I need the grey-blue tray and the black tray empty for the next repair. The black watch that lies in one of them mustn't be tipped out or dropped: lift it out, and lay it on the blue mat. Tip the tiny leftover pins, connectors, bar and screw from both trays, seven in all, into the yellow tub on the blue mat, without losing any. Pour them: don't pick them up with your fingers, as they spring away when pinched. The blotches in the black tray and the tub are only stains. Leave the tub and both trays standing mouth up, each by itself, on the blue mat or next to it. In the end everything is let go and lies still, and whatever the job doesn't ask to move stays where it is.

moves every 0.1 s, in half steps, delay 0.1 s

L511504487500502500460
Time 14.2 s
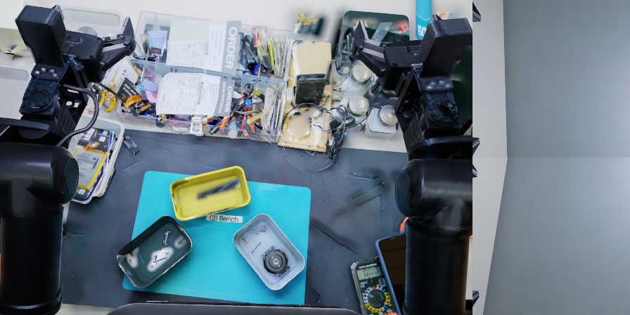C575 R564654352493522597600499507107e567659217 L446657358518524595598502481107e429659223

L522506472500502502460
L546516442497516512460e451494460
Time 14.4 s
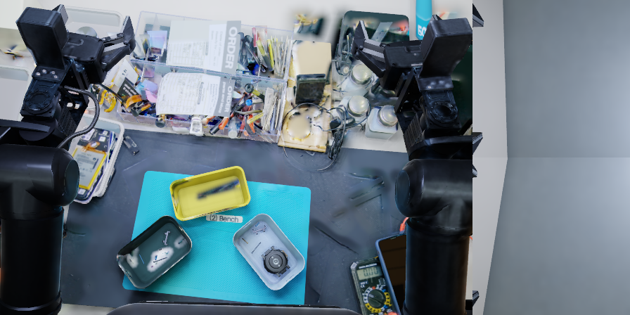C575 R564654352493522597600499507107e567659217 L448658355518524595598503481081e427659221

L564524421494530521475e422484454
L565534413490540531489
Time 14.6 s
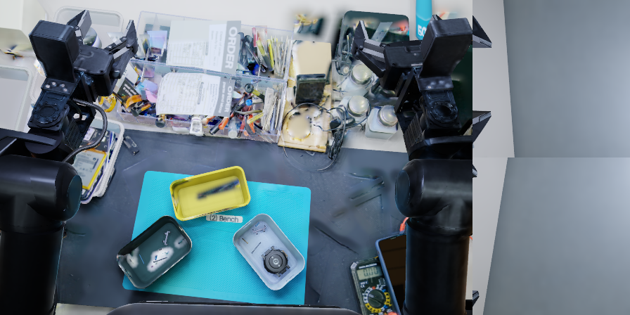C575 R564654352493522597600499507107e567659217 L454659348525527593595509471060e421658217

L569536414491546533500
L565534415493546533500
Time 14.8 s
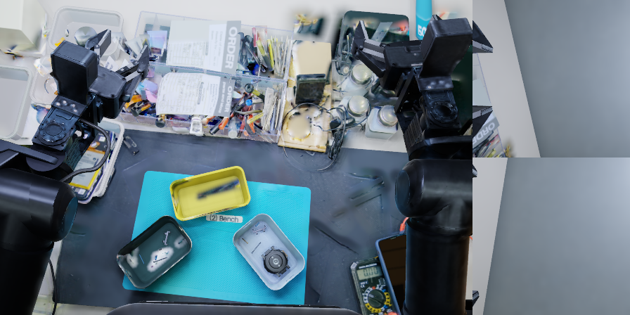C575 R564654352493522597600499507107e567659217 L461663339537534587588518456057e413655214

L565538415491546533500
L567540412491548533500
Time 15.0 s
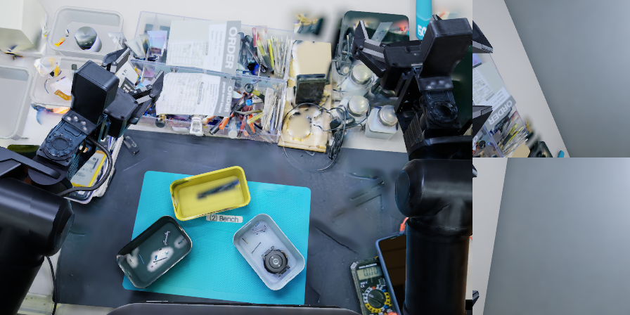C575 R564654352493522597600499507107e567659217 L468667331546541579577526442057e405652214

L565538415493548535500
L566538417493546533500
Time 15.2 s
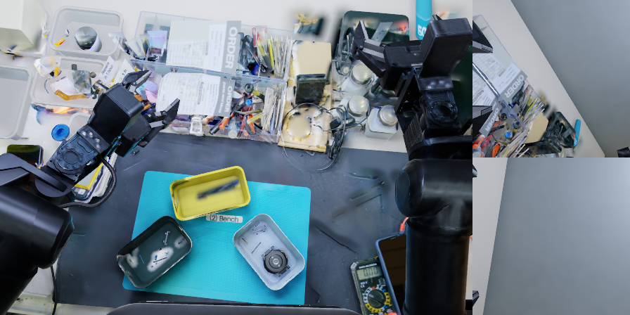C575 R564654352493522597600499507107e567659217 L474671322553550569563532429057e399648216

L568538416493546533500
L566538417493546533500
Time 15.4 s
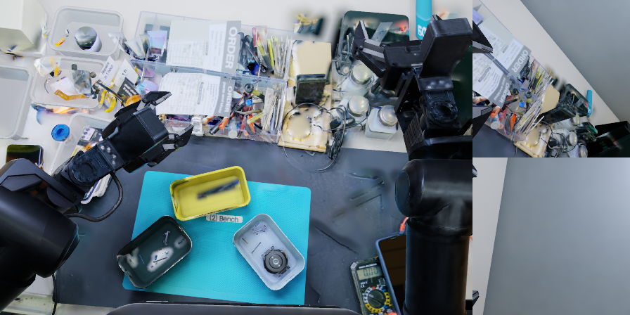C575 R564654352493522597600499507107e567659217 L480675313557558558546536419057e395644220

L564538419492546531500
L564538421492546531500
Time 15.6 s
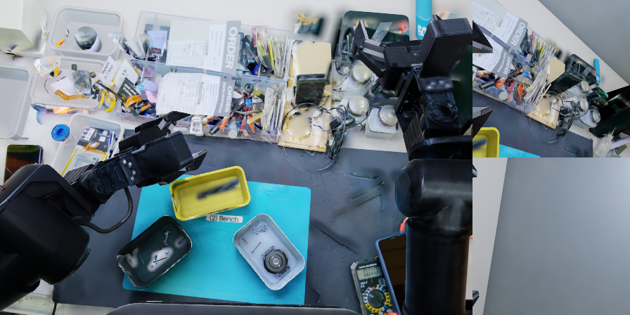C575 R564654352493522597600499507107e567659217 L487680305559566547528537412057e394642226

L562538423494544531500
L562536425494546531500
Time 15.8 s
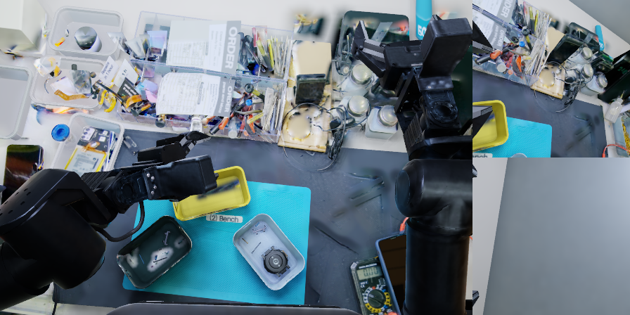C575 R564654352493522597600499507107e567659217 L492684297557574536510537408057e394641233

L562536425492546531500
L561536429494546531500
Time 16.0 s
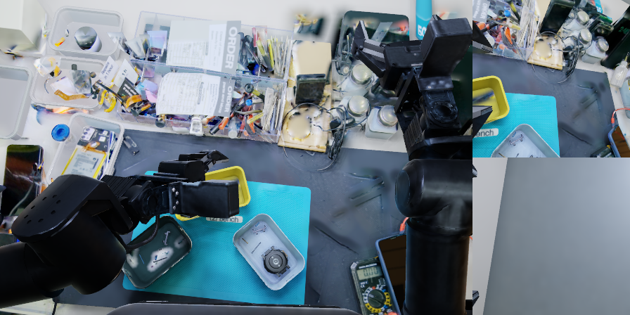C575 R564654352493522597600499507107e567659217 L498688289553581524491534406057e398640240

L561536429494548531500
L557538431493550533500
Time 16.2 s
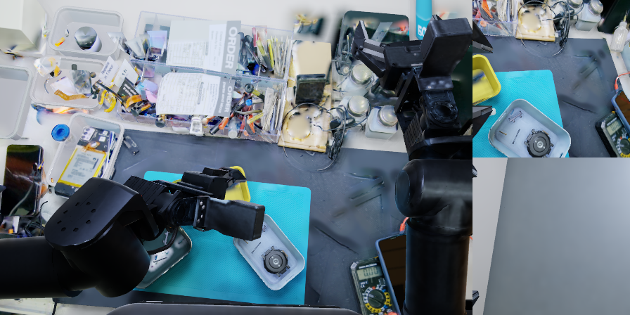C575 R564654352493522597600499507107e567659217 L504692281547587513472529409057e404640249

L555538435493550535500
L550536442495550537500
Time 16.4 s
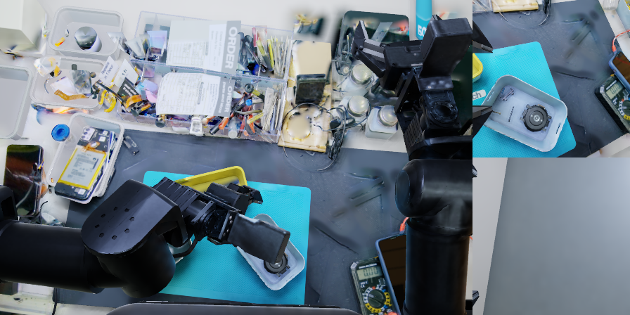C575 R564654352493522597600499507107e567659217 L509697273537593502453520414057e412638257

L548534444495552537500
L542532452495548533500
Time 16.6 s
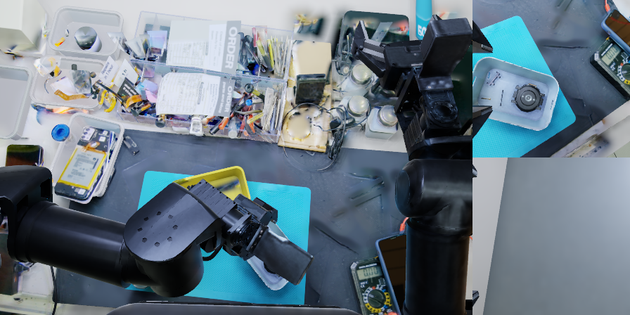C575 R564654352493522597600499507107e567659217 L514700266524597493436511424057e422636265

L539530457496542528500
L526522472499524516500
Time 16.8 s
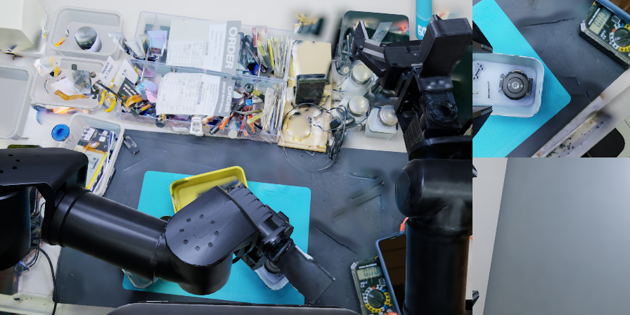C575 R564654352493522597600499507107e567659217 L518703262512598488424502435057e431635269

L517514485500510506500
L506508494
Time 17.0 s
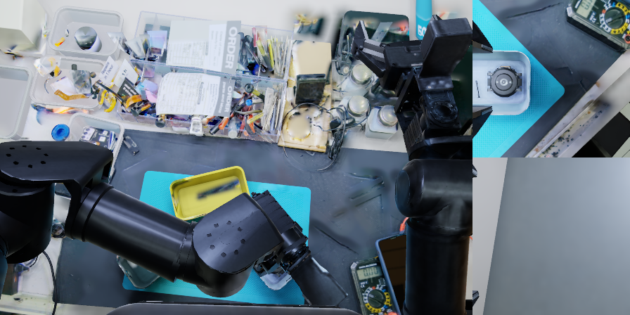C575 R564654352493522597600499507107e567659217 L520705260510599488422500438057e436634270

L504502496
hold
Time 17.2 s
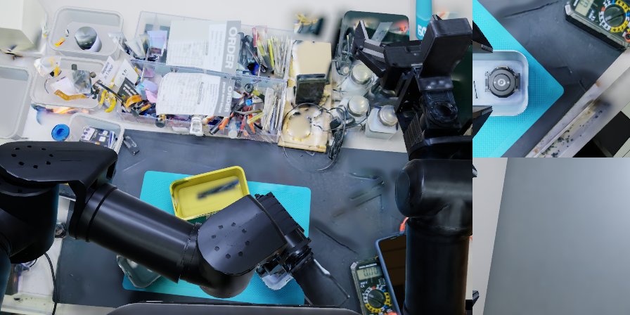C575 R564654352493522597600499507107e567659217 L520705260510599488421500438057e436634270

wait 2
L500514494
L501528490
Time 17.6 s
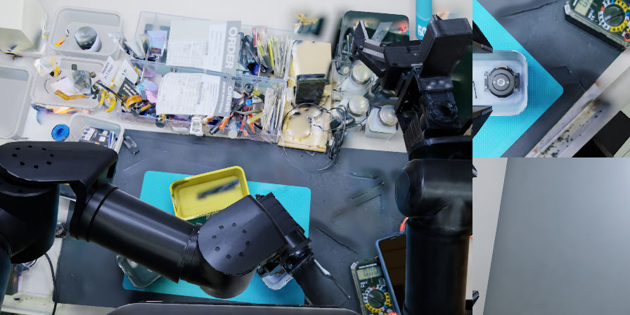C575 R564654352493522597600499507107e567659217 L520706260510599488421500438057e436635270

L499550490
L500564494
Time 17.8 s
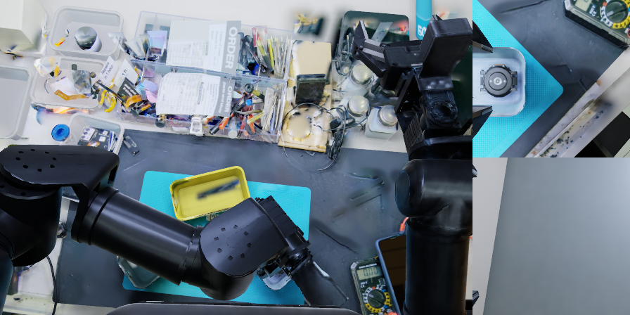C575 R564654352493522597600499507107e567659217 L520710259510599488421500438057e437636268

L498560496
L500548494
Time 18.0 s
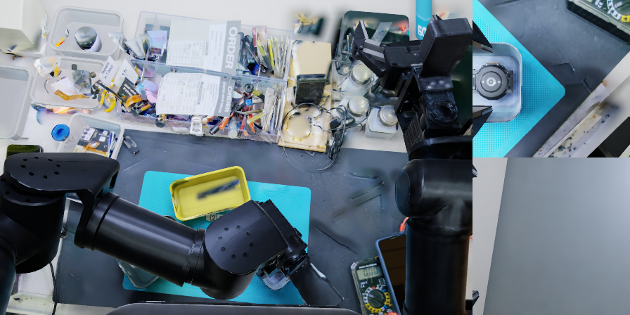C575 R564654352493522597600499507107e567659217 L520717259509599488421500438057e437638266

L500534496
L500526496
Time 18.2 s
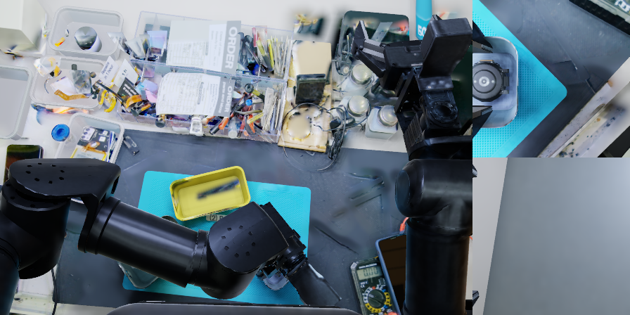C575 R564654352493522597600499507107e567659217 L520720259509599488421500438057e438639265

L500516498e499514484
L502508498e497514484
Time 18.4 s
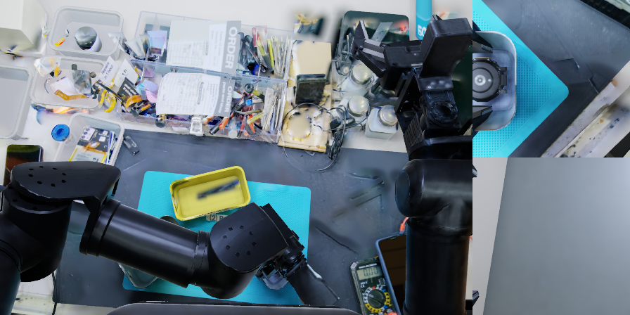C575 R564654352493522597600499507107e567659217 L520722258509599488421500439057e438641264

L500504498498498500460
L498502502500498500460
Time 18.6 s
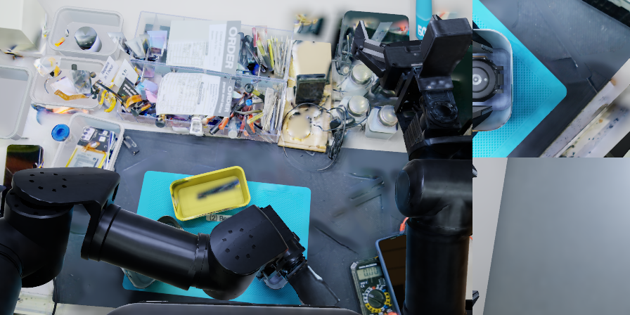C575 R564654352493522597600499507107e567659217 L520722258509599488421500438049e438641263

L498500502500500500460
L498500502500500500460
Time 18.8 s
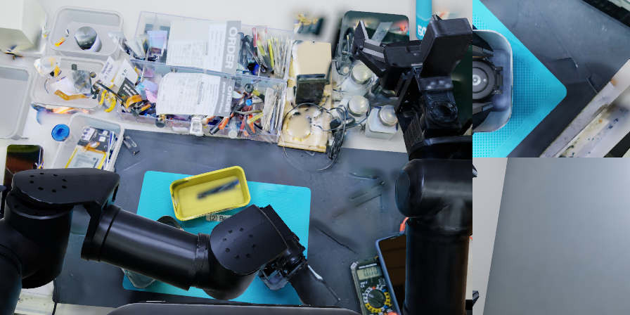C575 R564654352493522597600499507107e567659217 L520722258509599487421499438049e438642263

L498500502500500500460
L498490502
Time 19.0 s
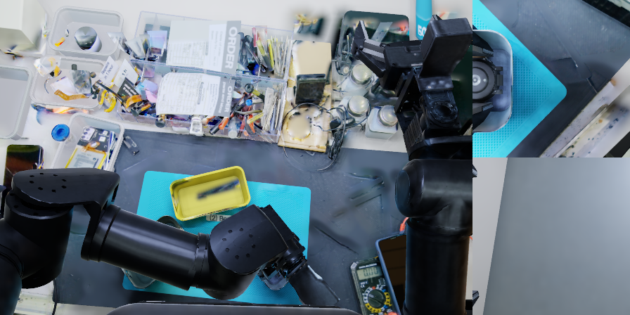C575 R564654352493522597600499507107e567659217 L520722258509599487421500438049e437642263

L498478502
L502446504
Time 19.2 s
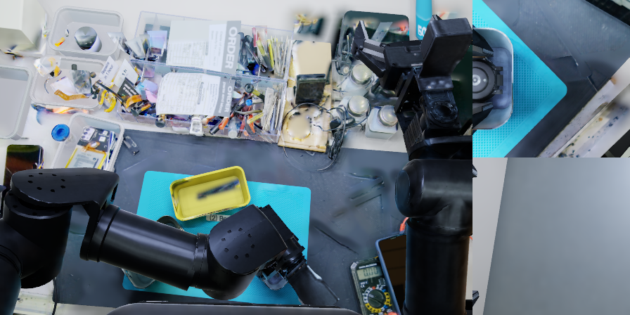C575 R564654352493522597600499507107e567659217 L520721258509599487421499438049e437641263

L504420504
L506436506
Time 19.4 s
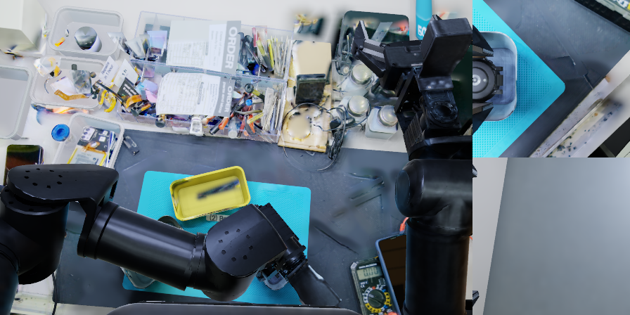C575 R564654352493522597600499507107e567659217 L520713257508599487422498438049e437639265

L504462506
L500484504
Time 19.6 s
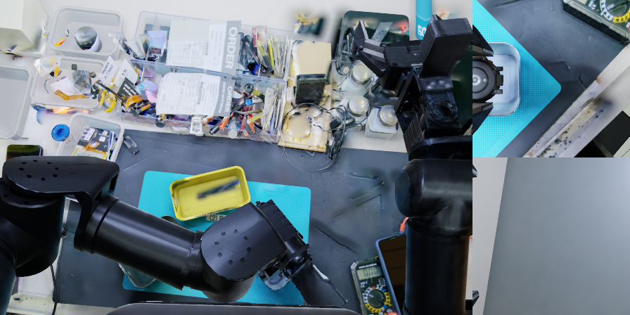C575 R564654352493522597600499507107e567659217 L520710258509599487421499438049e436638267

L502492504
L502496502
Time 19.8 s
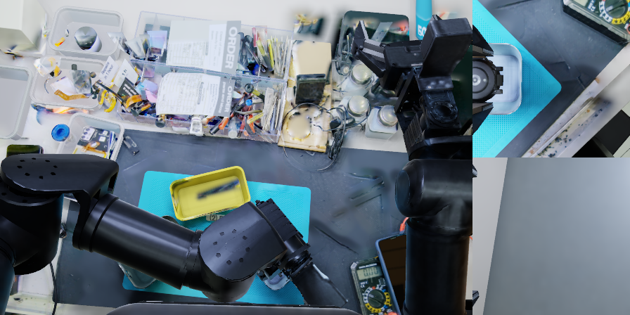C575 R564654352493522597600499507107e567659217 L520709258509599487421499438049e436637267

L502496502
L502498502
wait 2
L484496497
L467494495
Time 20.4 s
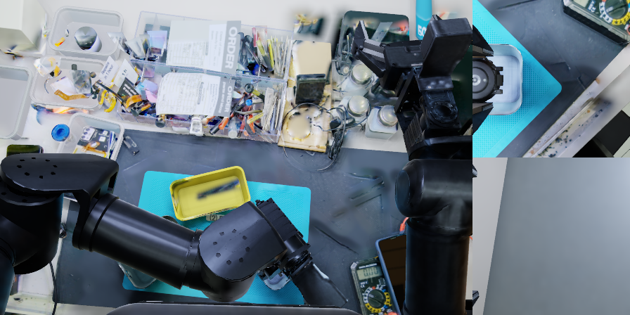C575 R564654352493522597600499507107e567659217 L520708258509599488421500438049e435637267

L427498488
L398498480
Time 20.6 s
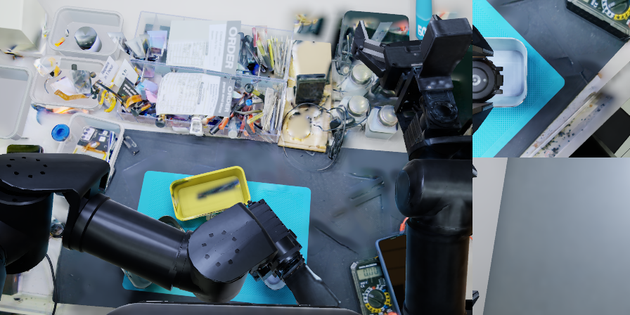C575 R564654352493522597600499507107e567659217 L514708257510599488421500439049e429636267

L380508476
L380516476
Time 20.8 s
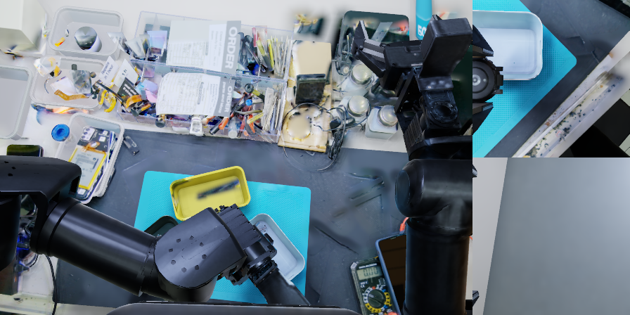C575 R564654352493522597600499507107e567659217 L502708255510599488421500438049e418634265

L406542479
L434564483
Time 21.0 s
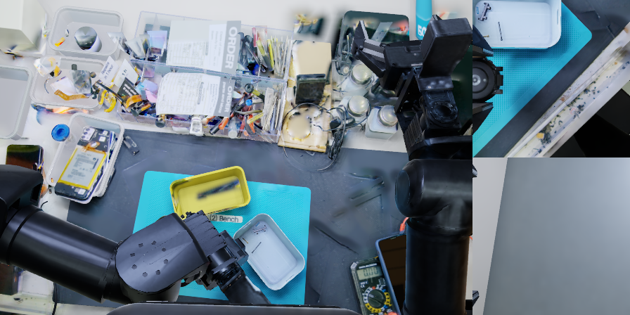C575 R564654352493522597600499507107e567659217 L492711254510599488421501438049e410633262

L465562487
L481552489
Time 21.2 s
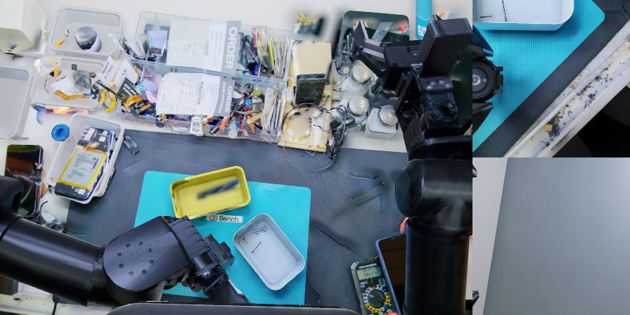C575 R564654352493522597600499507107e567659217 L488717253510599488421500438049e407633260

L495534492
L497526490
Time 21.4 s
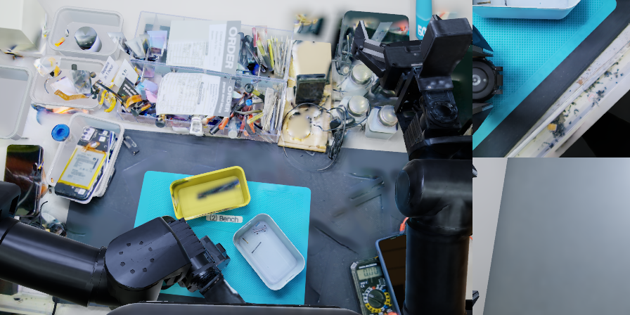C575 R564654352493522597600499507107e567659217 L488721253509599488421500438049e407634259

L499516492
L499510492
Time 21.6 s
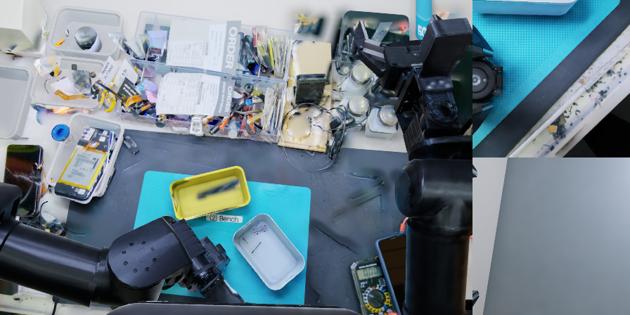C575 R564654352493522597600499507107e567659217 L488722253509599488421500438049e407635258

L500506494498500500514
L500504494498500500513
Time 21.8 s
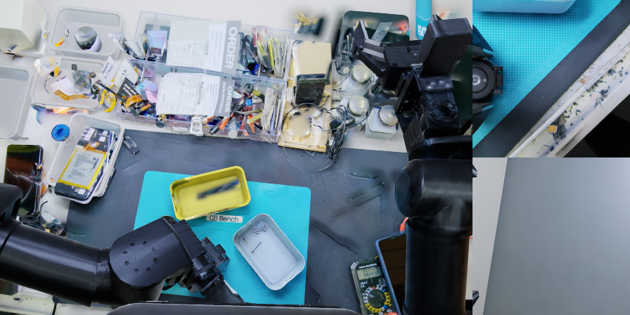C575 R564654352493522597600499507107e567659217 L488723253509599488421500438050e407635258

L500504494500500500511
L500504494
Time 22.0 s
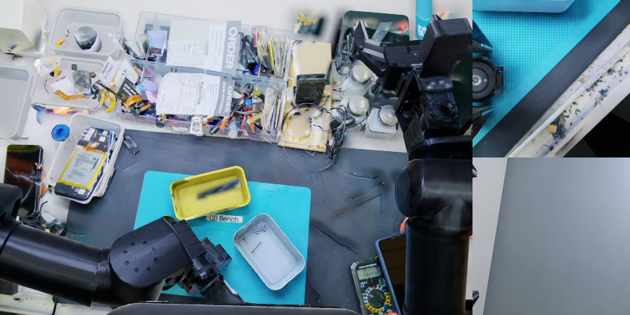C575 R564654352493522597600499507107e567659217 L488723253509599488421500438060e407635258

L500504494
L500502496
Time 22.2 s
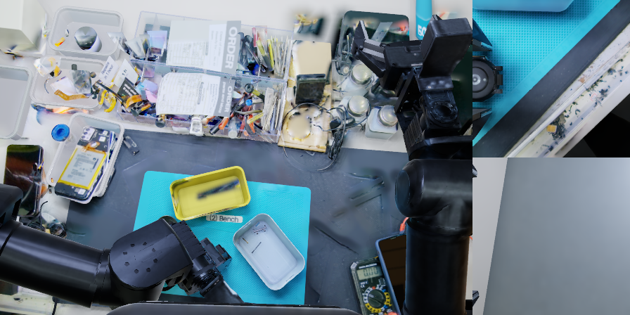C575 R564654352493522597600499507107e567659217 L488723253509599488421500438061e407635258

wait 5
L500492500
L500482500
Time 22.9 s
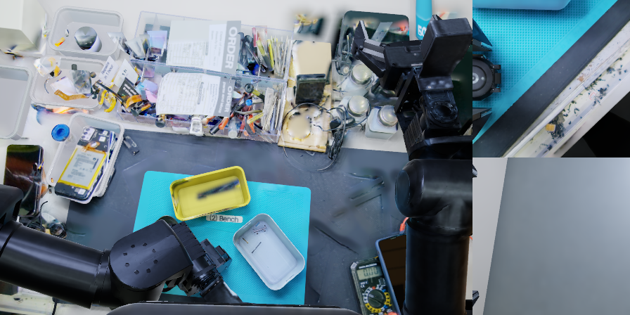C575 R564654352493522597600499507107e567659217 L488723252509599488421500438061e407635258

L496454502498512502500
L489434509496524504500
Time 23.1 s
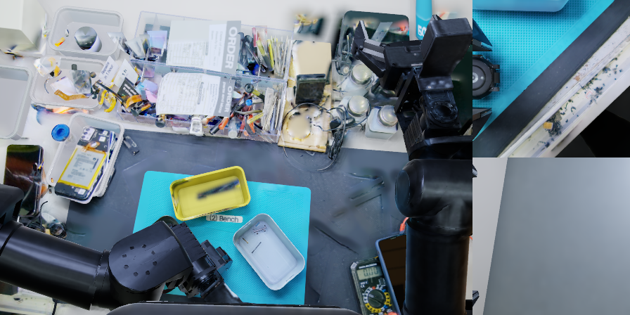C575 R564654352493522597600499507107e567659217 L487719251508599486419498441061e407633259

L485436515494544504464
L481450516491558509464
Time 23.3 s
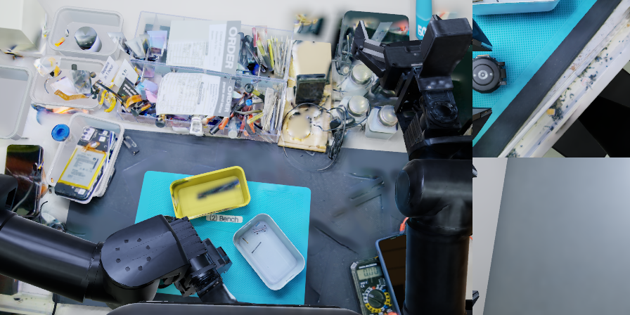C575 R564654352493522597600499507107e567659217 L486713251504598482411495454051e406629263

L478460522491562511473
L480464524493562509491
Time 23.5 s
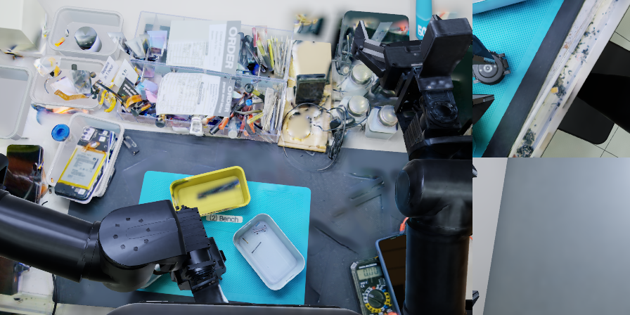C575 R564654352493522597600499507107e567659217 L484709251496597477403490476027e407623268

L480468522493562509500
L478472520493562511500
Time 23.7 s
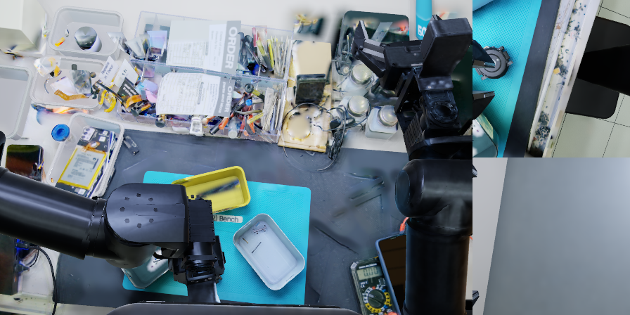C575 R564654352493522597600499507107e567659217 L482705252488596475401487499025e410619272

L480478522493562511500
L480482520491562511500
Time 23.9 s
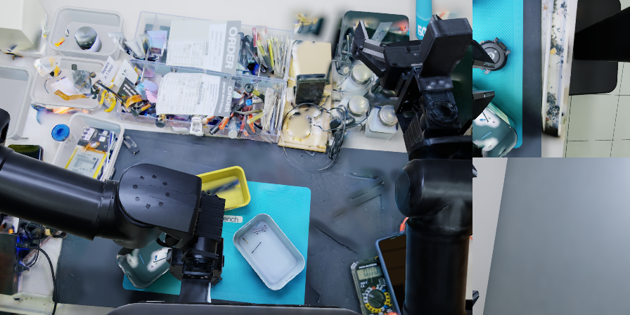C575 R564654352493522597600499507107e567659217 L480703253478595476404484523025e414616276

L480488520491562511500
L481494518491564511500
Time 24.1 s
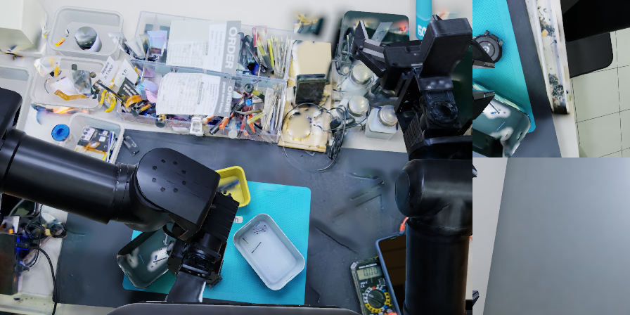C575 R564654352493522597600499507107e567659217 L477702254470593478412482545025e420613279

L483500515491560509500
L487506513491556509500
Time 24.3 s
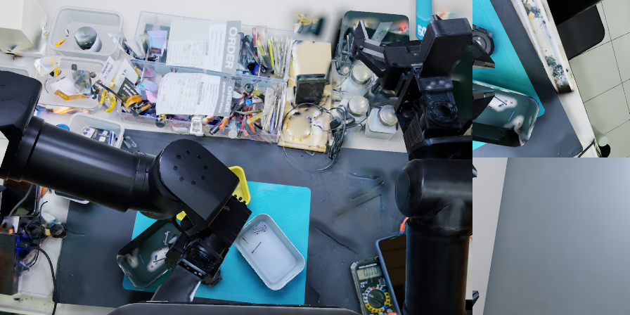C575 R564654352493522597600499507107e567659217 L476702255462591482425482564025e426612282

L489510511494536506500
L493514509500520504500
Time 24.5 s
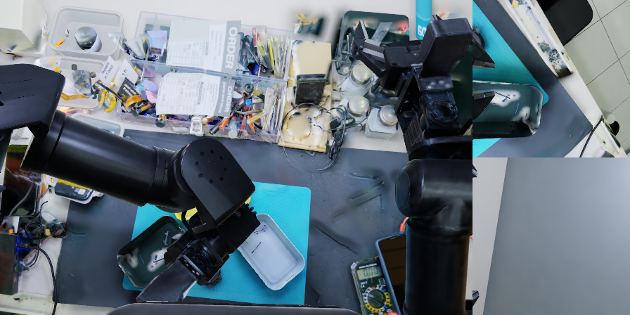C575 R564654352493522597600499507107e567659217 L475703256458589485436482575025e431612283

L494508506500508502500
Le500510496
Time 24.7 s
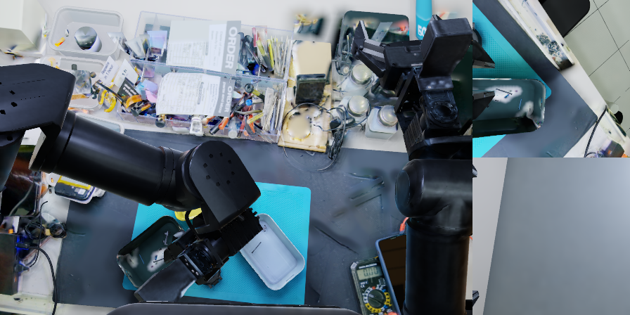C575 R564654352493522597600499507107e567659217 L474704256457589487439481577025e432612283

Le496508496
hold
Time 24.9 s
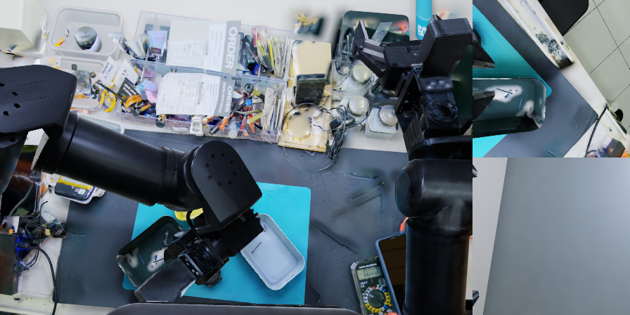C575 R564654352493522597600499507107e567659217 L474704256456589487439482577025e433613282

hold
hold
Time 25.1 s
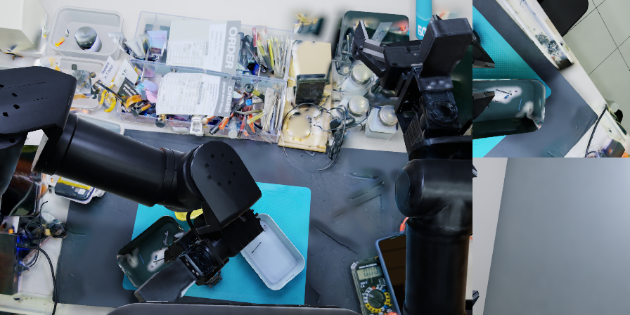C575 R564654352493522597600499507107e567659217 L474704256456589487439482577025e432613282

L500512502
L500526502
L496542502500498500500
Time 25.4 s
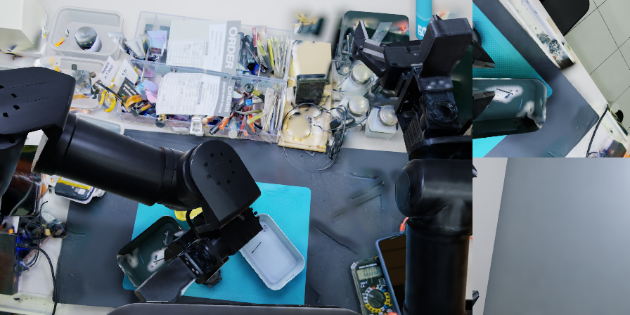C575 R564654352493522597600499507107e567659217 L474706257457589487439482577025e433614282

L494554502
L492548503
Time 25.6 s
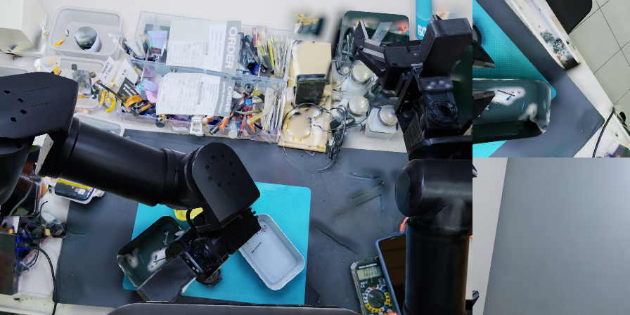C575 R564654352493522597600499507107e567659217 L473711258457589487438482576025e434616281

L496536500e501536482
L498520500e495532482
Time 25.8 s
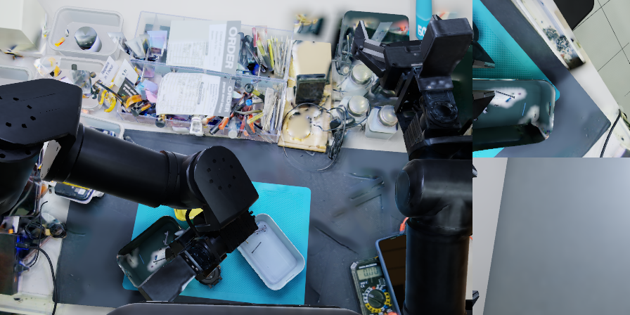C575 R564654352493522597600499507107e567659217 L473715259457589487439481577025e434619280

L500512496
L500506498500500500476
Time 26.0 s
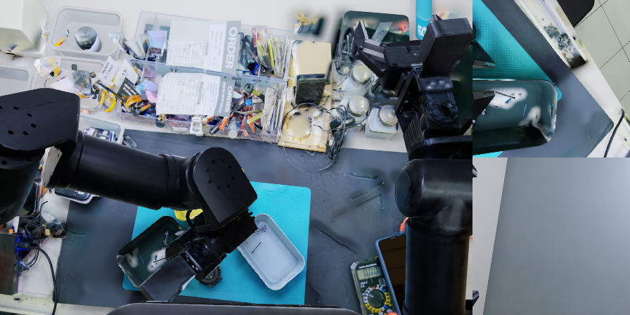C575 R564654352493522597600499507107e567659217 L473716258457589487438482576025e433621278

L500504500500500500476
L500502500500500500486
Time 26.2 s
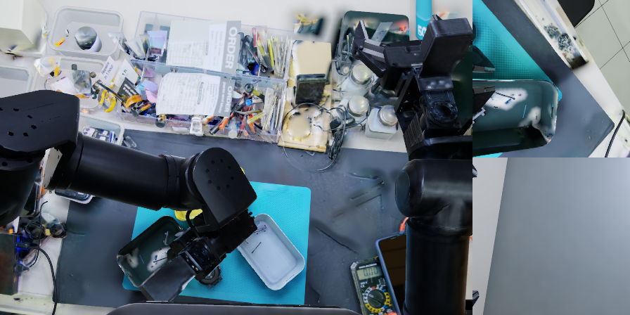C575 R564654352493522597600499507107e567659217 L473716258457589486438481576002e433622278

Le496508494
Le496508494
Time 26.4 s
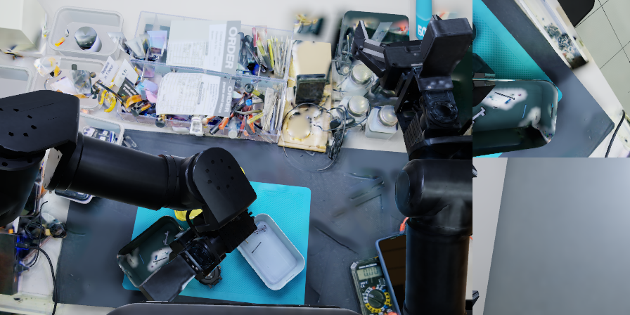C575 R564654352493522597600499507107e567659217 L473716258457589487438481577002e433622278

hold
hold
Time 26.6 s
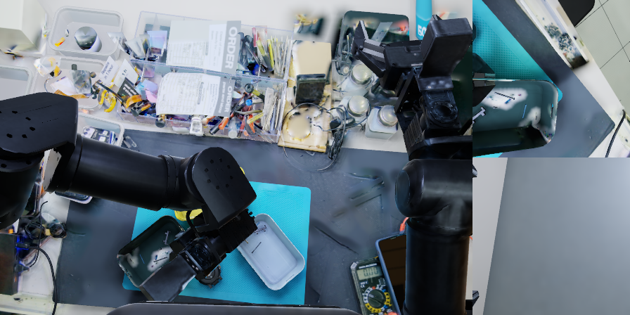C575 R564654352493522597600499507107e567659217 L473716258457589487438481576003e433623278

hold
L500492498
L500484498
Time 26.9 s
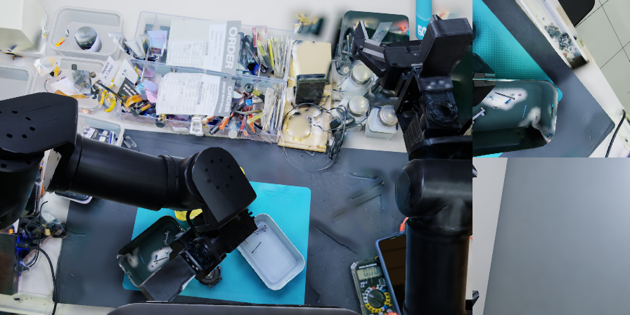C575 R564654352493522597600499507107e567659217 L473716258457589487438481576003e433623278

L502452502499498492499
L503424510501496482499
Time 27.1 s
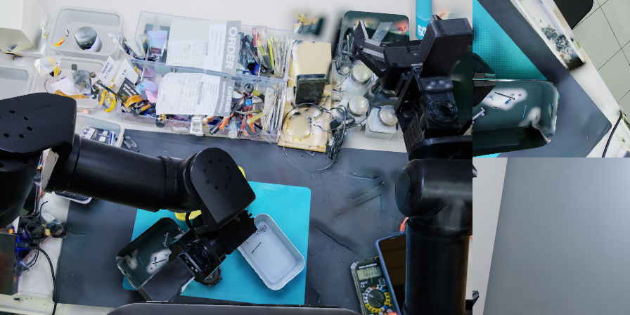C575 R564654352493522597600499507107e567659217 L473713257458590485437483576003e429621278

L512408527503490464499
L521402534504486450499
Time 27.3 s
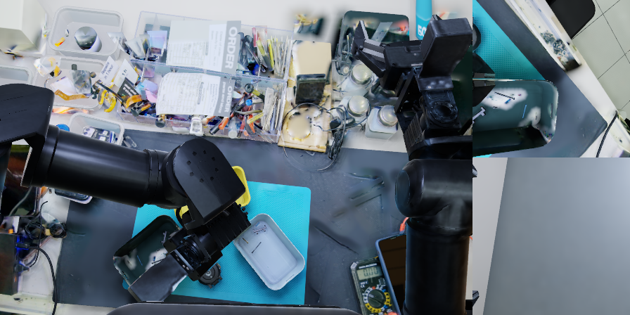C575 R564654352493522597600499507107e567659217 L474704258470594484433491574003e421616278

L545414561506486447499
L570430575506488451499
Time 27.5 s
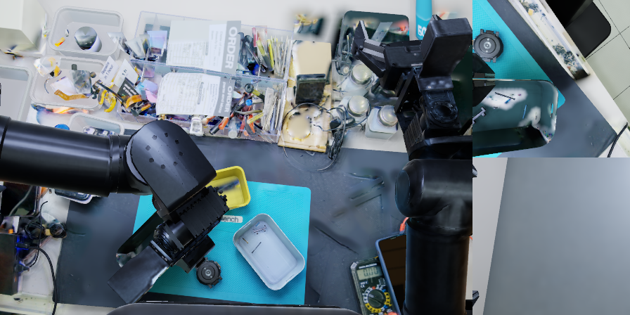C575 R564654352493522597600499507107e567659217 L478696263489598484429504570002e413611277

L587448587509488457499
L590460591509488459499
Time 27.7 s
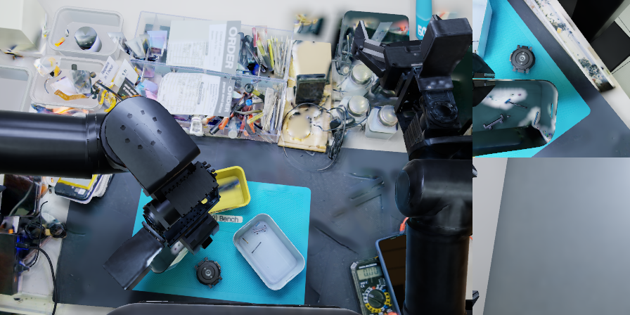C575 R564654352493522597600499507107e567659217 L487691271506599486428514568003e410609277

L591468589507488459499
L593472585507488459499
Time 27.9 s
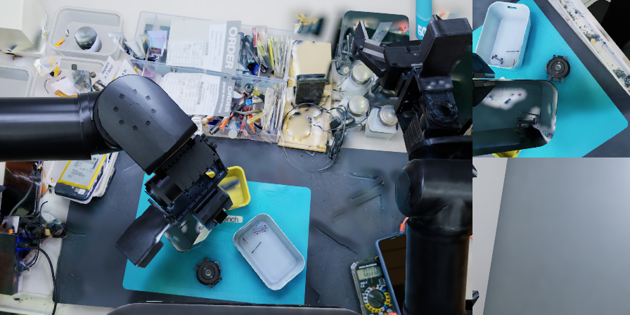C575 R564654352493522597600499507107e567659217 L496688280521597488428524565003e411609277

L580474576509488459499
L566476569511486457499e489530483
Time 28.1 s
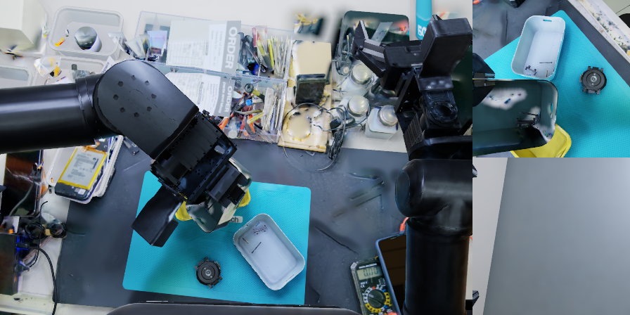C575 R564654352493522597600499507107e567659217 L505685288536593493430533563003e411611277

L538486545506490471499e486526481
L518494525503494484499
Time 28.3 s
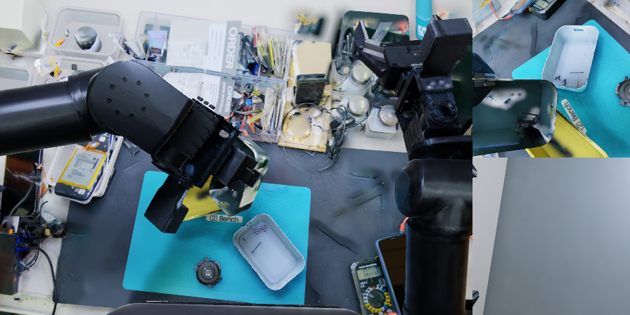C575 R564654352493522597600499507107e567659217 L510684293547588497431539561003e410613275

L509496511501498492499
L500498504
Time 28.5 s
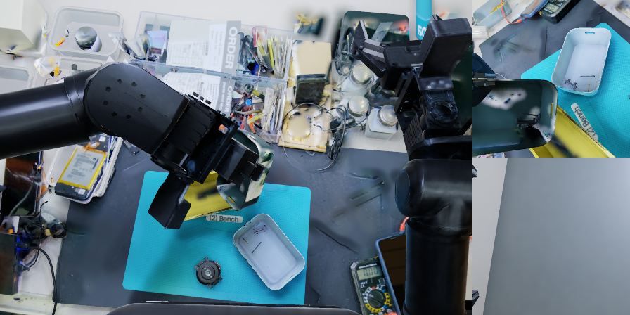C575 R564654352493522597600499507107e567659217 L511683294550586497432541561003e410614275

hold
hold
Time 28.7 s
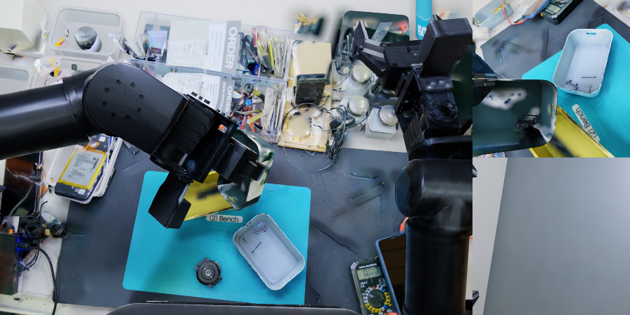C575 R564654352493522597600499507107e567659217 L511683294551586497432542561003e410614275

hold
hold
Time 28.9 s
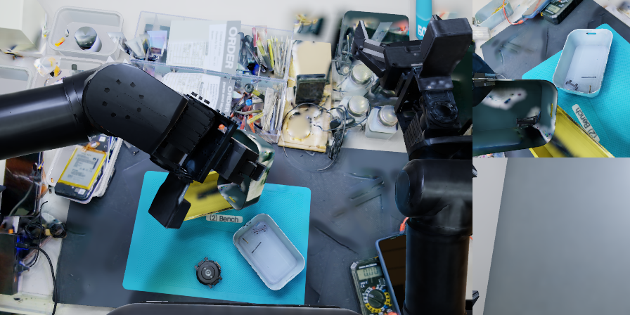C575 R564654352493522597600499507107e567659217 L511683294551586497432542561003e410614275

hold
hold
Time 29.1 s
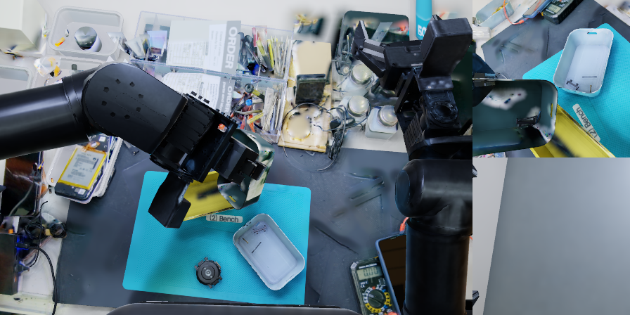C575 R564654352493522597600499507107e567659217 L511683295550586498432541561003e409614274

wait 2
L496496498502500494499
L492494497503500488498
L478496496506498475499
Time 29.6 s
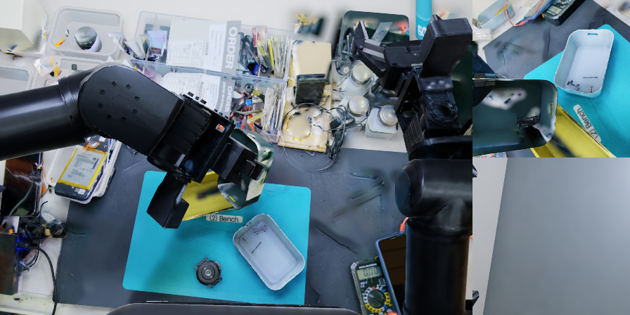C575 R564654352493522597600499507107e567659217 L510683294554584499434543561003e406615272

L469494492509500465499
L457502489509498461499
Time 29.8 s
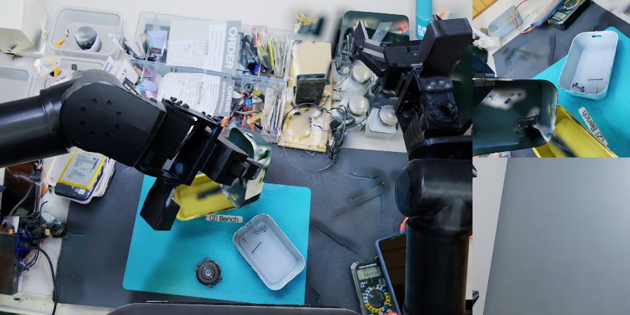C575 R564654352493522597600499507107e567659217 L507682294565576502440549563003e399616267

L457506487509498459499
L452512482509500459498
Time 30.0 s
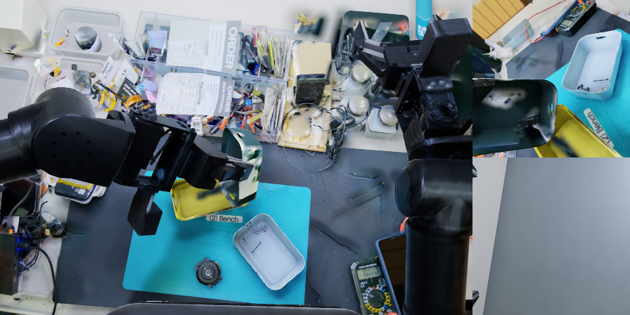C575 R564654352493522597600499507107e567659217 L504681294576565505448555565003e392617260

L452512482509500459499
L452512482507498459498
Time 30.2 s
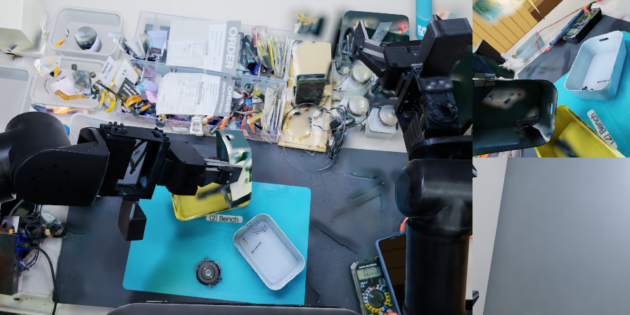C575 R564654352493522597600499507107e567659217 L499681293585552507458560568003e386617252

L450516480507498459498
L448524480509500459499
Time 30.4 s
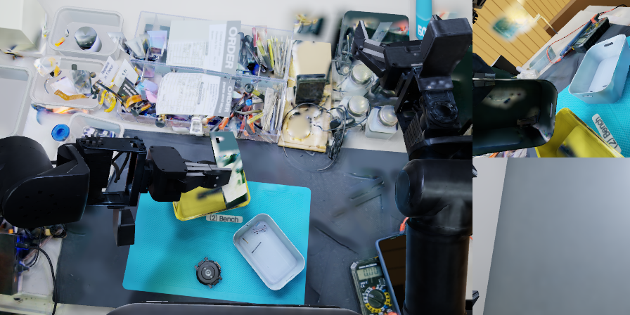C575 R564654352493522597600499507107e567659217 L495681292593537508468563570003e383619246

L448528480507500459499
L455530484505498463499
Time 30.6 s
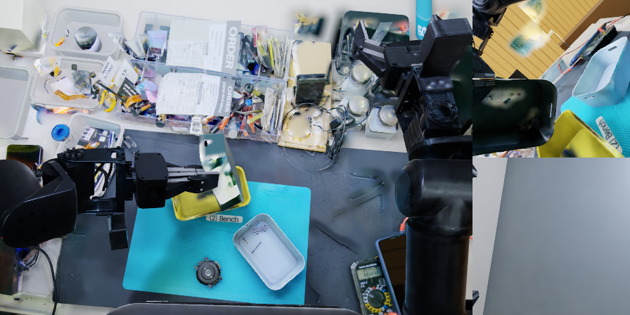C575 R564654352493522597600499507107e567659217 L490682290597521509479565573003e382621242

L459530485507498465499
L475522486504500476499
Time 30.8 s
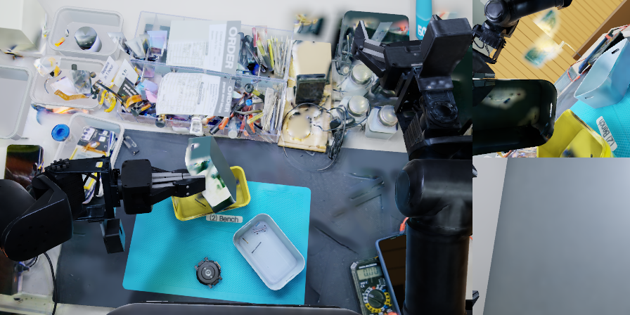C575 R564654352493522597600499507107e567659217 L486684290599507510488565575003e383624240

L485520489501500486498
L498506496501500492499
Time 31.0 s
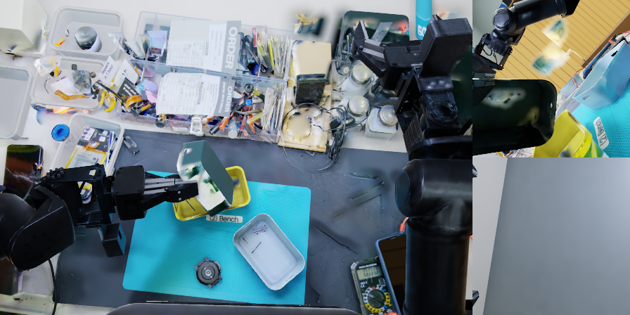C575 R564654352493522597600499507107e567659217 L483686288599502510491565575003e384627239

L502504498
hold
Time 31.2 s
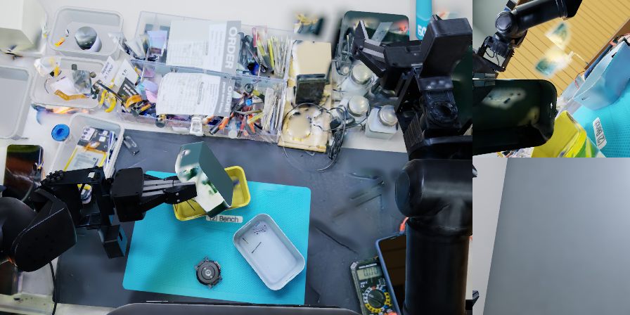C575 R564654352493522597600499507107e567659217 L483686288599502510491565575003e384627238

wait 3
L504490500499502508499
L504480502497502516499
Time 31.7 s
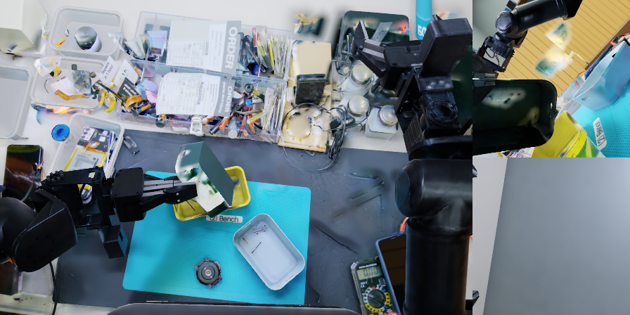C575 R564654352493522597600499507107e567659217 L484686288599504510490566574003e383626239

L502462498495506533499
L503456492490508549499
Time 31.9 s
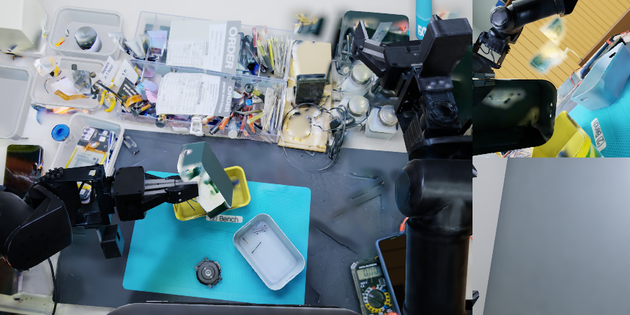C575 R564654352493522597600499507107e567659217 L484685287598516509483567572003e380621239

L499460484493510557498
L496470478493510559499
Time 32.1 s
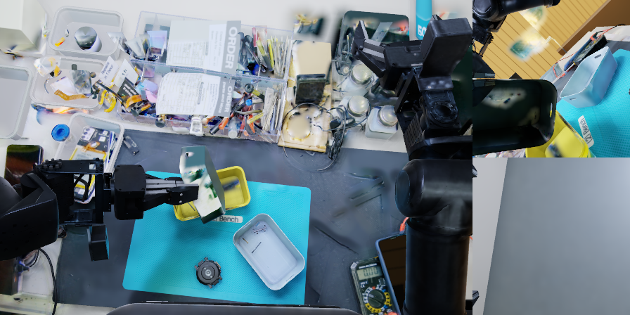C575 R564654352493522597600499507107e567659217 L484682285593537504471565570003e377614240

L490484471493510561499
L487488467495512563499
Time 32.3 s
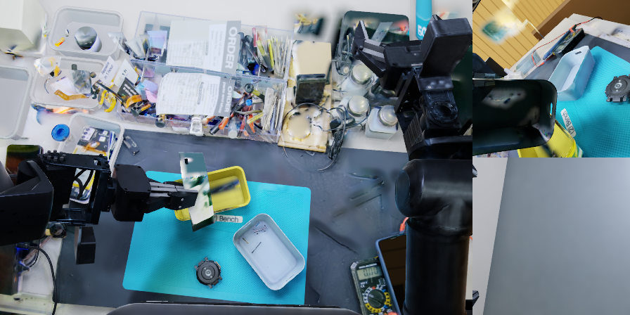C575 R564654352493522597600499507107e567659217 L482682281582558500458560568002e376609243

L485494463495512561499
L491492461496512554499
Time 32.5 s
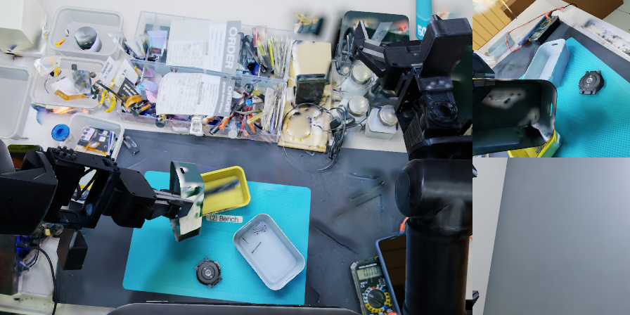C575 R564654352493522597600499507107e567659217 L480682277566575495447551567003e378608247

L489502461496512552499
L487510459496512550499
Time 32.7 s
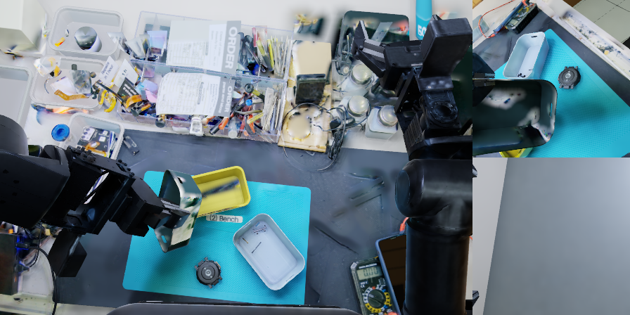C575 R564654352493522597600499507107e567659217 L478683273549587491440541568003e382608253

L485522461496510550499
L483532459496510552499e563528555
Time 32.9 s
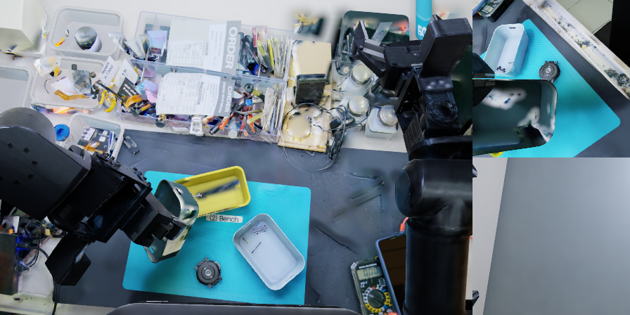C575 R564654352493522597600499507107e567659217 L476685269532594489435530569003e388610259

L483550457496510556499e577536554
L482566453495510559499
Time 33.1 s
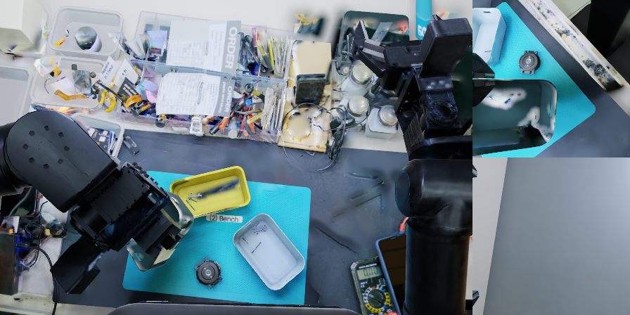C575 R564654352493522597600499507107e567659217 L474689265512599488432517571003e395613265

L482584453495510563499
L483594461497510564499
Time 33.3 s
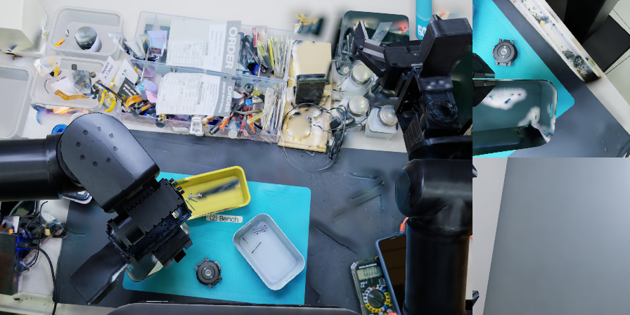C575 R564654352493522597600499507107e567659217 L472697261489598486432503573003e405618270

L487592467498510556499
L488588473498508550499
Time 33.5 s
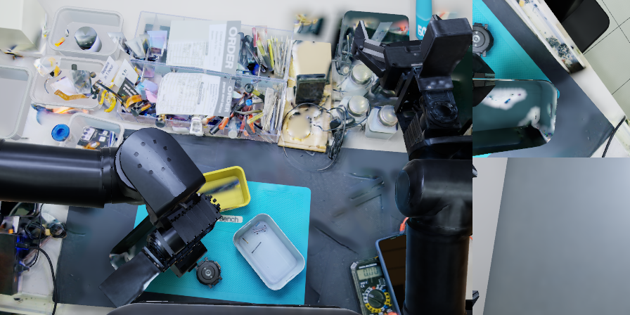C575 R564654352493522597600499507107e567659217 L471706258469594487435489575003e417623273

L493566485498504528499
L498546494499502510499e543506507
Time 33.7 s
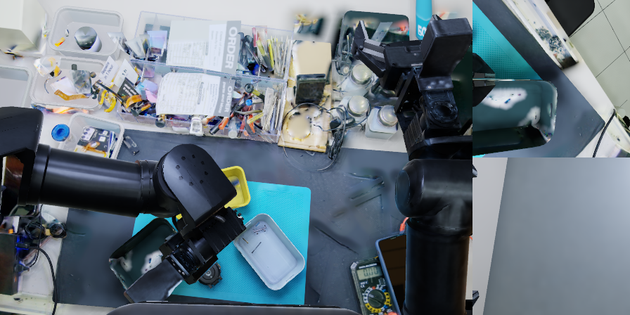C575 R564654352493522597600499507107e567659217 L471713256458590486438482576003e425626274

L496524500e521492510
L496510506
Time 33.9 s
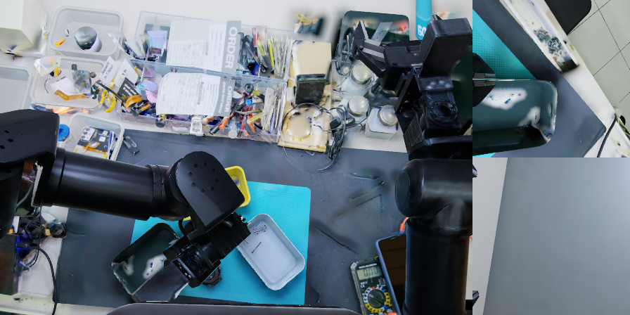C575 R564654352493522597600499507107e567659217 L471716255457589486438482576003e428626274

L496506506502500502522
L496506506502500500522
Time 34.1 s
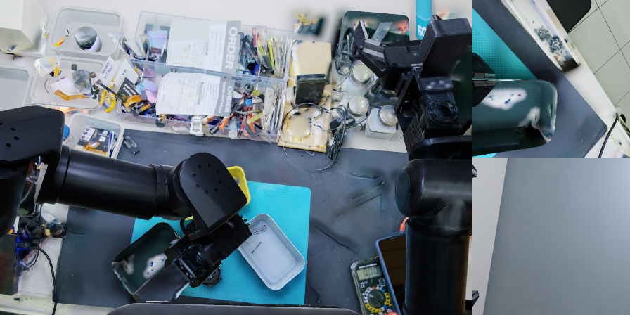C575 R564654352493522597600499507107e567659217 L471716255457589486438482576006e428626275

L496502502500502500518
L496500500500502500506
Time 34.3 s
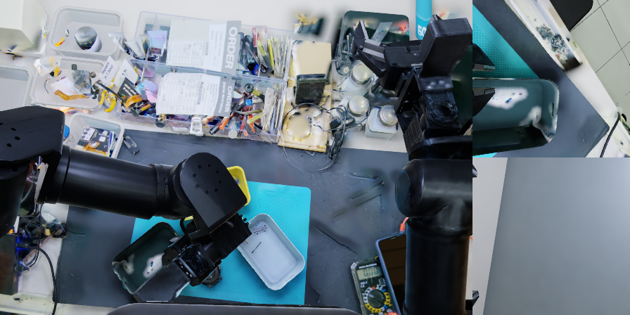C575 R564654352493522597600499507107e567659217 L471717256457589486438482576022e429626275

hold
hold
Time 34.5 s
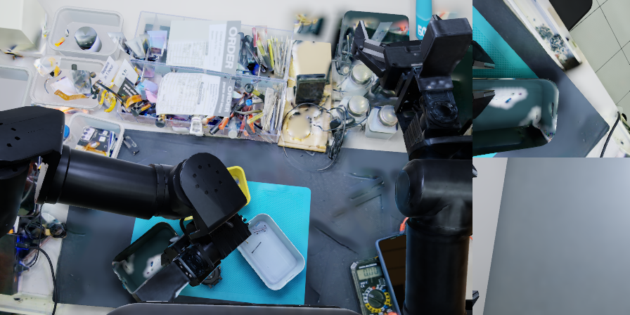C575 R564654352493522597600499507107e567659217 L471717255457589486438482577024e428626275

hold
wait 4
R493504485500500500460 L500494500
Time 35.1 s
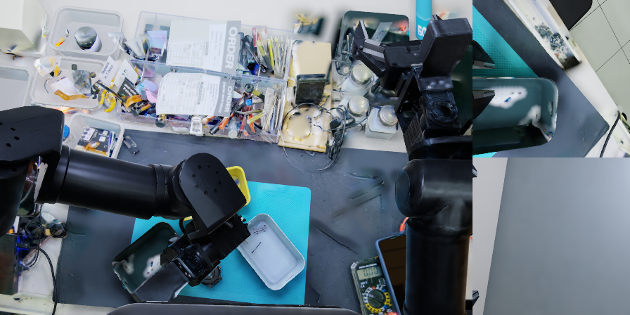C575 R564654352493522597600499507107e567659217 L470717256457589487438482577024e428626275

R488508471500498500460 L502486498
R471524438494492500460e533498441 L494456496
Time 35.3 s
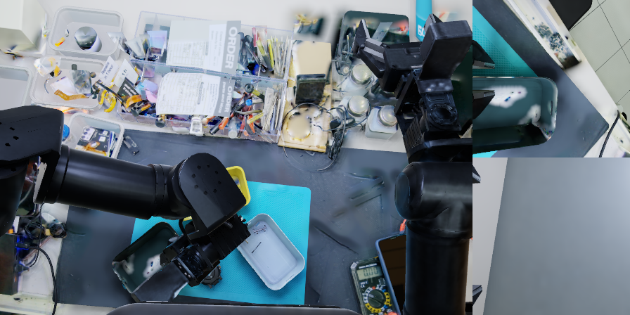C575 R563655350493522597600499507079e568659214 L470715255457589487439482577024e427625275

R457538411488486501460e550492422 L484430497
R455552395484480497460 L451422510e441430521
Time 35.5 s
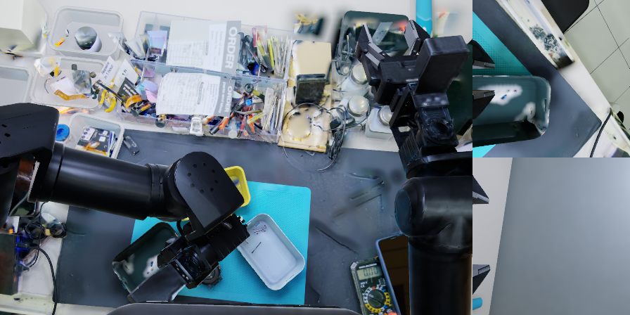C575 R559657342489525596599500512055e571658207 L468709255456589486439482577024e424621276

R453558393484478499469 L423424518e425416516
R453562393482478501485 L396442530
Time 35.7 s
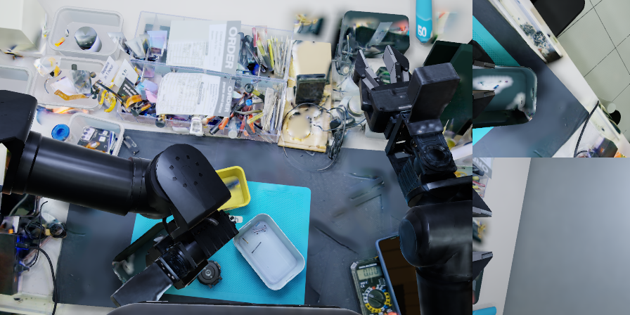C575 R554662332481530594598501520028e575657198 L461701256457589486439482577024e417615277

R455566393482478501495e539470413 L388460529
R457568393484480501500e541464416 L402478526
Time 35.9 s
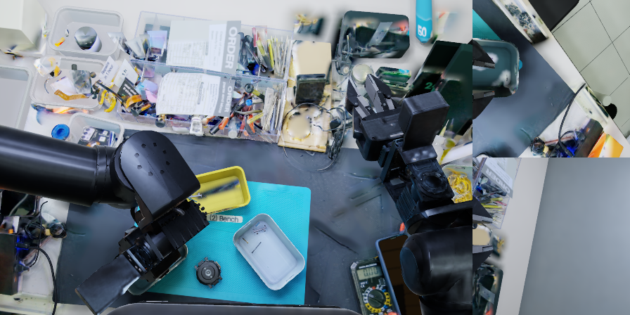C575 R549668322474535590596503527024e578654190 L450697259457589487439482577024e408609276

R457570393484480499500 L420488522e444462478
R451572394482478501500 L451496514e471474488
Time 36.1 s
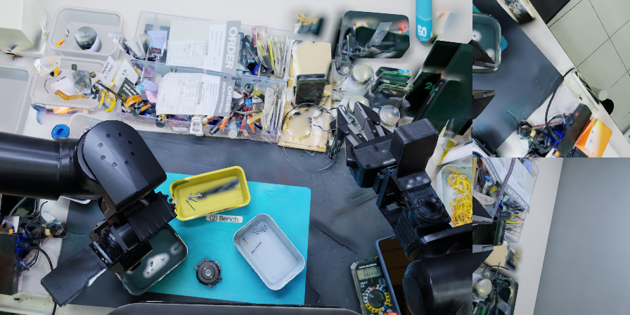C575 R545674312468539586594504533024e581651182 L441696261457589486439482577024e401605274

R454572395482478501500 L473496508
R455572395482478499500 L490498503
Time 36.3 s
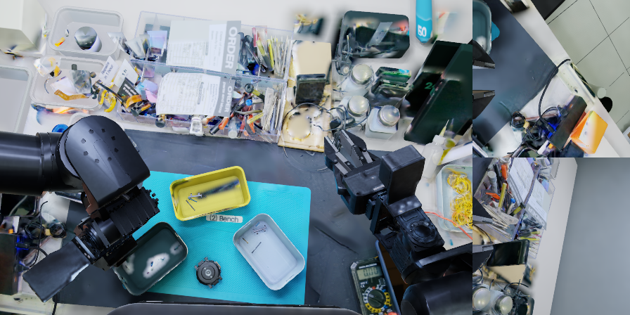C575 R540680302461543581591507540024e583647176 L438696262457589487438482577024e399603273

R455574395482478499500
R455574395480476502500
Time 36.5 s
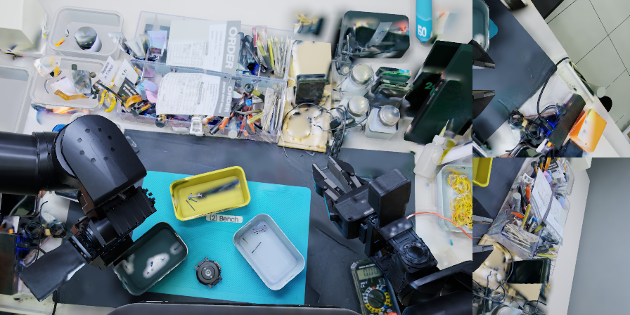C575 R536687292455547576588509547024e586643172 L438696262457589487438482577024e399603272

R455576395478474502500
R463568411482476501500
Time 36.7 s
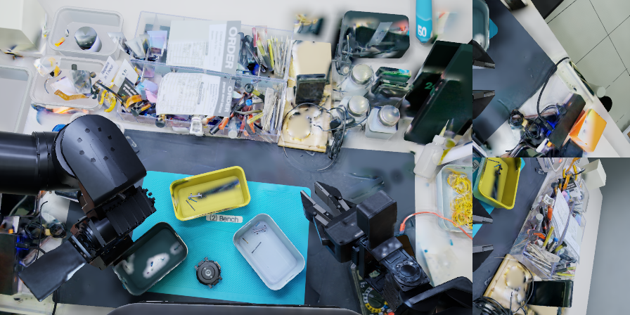C575 R531694282448552568583513554024e588640169 L438696262457589487438482577024e399603272

R468560422484478501500
R480540447490486501500
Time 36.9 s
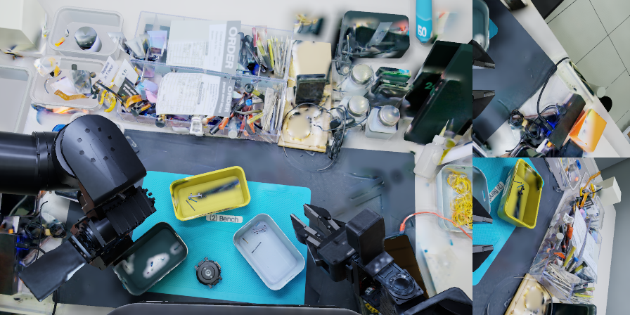C575 R528700274442555560579517559024e590639168 L438696262457589487439482577024e399603272

R490522471494494500500
R495510488
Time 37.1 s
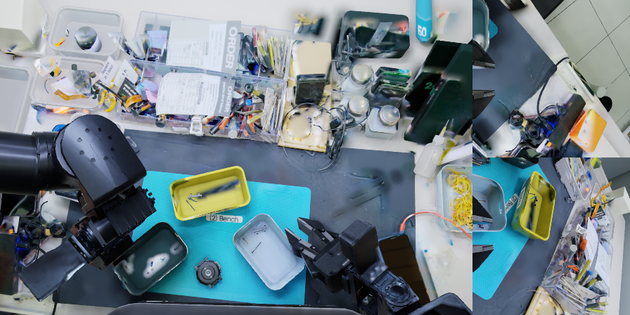C575 R527702272441556558577518561024e591638168 L438696262457589487439482577024e399603272

R498504494
R500502496
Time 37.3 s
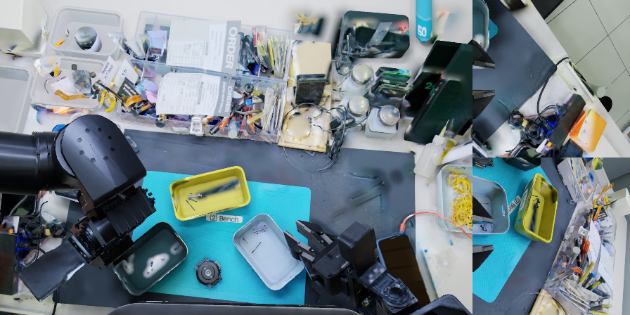C575 R527702271441556558577519561024e591638167 L438696262457589487439482577024e399603272

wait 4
R498514498
R496524498
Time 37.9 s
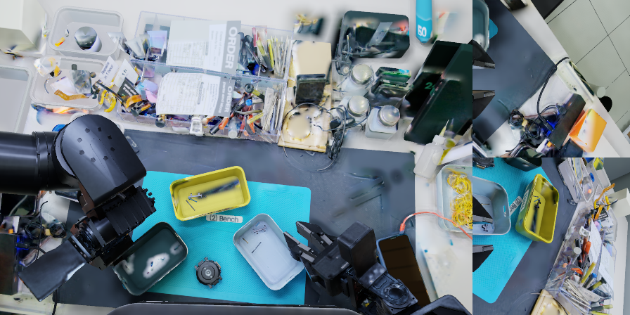C575 R527704271441557557577519561024e590638167 L438696262457589487438482577024e399603272

R492542497
R490550497
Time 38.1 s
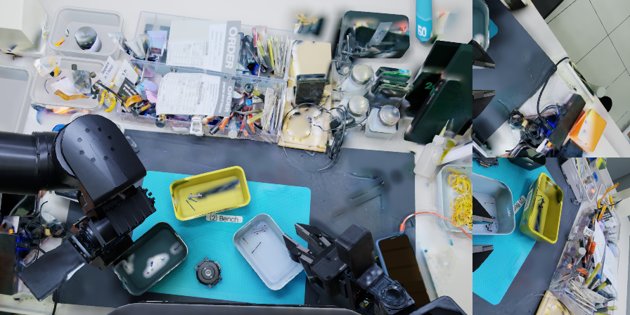C575 R526707270441557557577518561024e589639168 L438696262457589487438482577024e399603272

R492546495
R492534499
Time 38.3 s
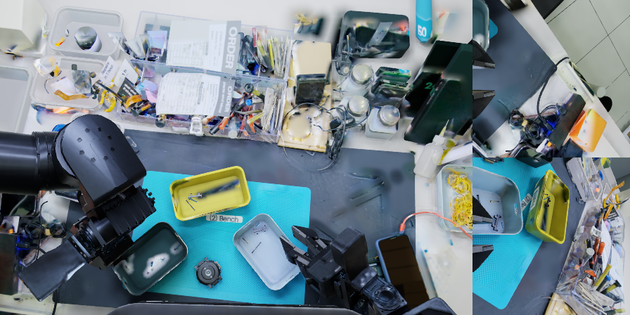C575 R525712269441557557577519561024e588640169 L438696262457589487438482577024e399603272

R494520500
R496510502
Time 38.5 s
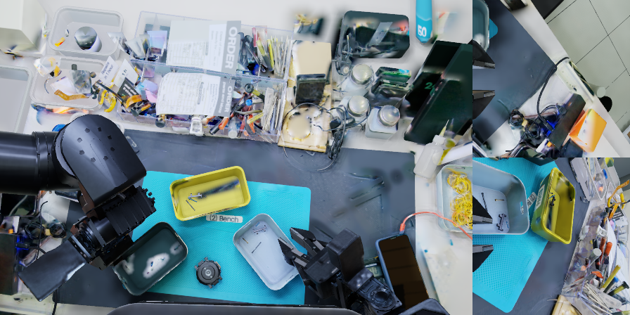C575 R525715269441557557577519561024e587641169 L438696262457589487438482577024e399603272

R498504502502502500476
R498502502502502500476
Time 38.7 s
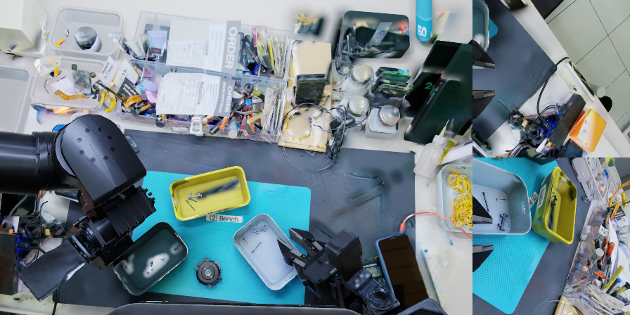C575 R525715269441557558577518561014e587641169 L438696262457589487438482577024e399603272

R498500500500500500486
hold
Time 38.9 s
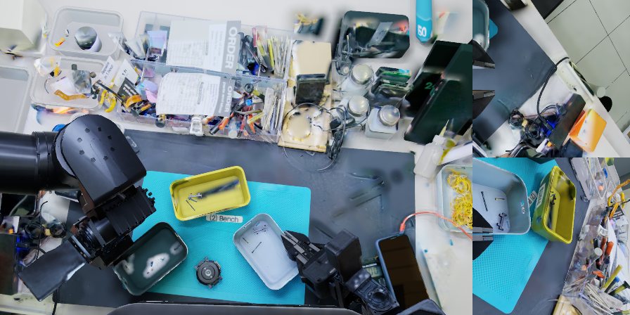C575 R525715270441556558577518561003e587641169 L438696262457589487438482577024e399603272

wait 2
R500494500
R500486500
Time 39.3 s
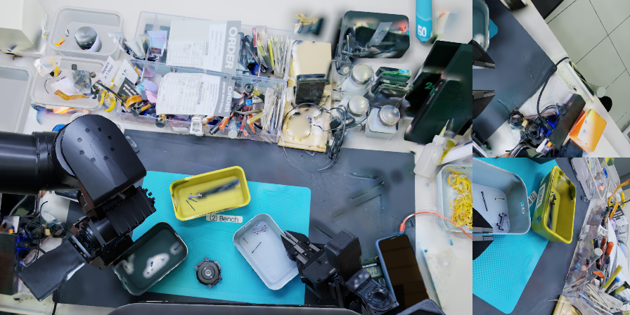C575 R524715269441557558577518561003e587641169 L438696262457589487438482577024e399603272

R499460512500492494498
R498436526501484488498
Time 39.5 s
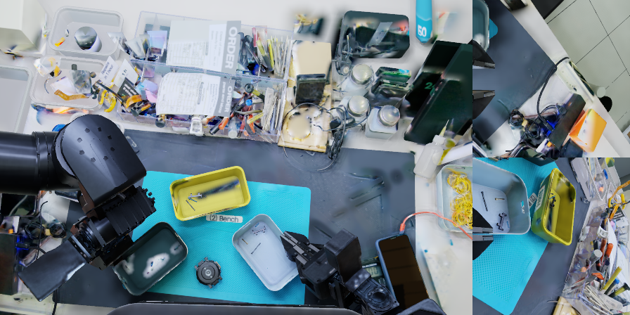C575 R524713269441559555576518562003e589641170 L438696262457589487438482577024e399603272

R490422555506470479498
R486426571510458471498
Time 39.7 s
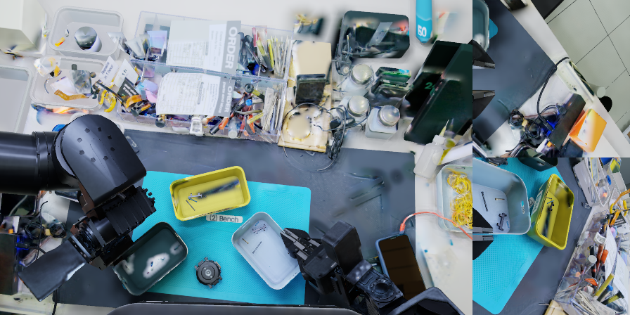C575 R524707272440564549571514569003e593642176 L438696262457589487438482577024e399603272

R477428584514454469498
R469432589516454469498
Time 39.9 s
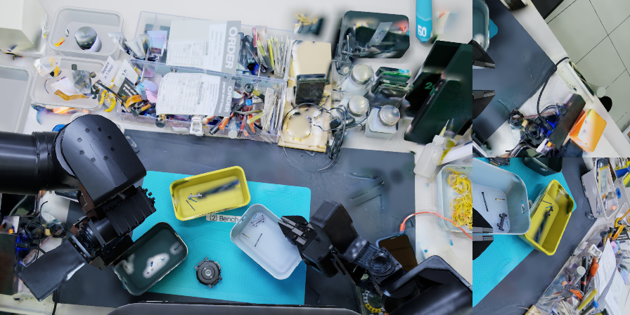C575 R522701278440569540560504580003e597644188 L438696262457589487438482577024e399603272

R459438588518454470498
R455442588522454472498
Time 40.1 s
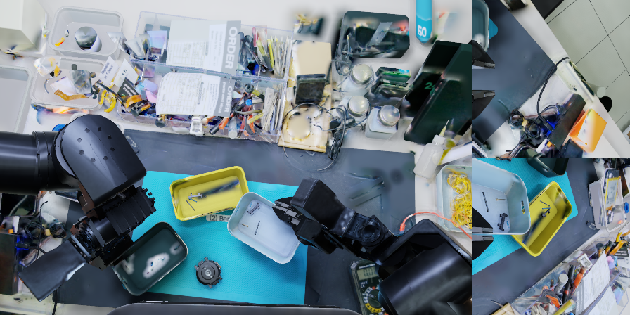C575 R518696285442574534546495589003e599645203 L438696262457589487438482577024e399603272

R451454584524454474498
R450462582524452472498
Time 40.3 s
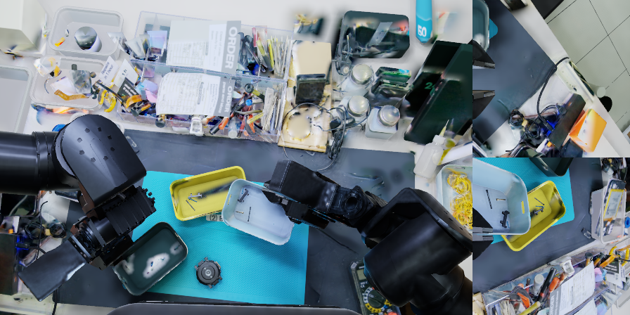C575 R514693293444577529530485594003e600644218 L438696262457589487438482577024e399603272

R444466577526450472498
R438464575530450476498
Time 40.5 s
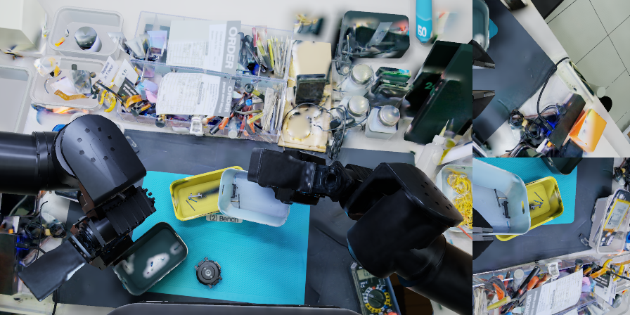C575 R509691299447581526511476597003e598641231 L438696262457589487438482577024e399603272

R435470563532448477498
R436474553534448477498
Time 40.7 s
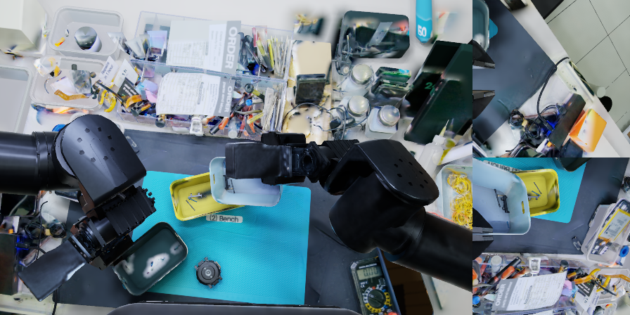C575 R502688305449582525490466593003e596638241 L438696262457589487438482577024e399603272

R443478537533452481498
R448482524531454485498
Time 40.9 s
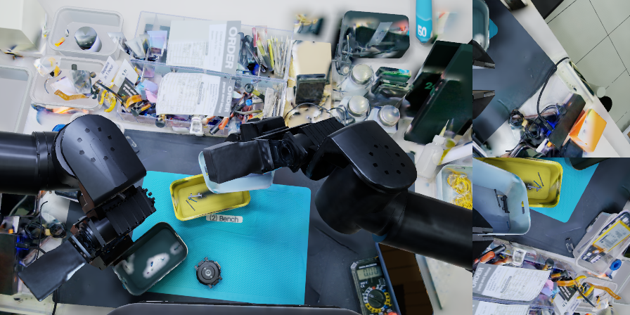C575 R496686309450583526472456585003e593635248 L438696262457589487438482577024e399603272

R467488515521468490498
R479492508514480495498
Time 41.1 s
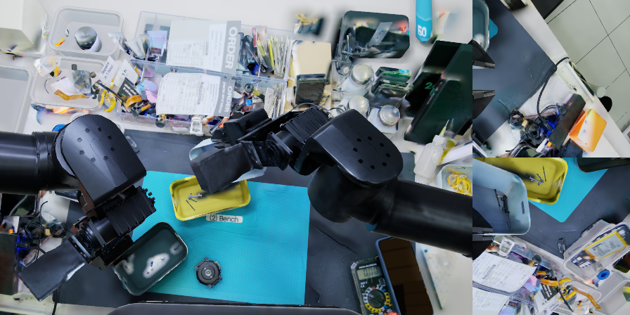C575 R493685310450583526460451577003e592633252 L438696262457589487438482577024e399603272

R490494505508492499498
R494496502
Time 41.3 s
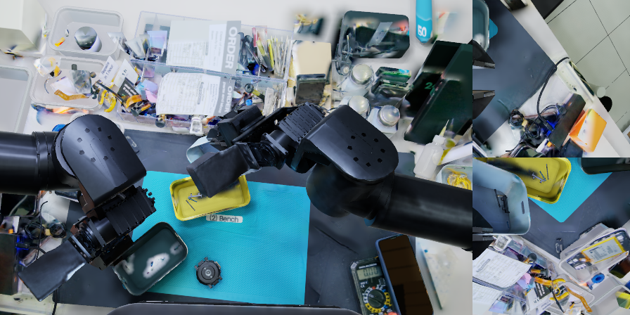C575 R492685311450582527457449574003e592632253 L438696262457589487438482577024e399603272

hold
hold
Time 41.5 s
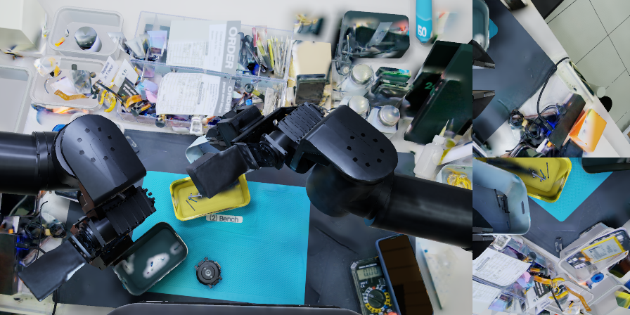C575 R492685311450582527457449574003e592632253 L438696262457589487438482577024e399603272

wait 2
R496496496506496500498
R493496493512492497498
R488498479525486492498
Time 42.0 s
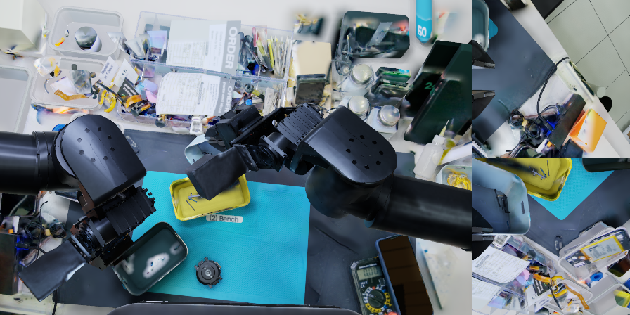C575 R491684311450581530454446571003e592632253 L438696262457589487438482577024e399603272

R484496471535482491498
R483504457539476491498
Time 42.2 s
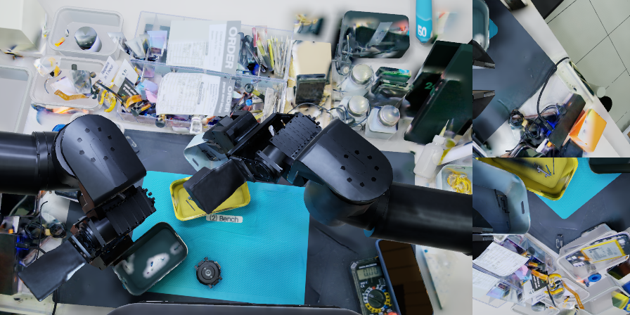C575 R489683309450578538449438560003e593632252 L438696262457589487438482577024e399603272

R487510457542476493498
R490516453540476495498
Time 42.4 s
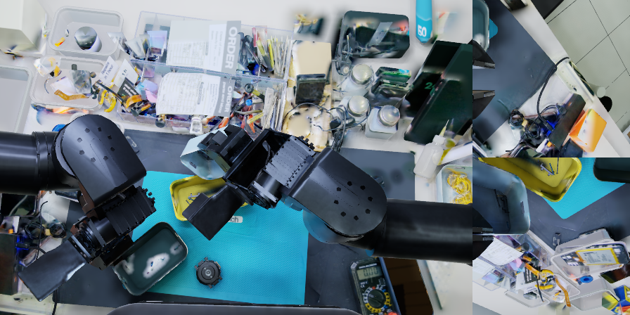C575 R487683306449572547443431544003e594633251 L438696262457589487438482577024e399603272

R494516450540478495498
R500518448540478497498
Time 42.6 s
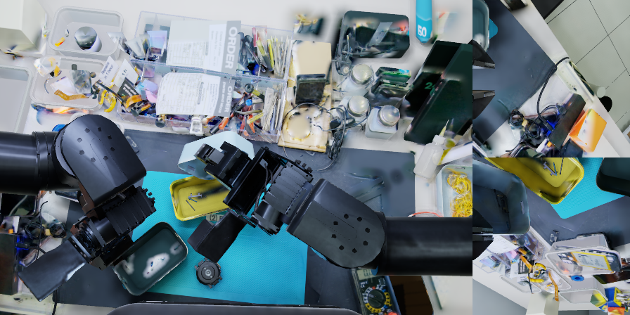C575 R486683302446565554439426527003e596633248 L438696262457589487438482577024e399603272

R500518446540478499498
R506522447540478499498
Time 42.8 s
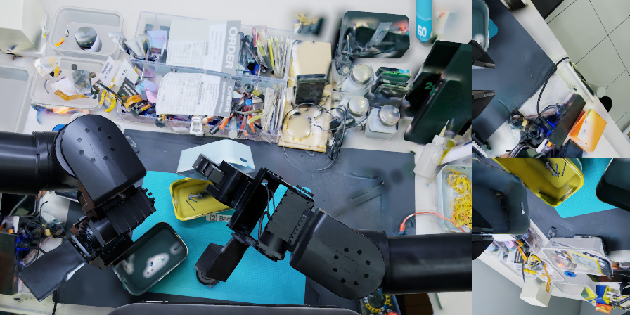C575 R486683297441555559437423510003e598634245 L438696262457589487438482577024e399603272

R510526449538478501498
R517530457536480501498
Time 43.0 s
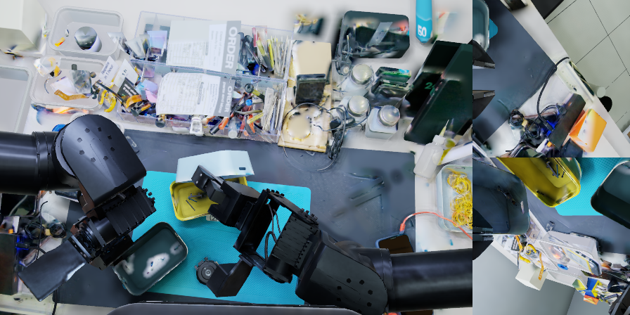C575 R486684292435545561438422492003e599635242 L438696262457589487438482577024e399603272

R519530460534482503498
R516524471522488502498
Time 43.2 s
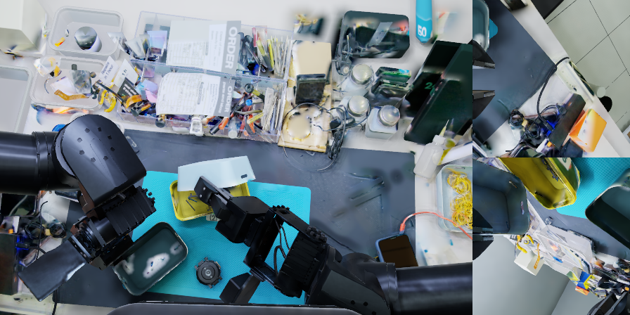C575 R487686289430534562441423476003e601635239 L438696262457589487438482577024e399603272

R513522481512494499498
R506508494506498500498
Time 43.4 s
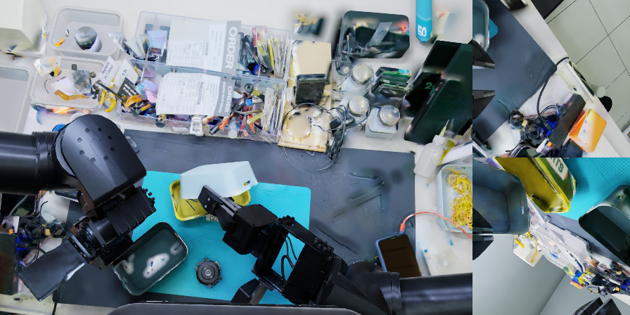C575 R488688287428531562442424471003e601636238 L438696262457589487438482577024e399603272

R504508496
R502504500
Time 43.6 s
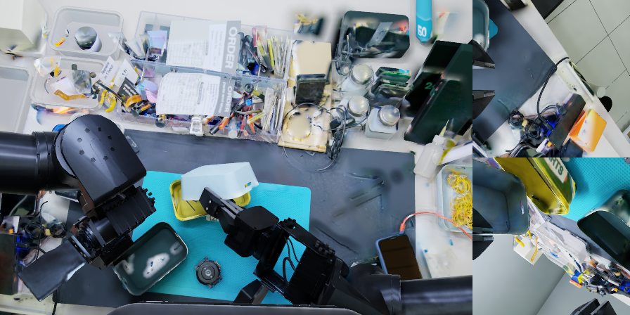C575 R488688286428531562442424471003e601636237 L438696262457589487438482577024e399603272

R502502500
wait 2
R500494502492504499498
R500484504486510497498
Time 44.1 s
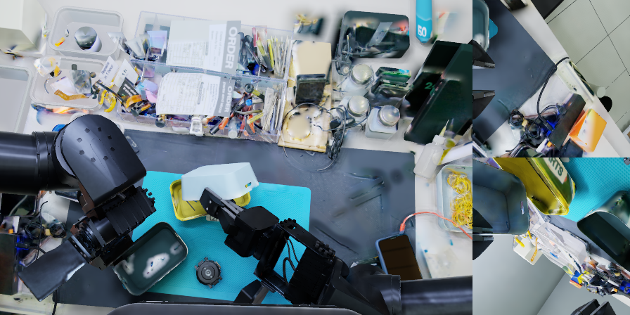C575 R488689286429534562441424474003e601636237 L438696262457589487438482577024e399603272

R499464508470522496498
R499454510454532496498
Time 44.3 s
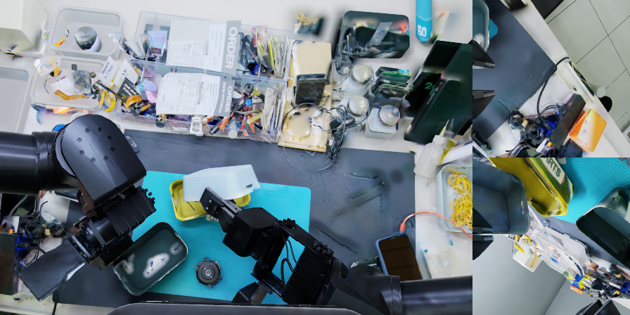C575 R489688286436543563437424488003e601636238 L438696262457589487438482577024e399603272

R501456508446536502498
R504468506442540507498
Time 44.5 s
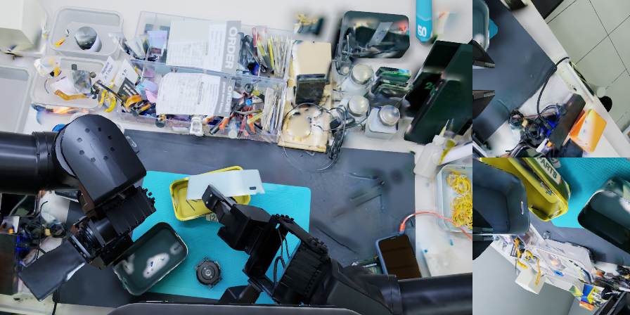C575 R490684287445556561436424512003e600636239 L438696262457589487438482577024e399603272

R516484497439540509498
R521490492439540513498
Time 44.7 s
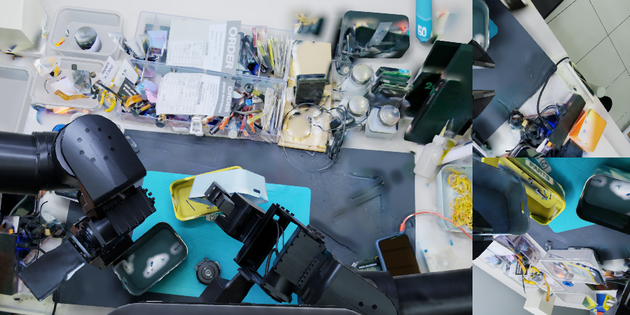C575 R492683286452569554441429539003e599638239 L438696262457589487438482577024e399603272

R533494491441542519498
R537494487442542523498
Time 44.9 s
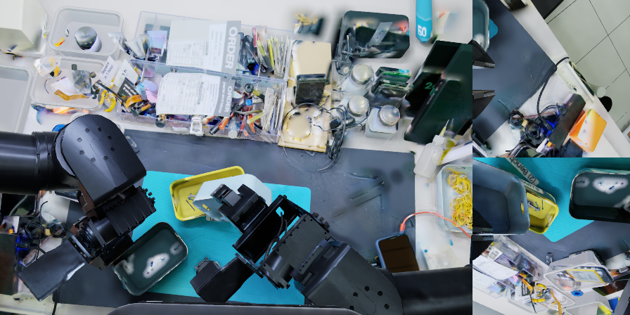C575 R495684285455578545453437562003e598639237 L438696262457589487438482577024e399603272

R547504484444542525498
R549508486448542528498
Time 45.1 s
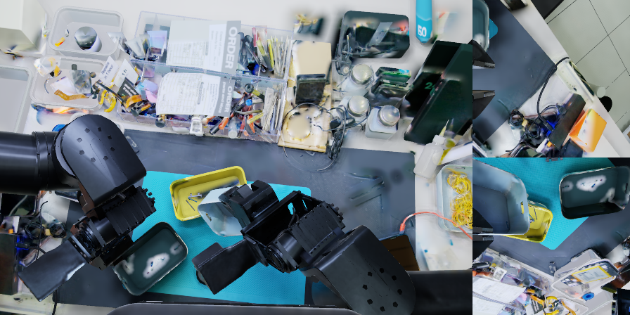C575 R500684283454582534468449580003e599640233 L438696262457589487438482577024e399603272

R553522482450540530498
R555532482454540532498
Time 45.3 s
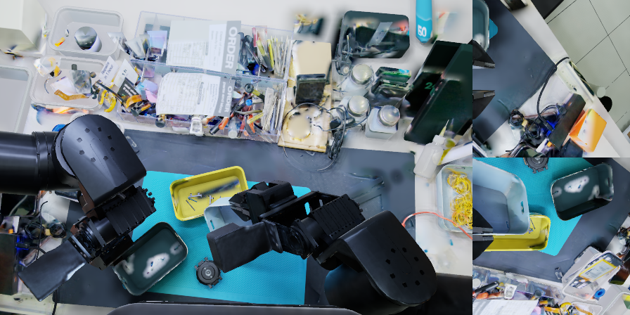C575 R504686281449582525485463592003e602640227 L438696262457589487438482577024e399603272

R557550479457540536498
R559566479457540538498
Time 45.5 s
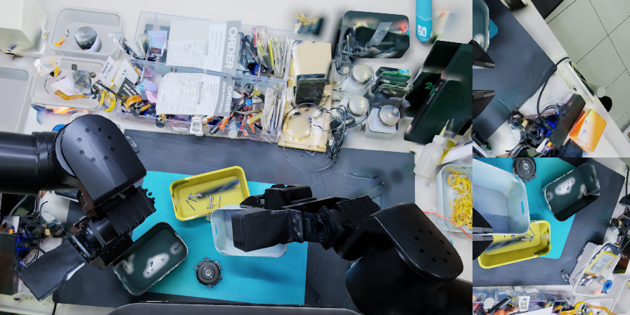C575 R508689279440578520502477597003e605640217 L438696262457589487438482577024e399603272

R559580479457542538498
R555588480459542541498
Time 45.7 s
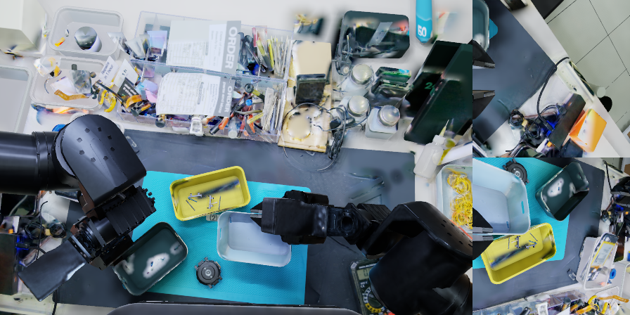C575 R513696277432571517517493598003e606640208 L438696262457589487438482577024e399603272

R544588478465536541498
R539588481471532534498
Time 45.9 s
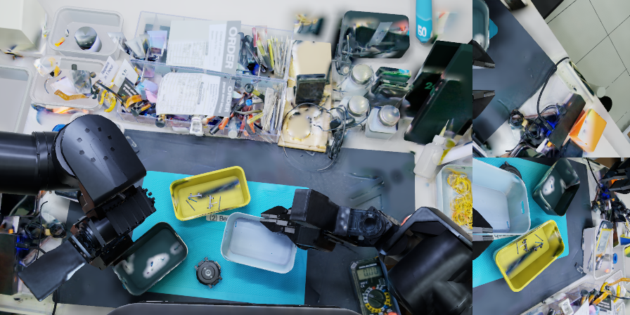C575 R517704275424562518529509595003e604641200 L438696262457589487438482577024e399603272

R521568488483520519498
R510550495494508506498
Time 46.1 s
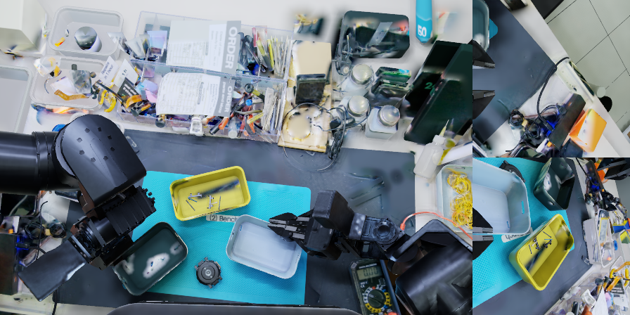C575 R519712274420557520536518592003e602642197 L438696262457589487438482577024e399603272

R500524502
R498512500
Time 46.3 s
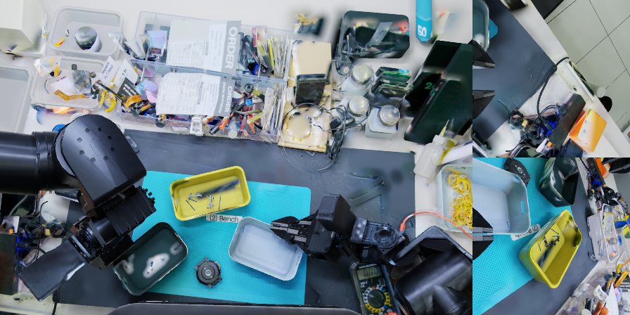C575 R520715274420557520536518591003e601643196 L438696262457589487438482577024e399603272

R498504502500500500522
R500504500500500500522
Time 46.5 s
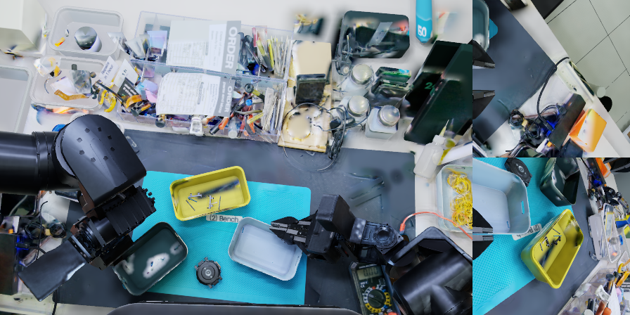C575 R519715274420556520536518591006e600644196 L438696262457589487438482577024e399603272

R500502500500500500517
hold
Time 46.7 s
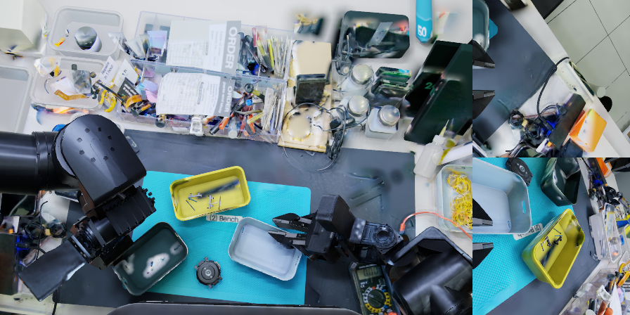C575 R520715274420557520536518591022e600644196 L438696262457589487438482577024e399603272

hold
hold
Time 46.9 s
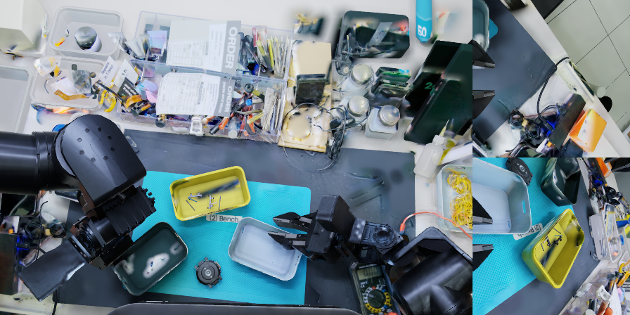C575 R520715274420557520536518591023e600644196 L438696262457589487438482577024e399603272

R500492502
R500484504
R505448512
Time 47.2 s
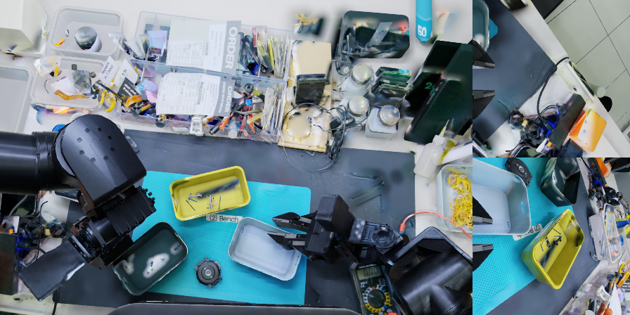C575 R519714274420556520536519591023e601643196 L438696262457589487438482577024e399603272

R511418517
R522406522
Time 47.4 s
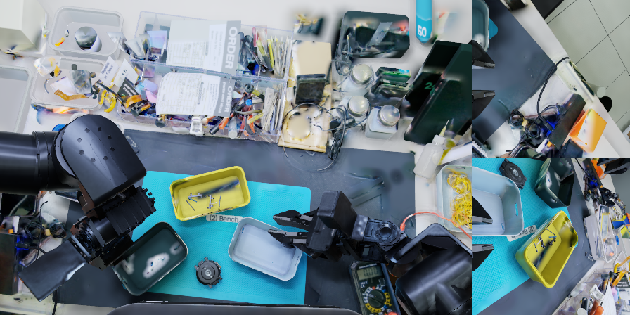C575 R520706275420556520536519591023e604641196 L438696262457589487438482577024e399603272

R528412522
R525444516
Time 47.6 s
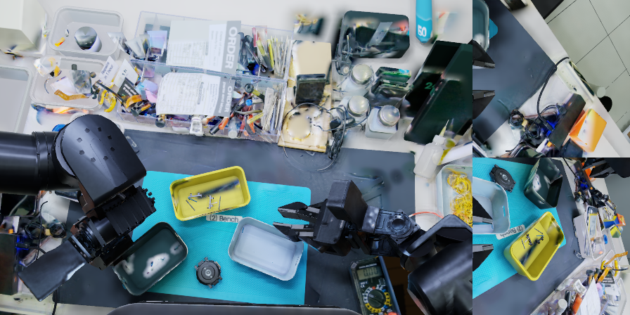C575 R522698277420556520536519591023e607639197 L438696262457589487438482577024e399603272

R519472513
R510494503
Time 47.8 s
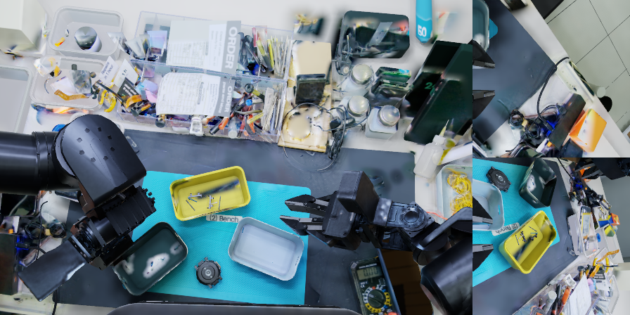C575 R524695279420556520536518591023e608637197 L438696262457589487438482577024e399603272

R504498502
hold
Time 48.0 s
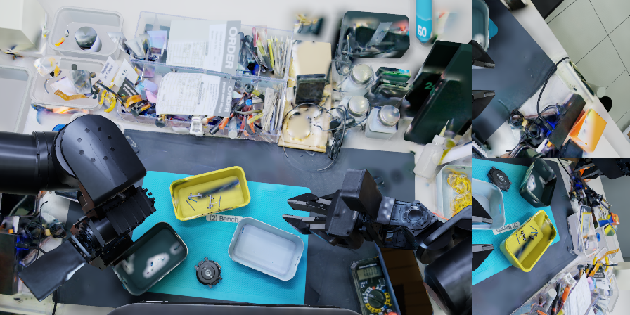C575 R524694279420556521536518591023e608637197 L438696262457589487438482577024e399603272

hold
hold
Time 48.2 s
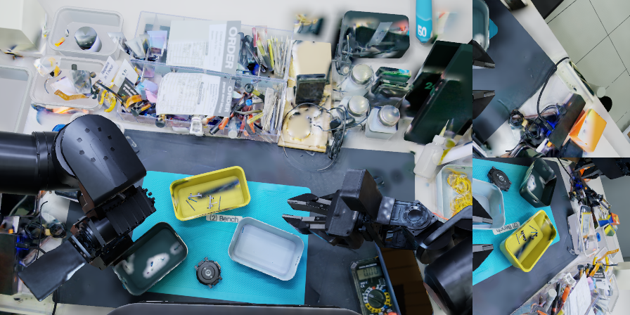C575 R524694279420556521536518591023e608637197 L438696262457589487438482577024e399603272

hold
hold
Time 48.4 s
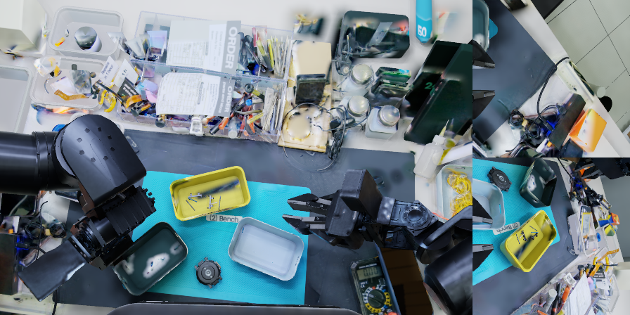C575 R524694279420556520536518591023e609637197 L438696262457589487438482577024e399603272

hold
hold
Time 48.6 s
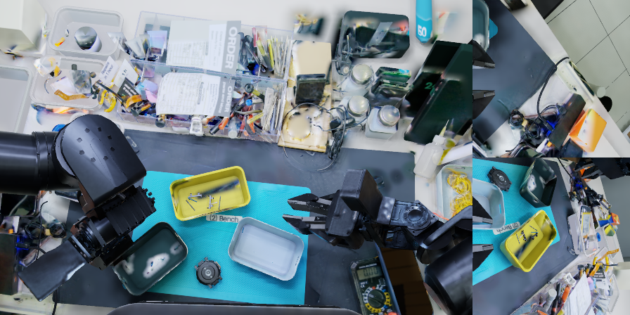C575 R525694279420556521536518591023e609637197 L438696262457589487438482577024e399603272

hold
hold
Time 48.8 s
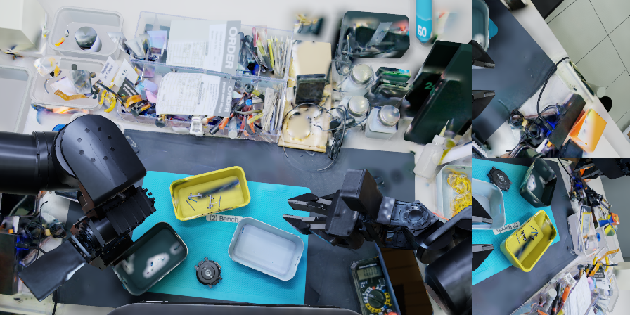C575 R525694279420556521536518591023e609637197 L438696262457589487438482577024e399603272

hold
hold
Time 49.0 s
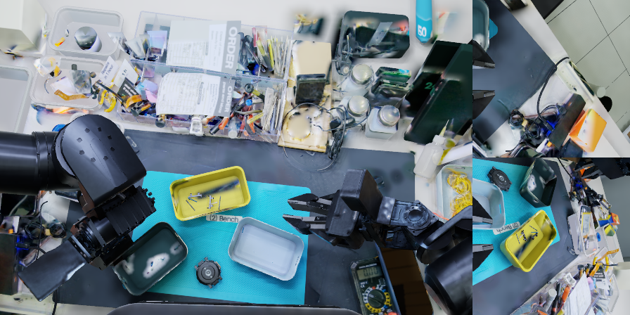C575 R525694279420556521536518591023e609637197 L438696262457589487438482577024e399603272

hold
hold
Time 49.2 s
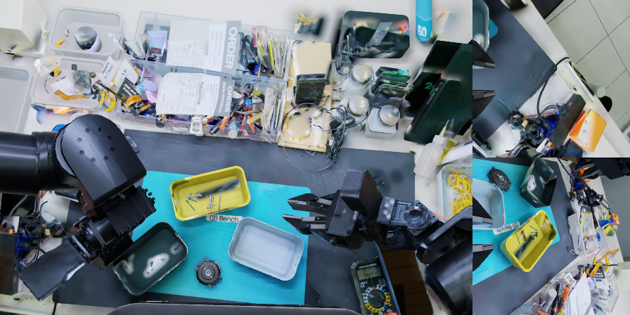C575 R525694279420556521536518591023e609637197 L438696262457589487438482577024e399603272

done
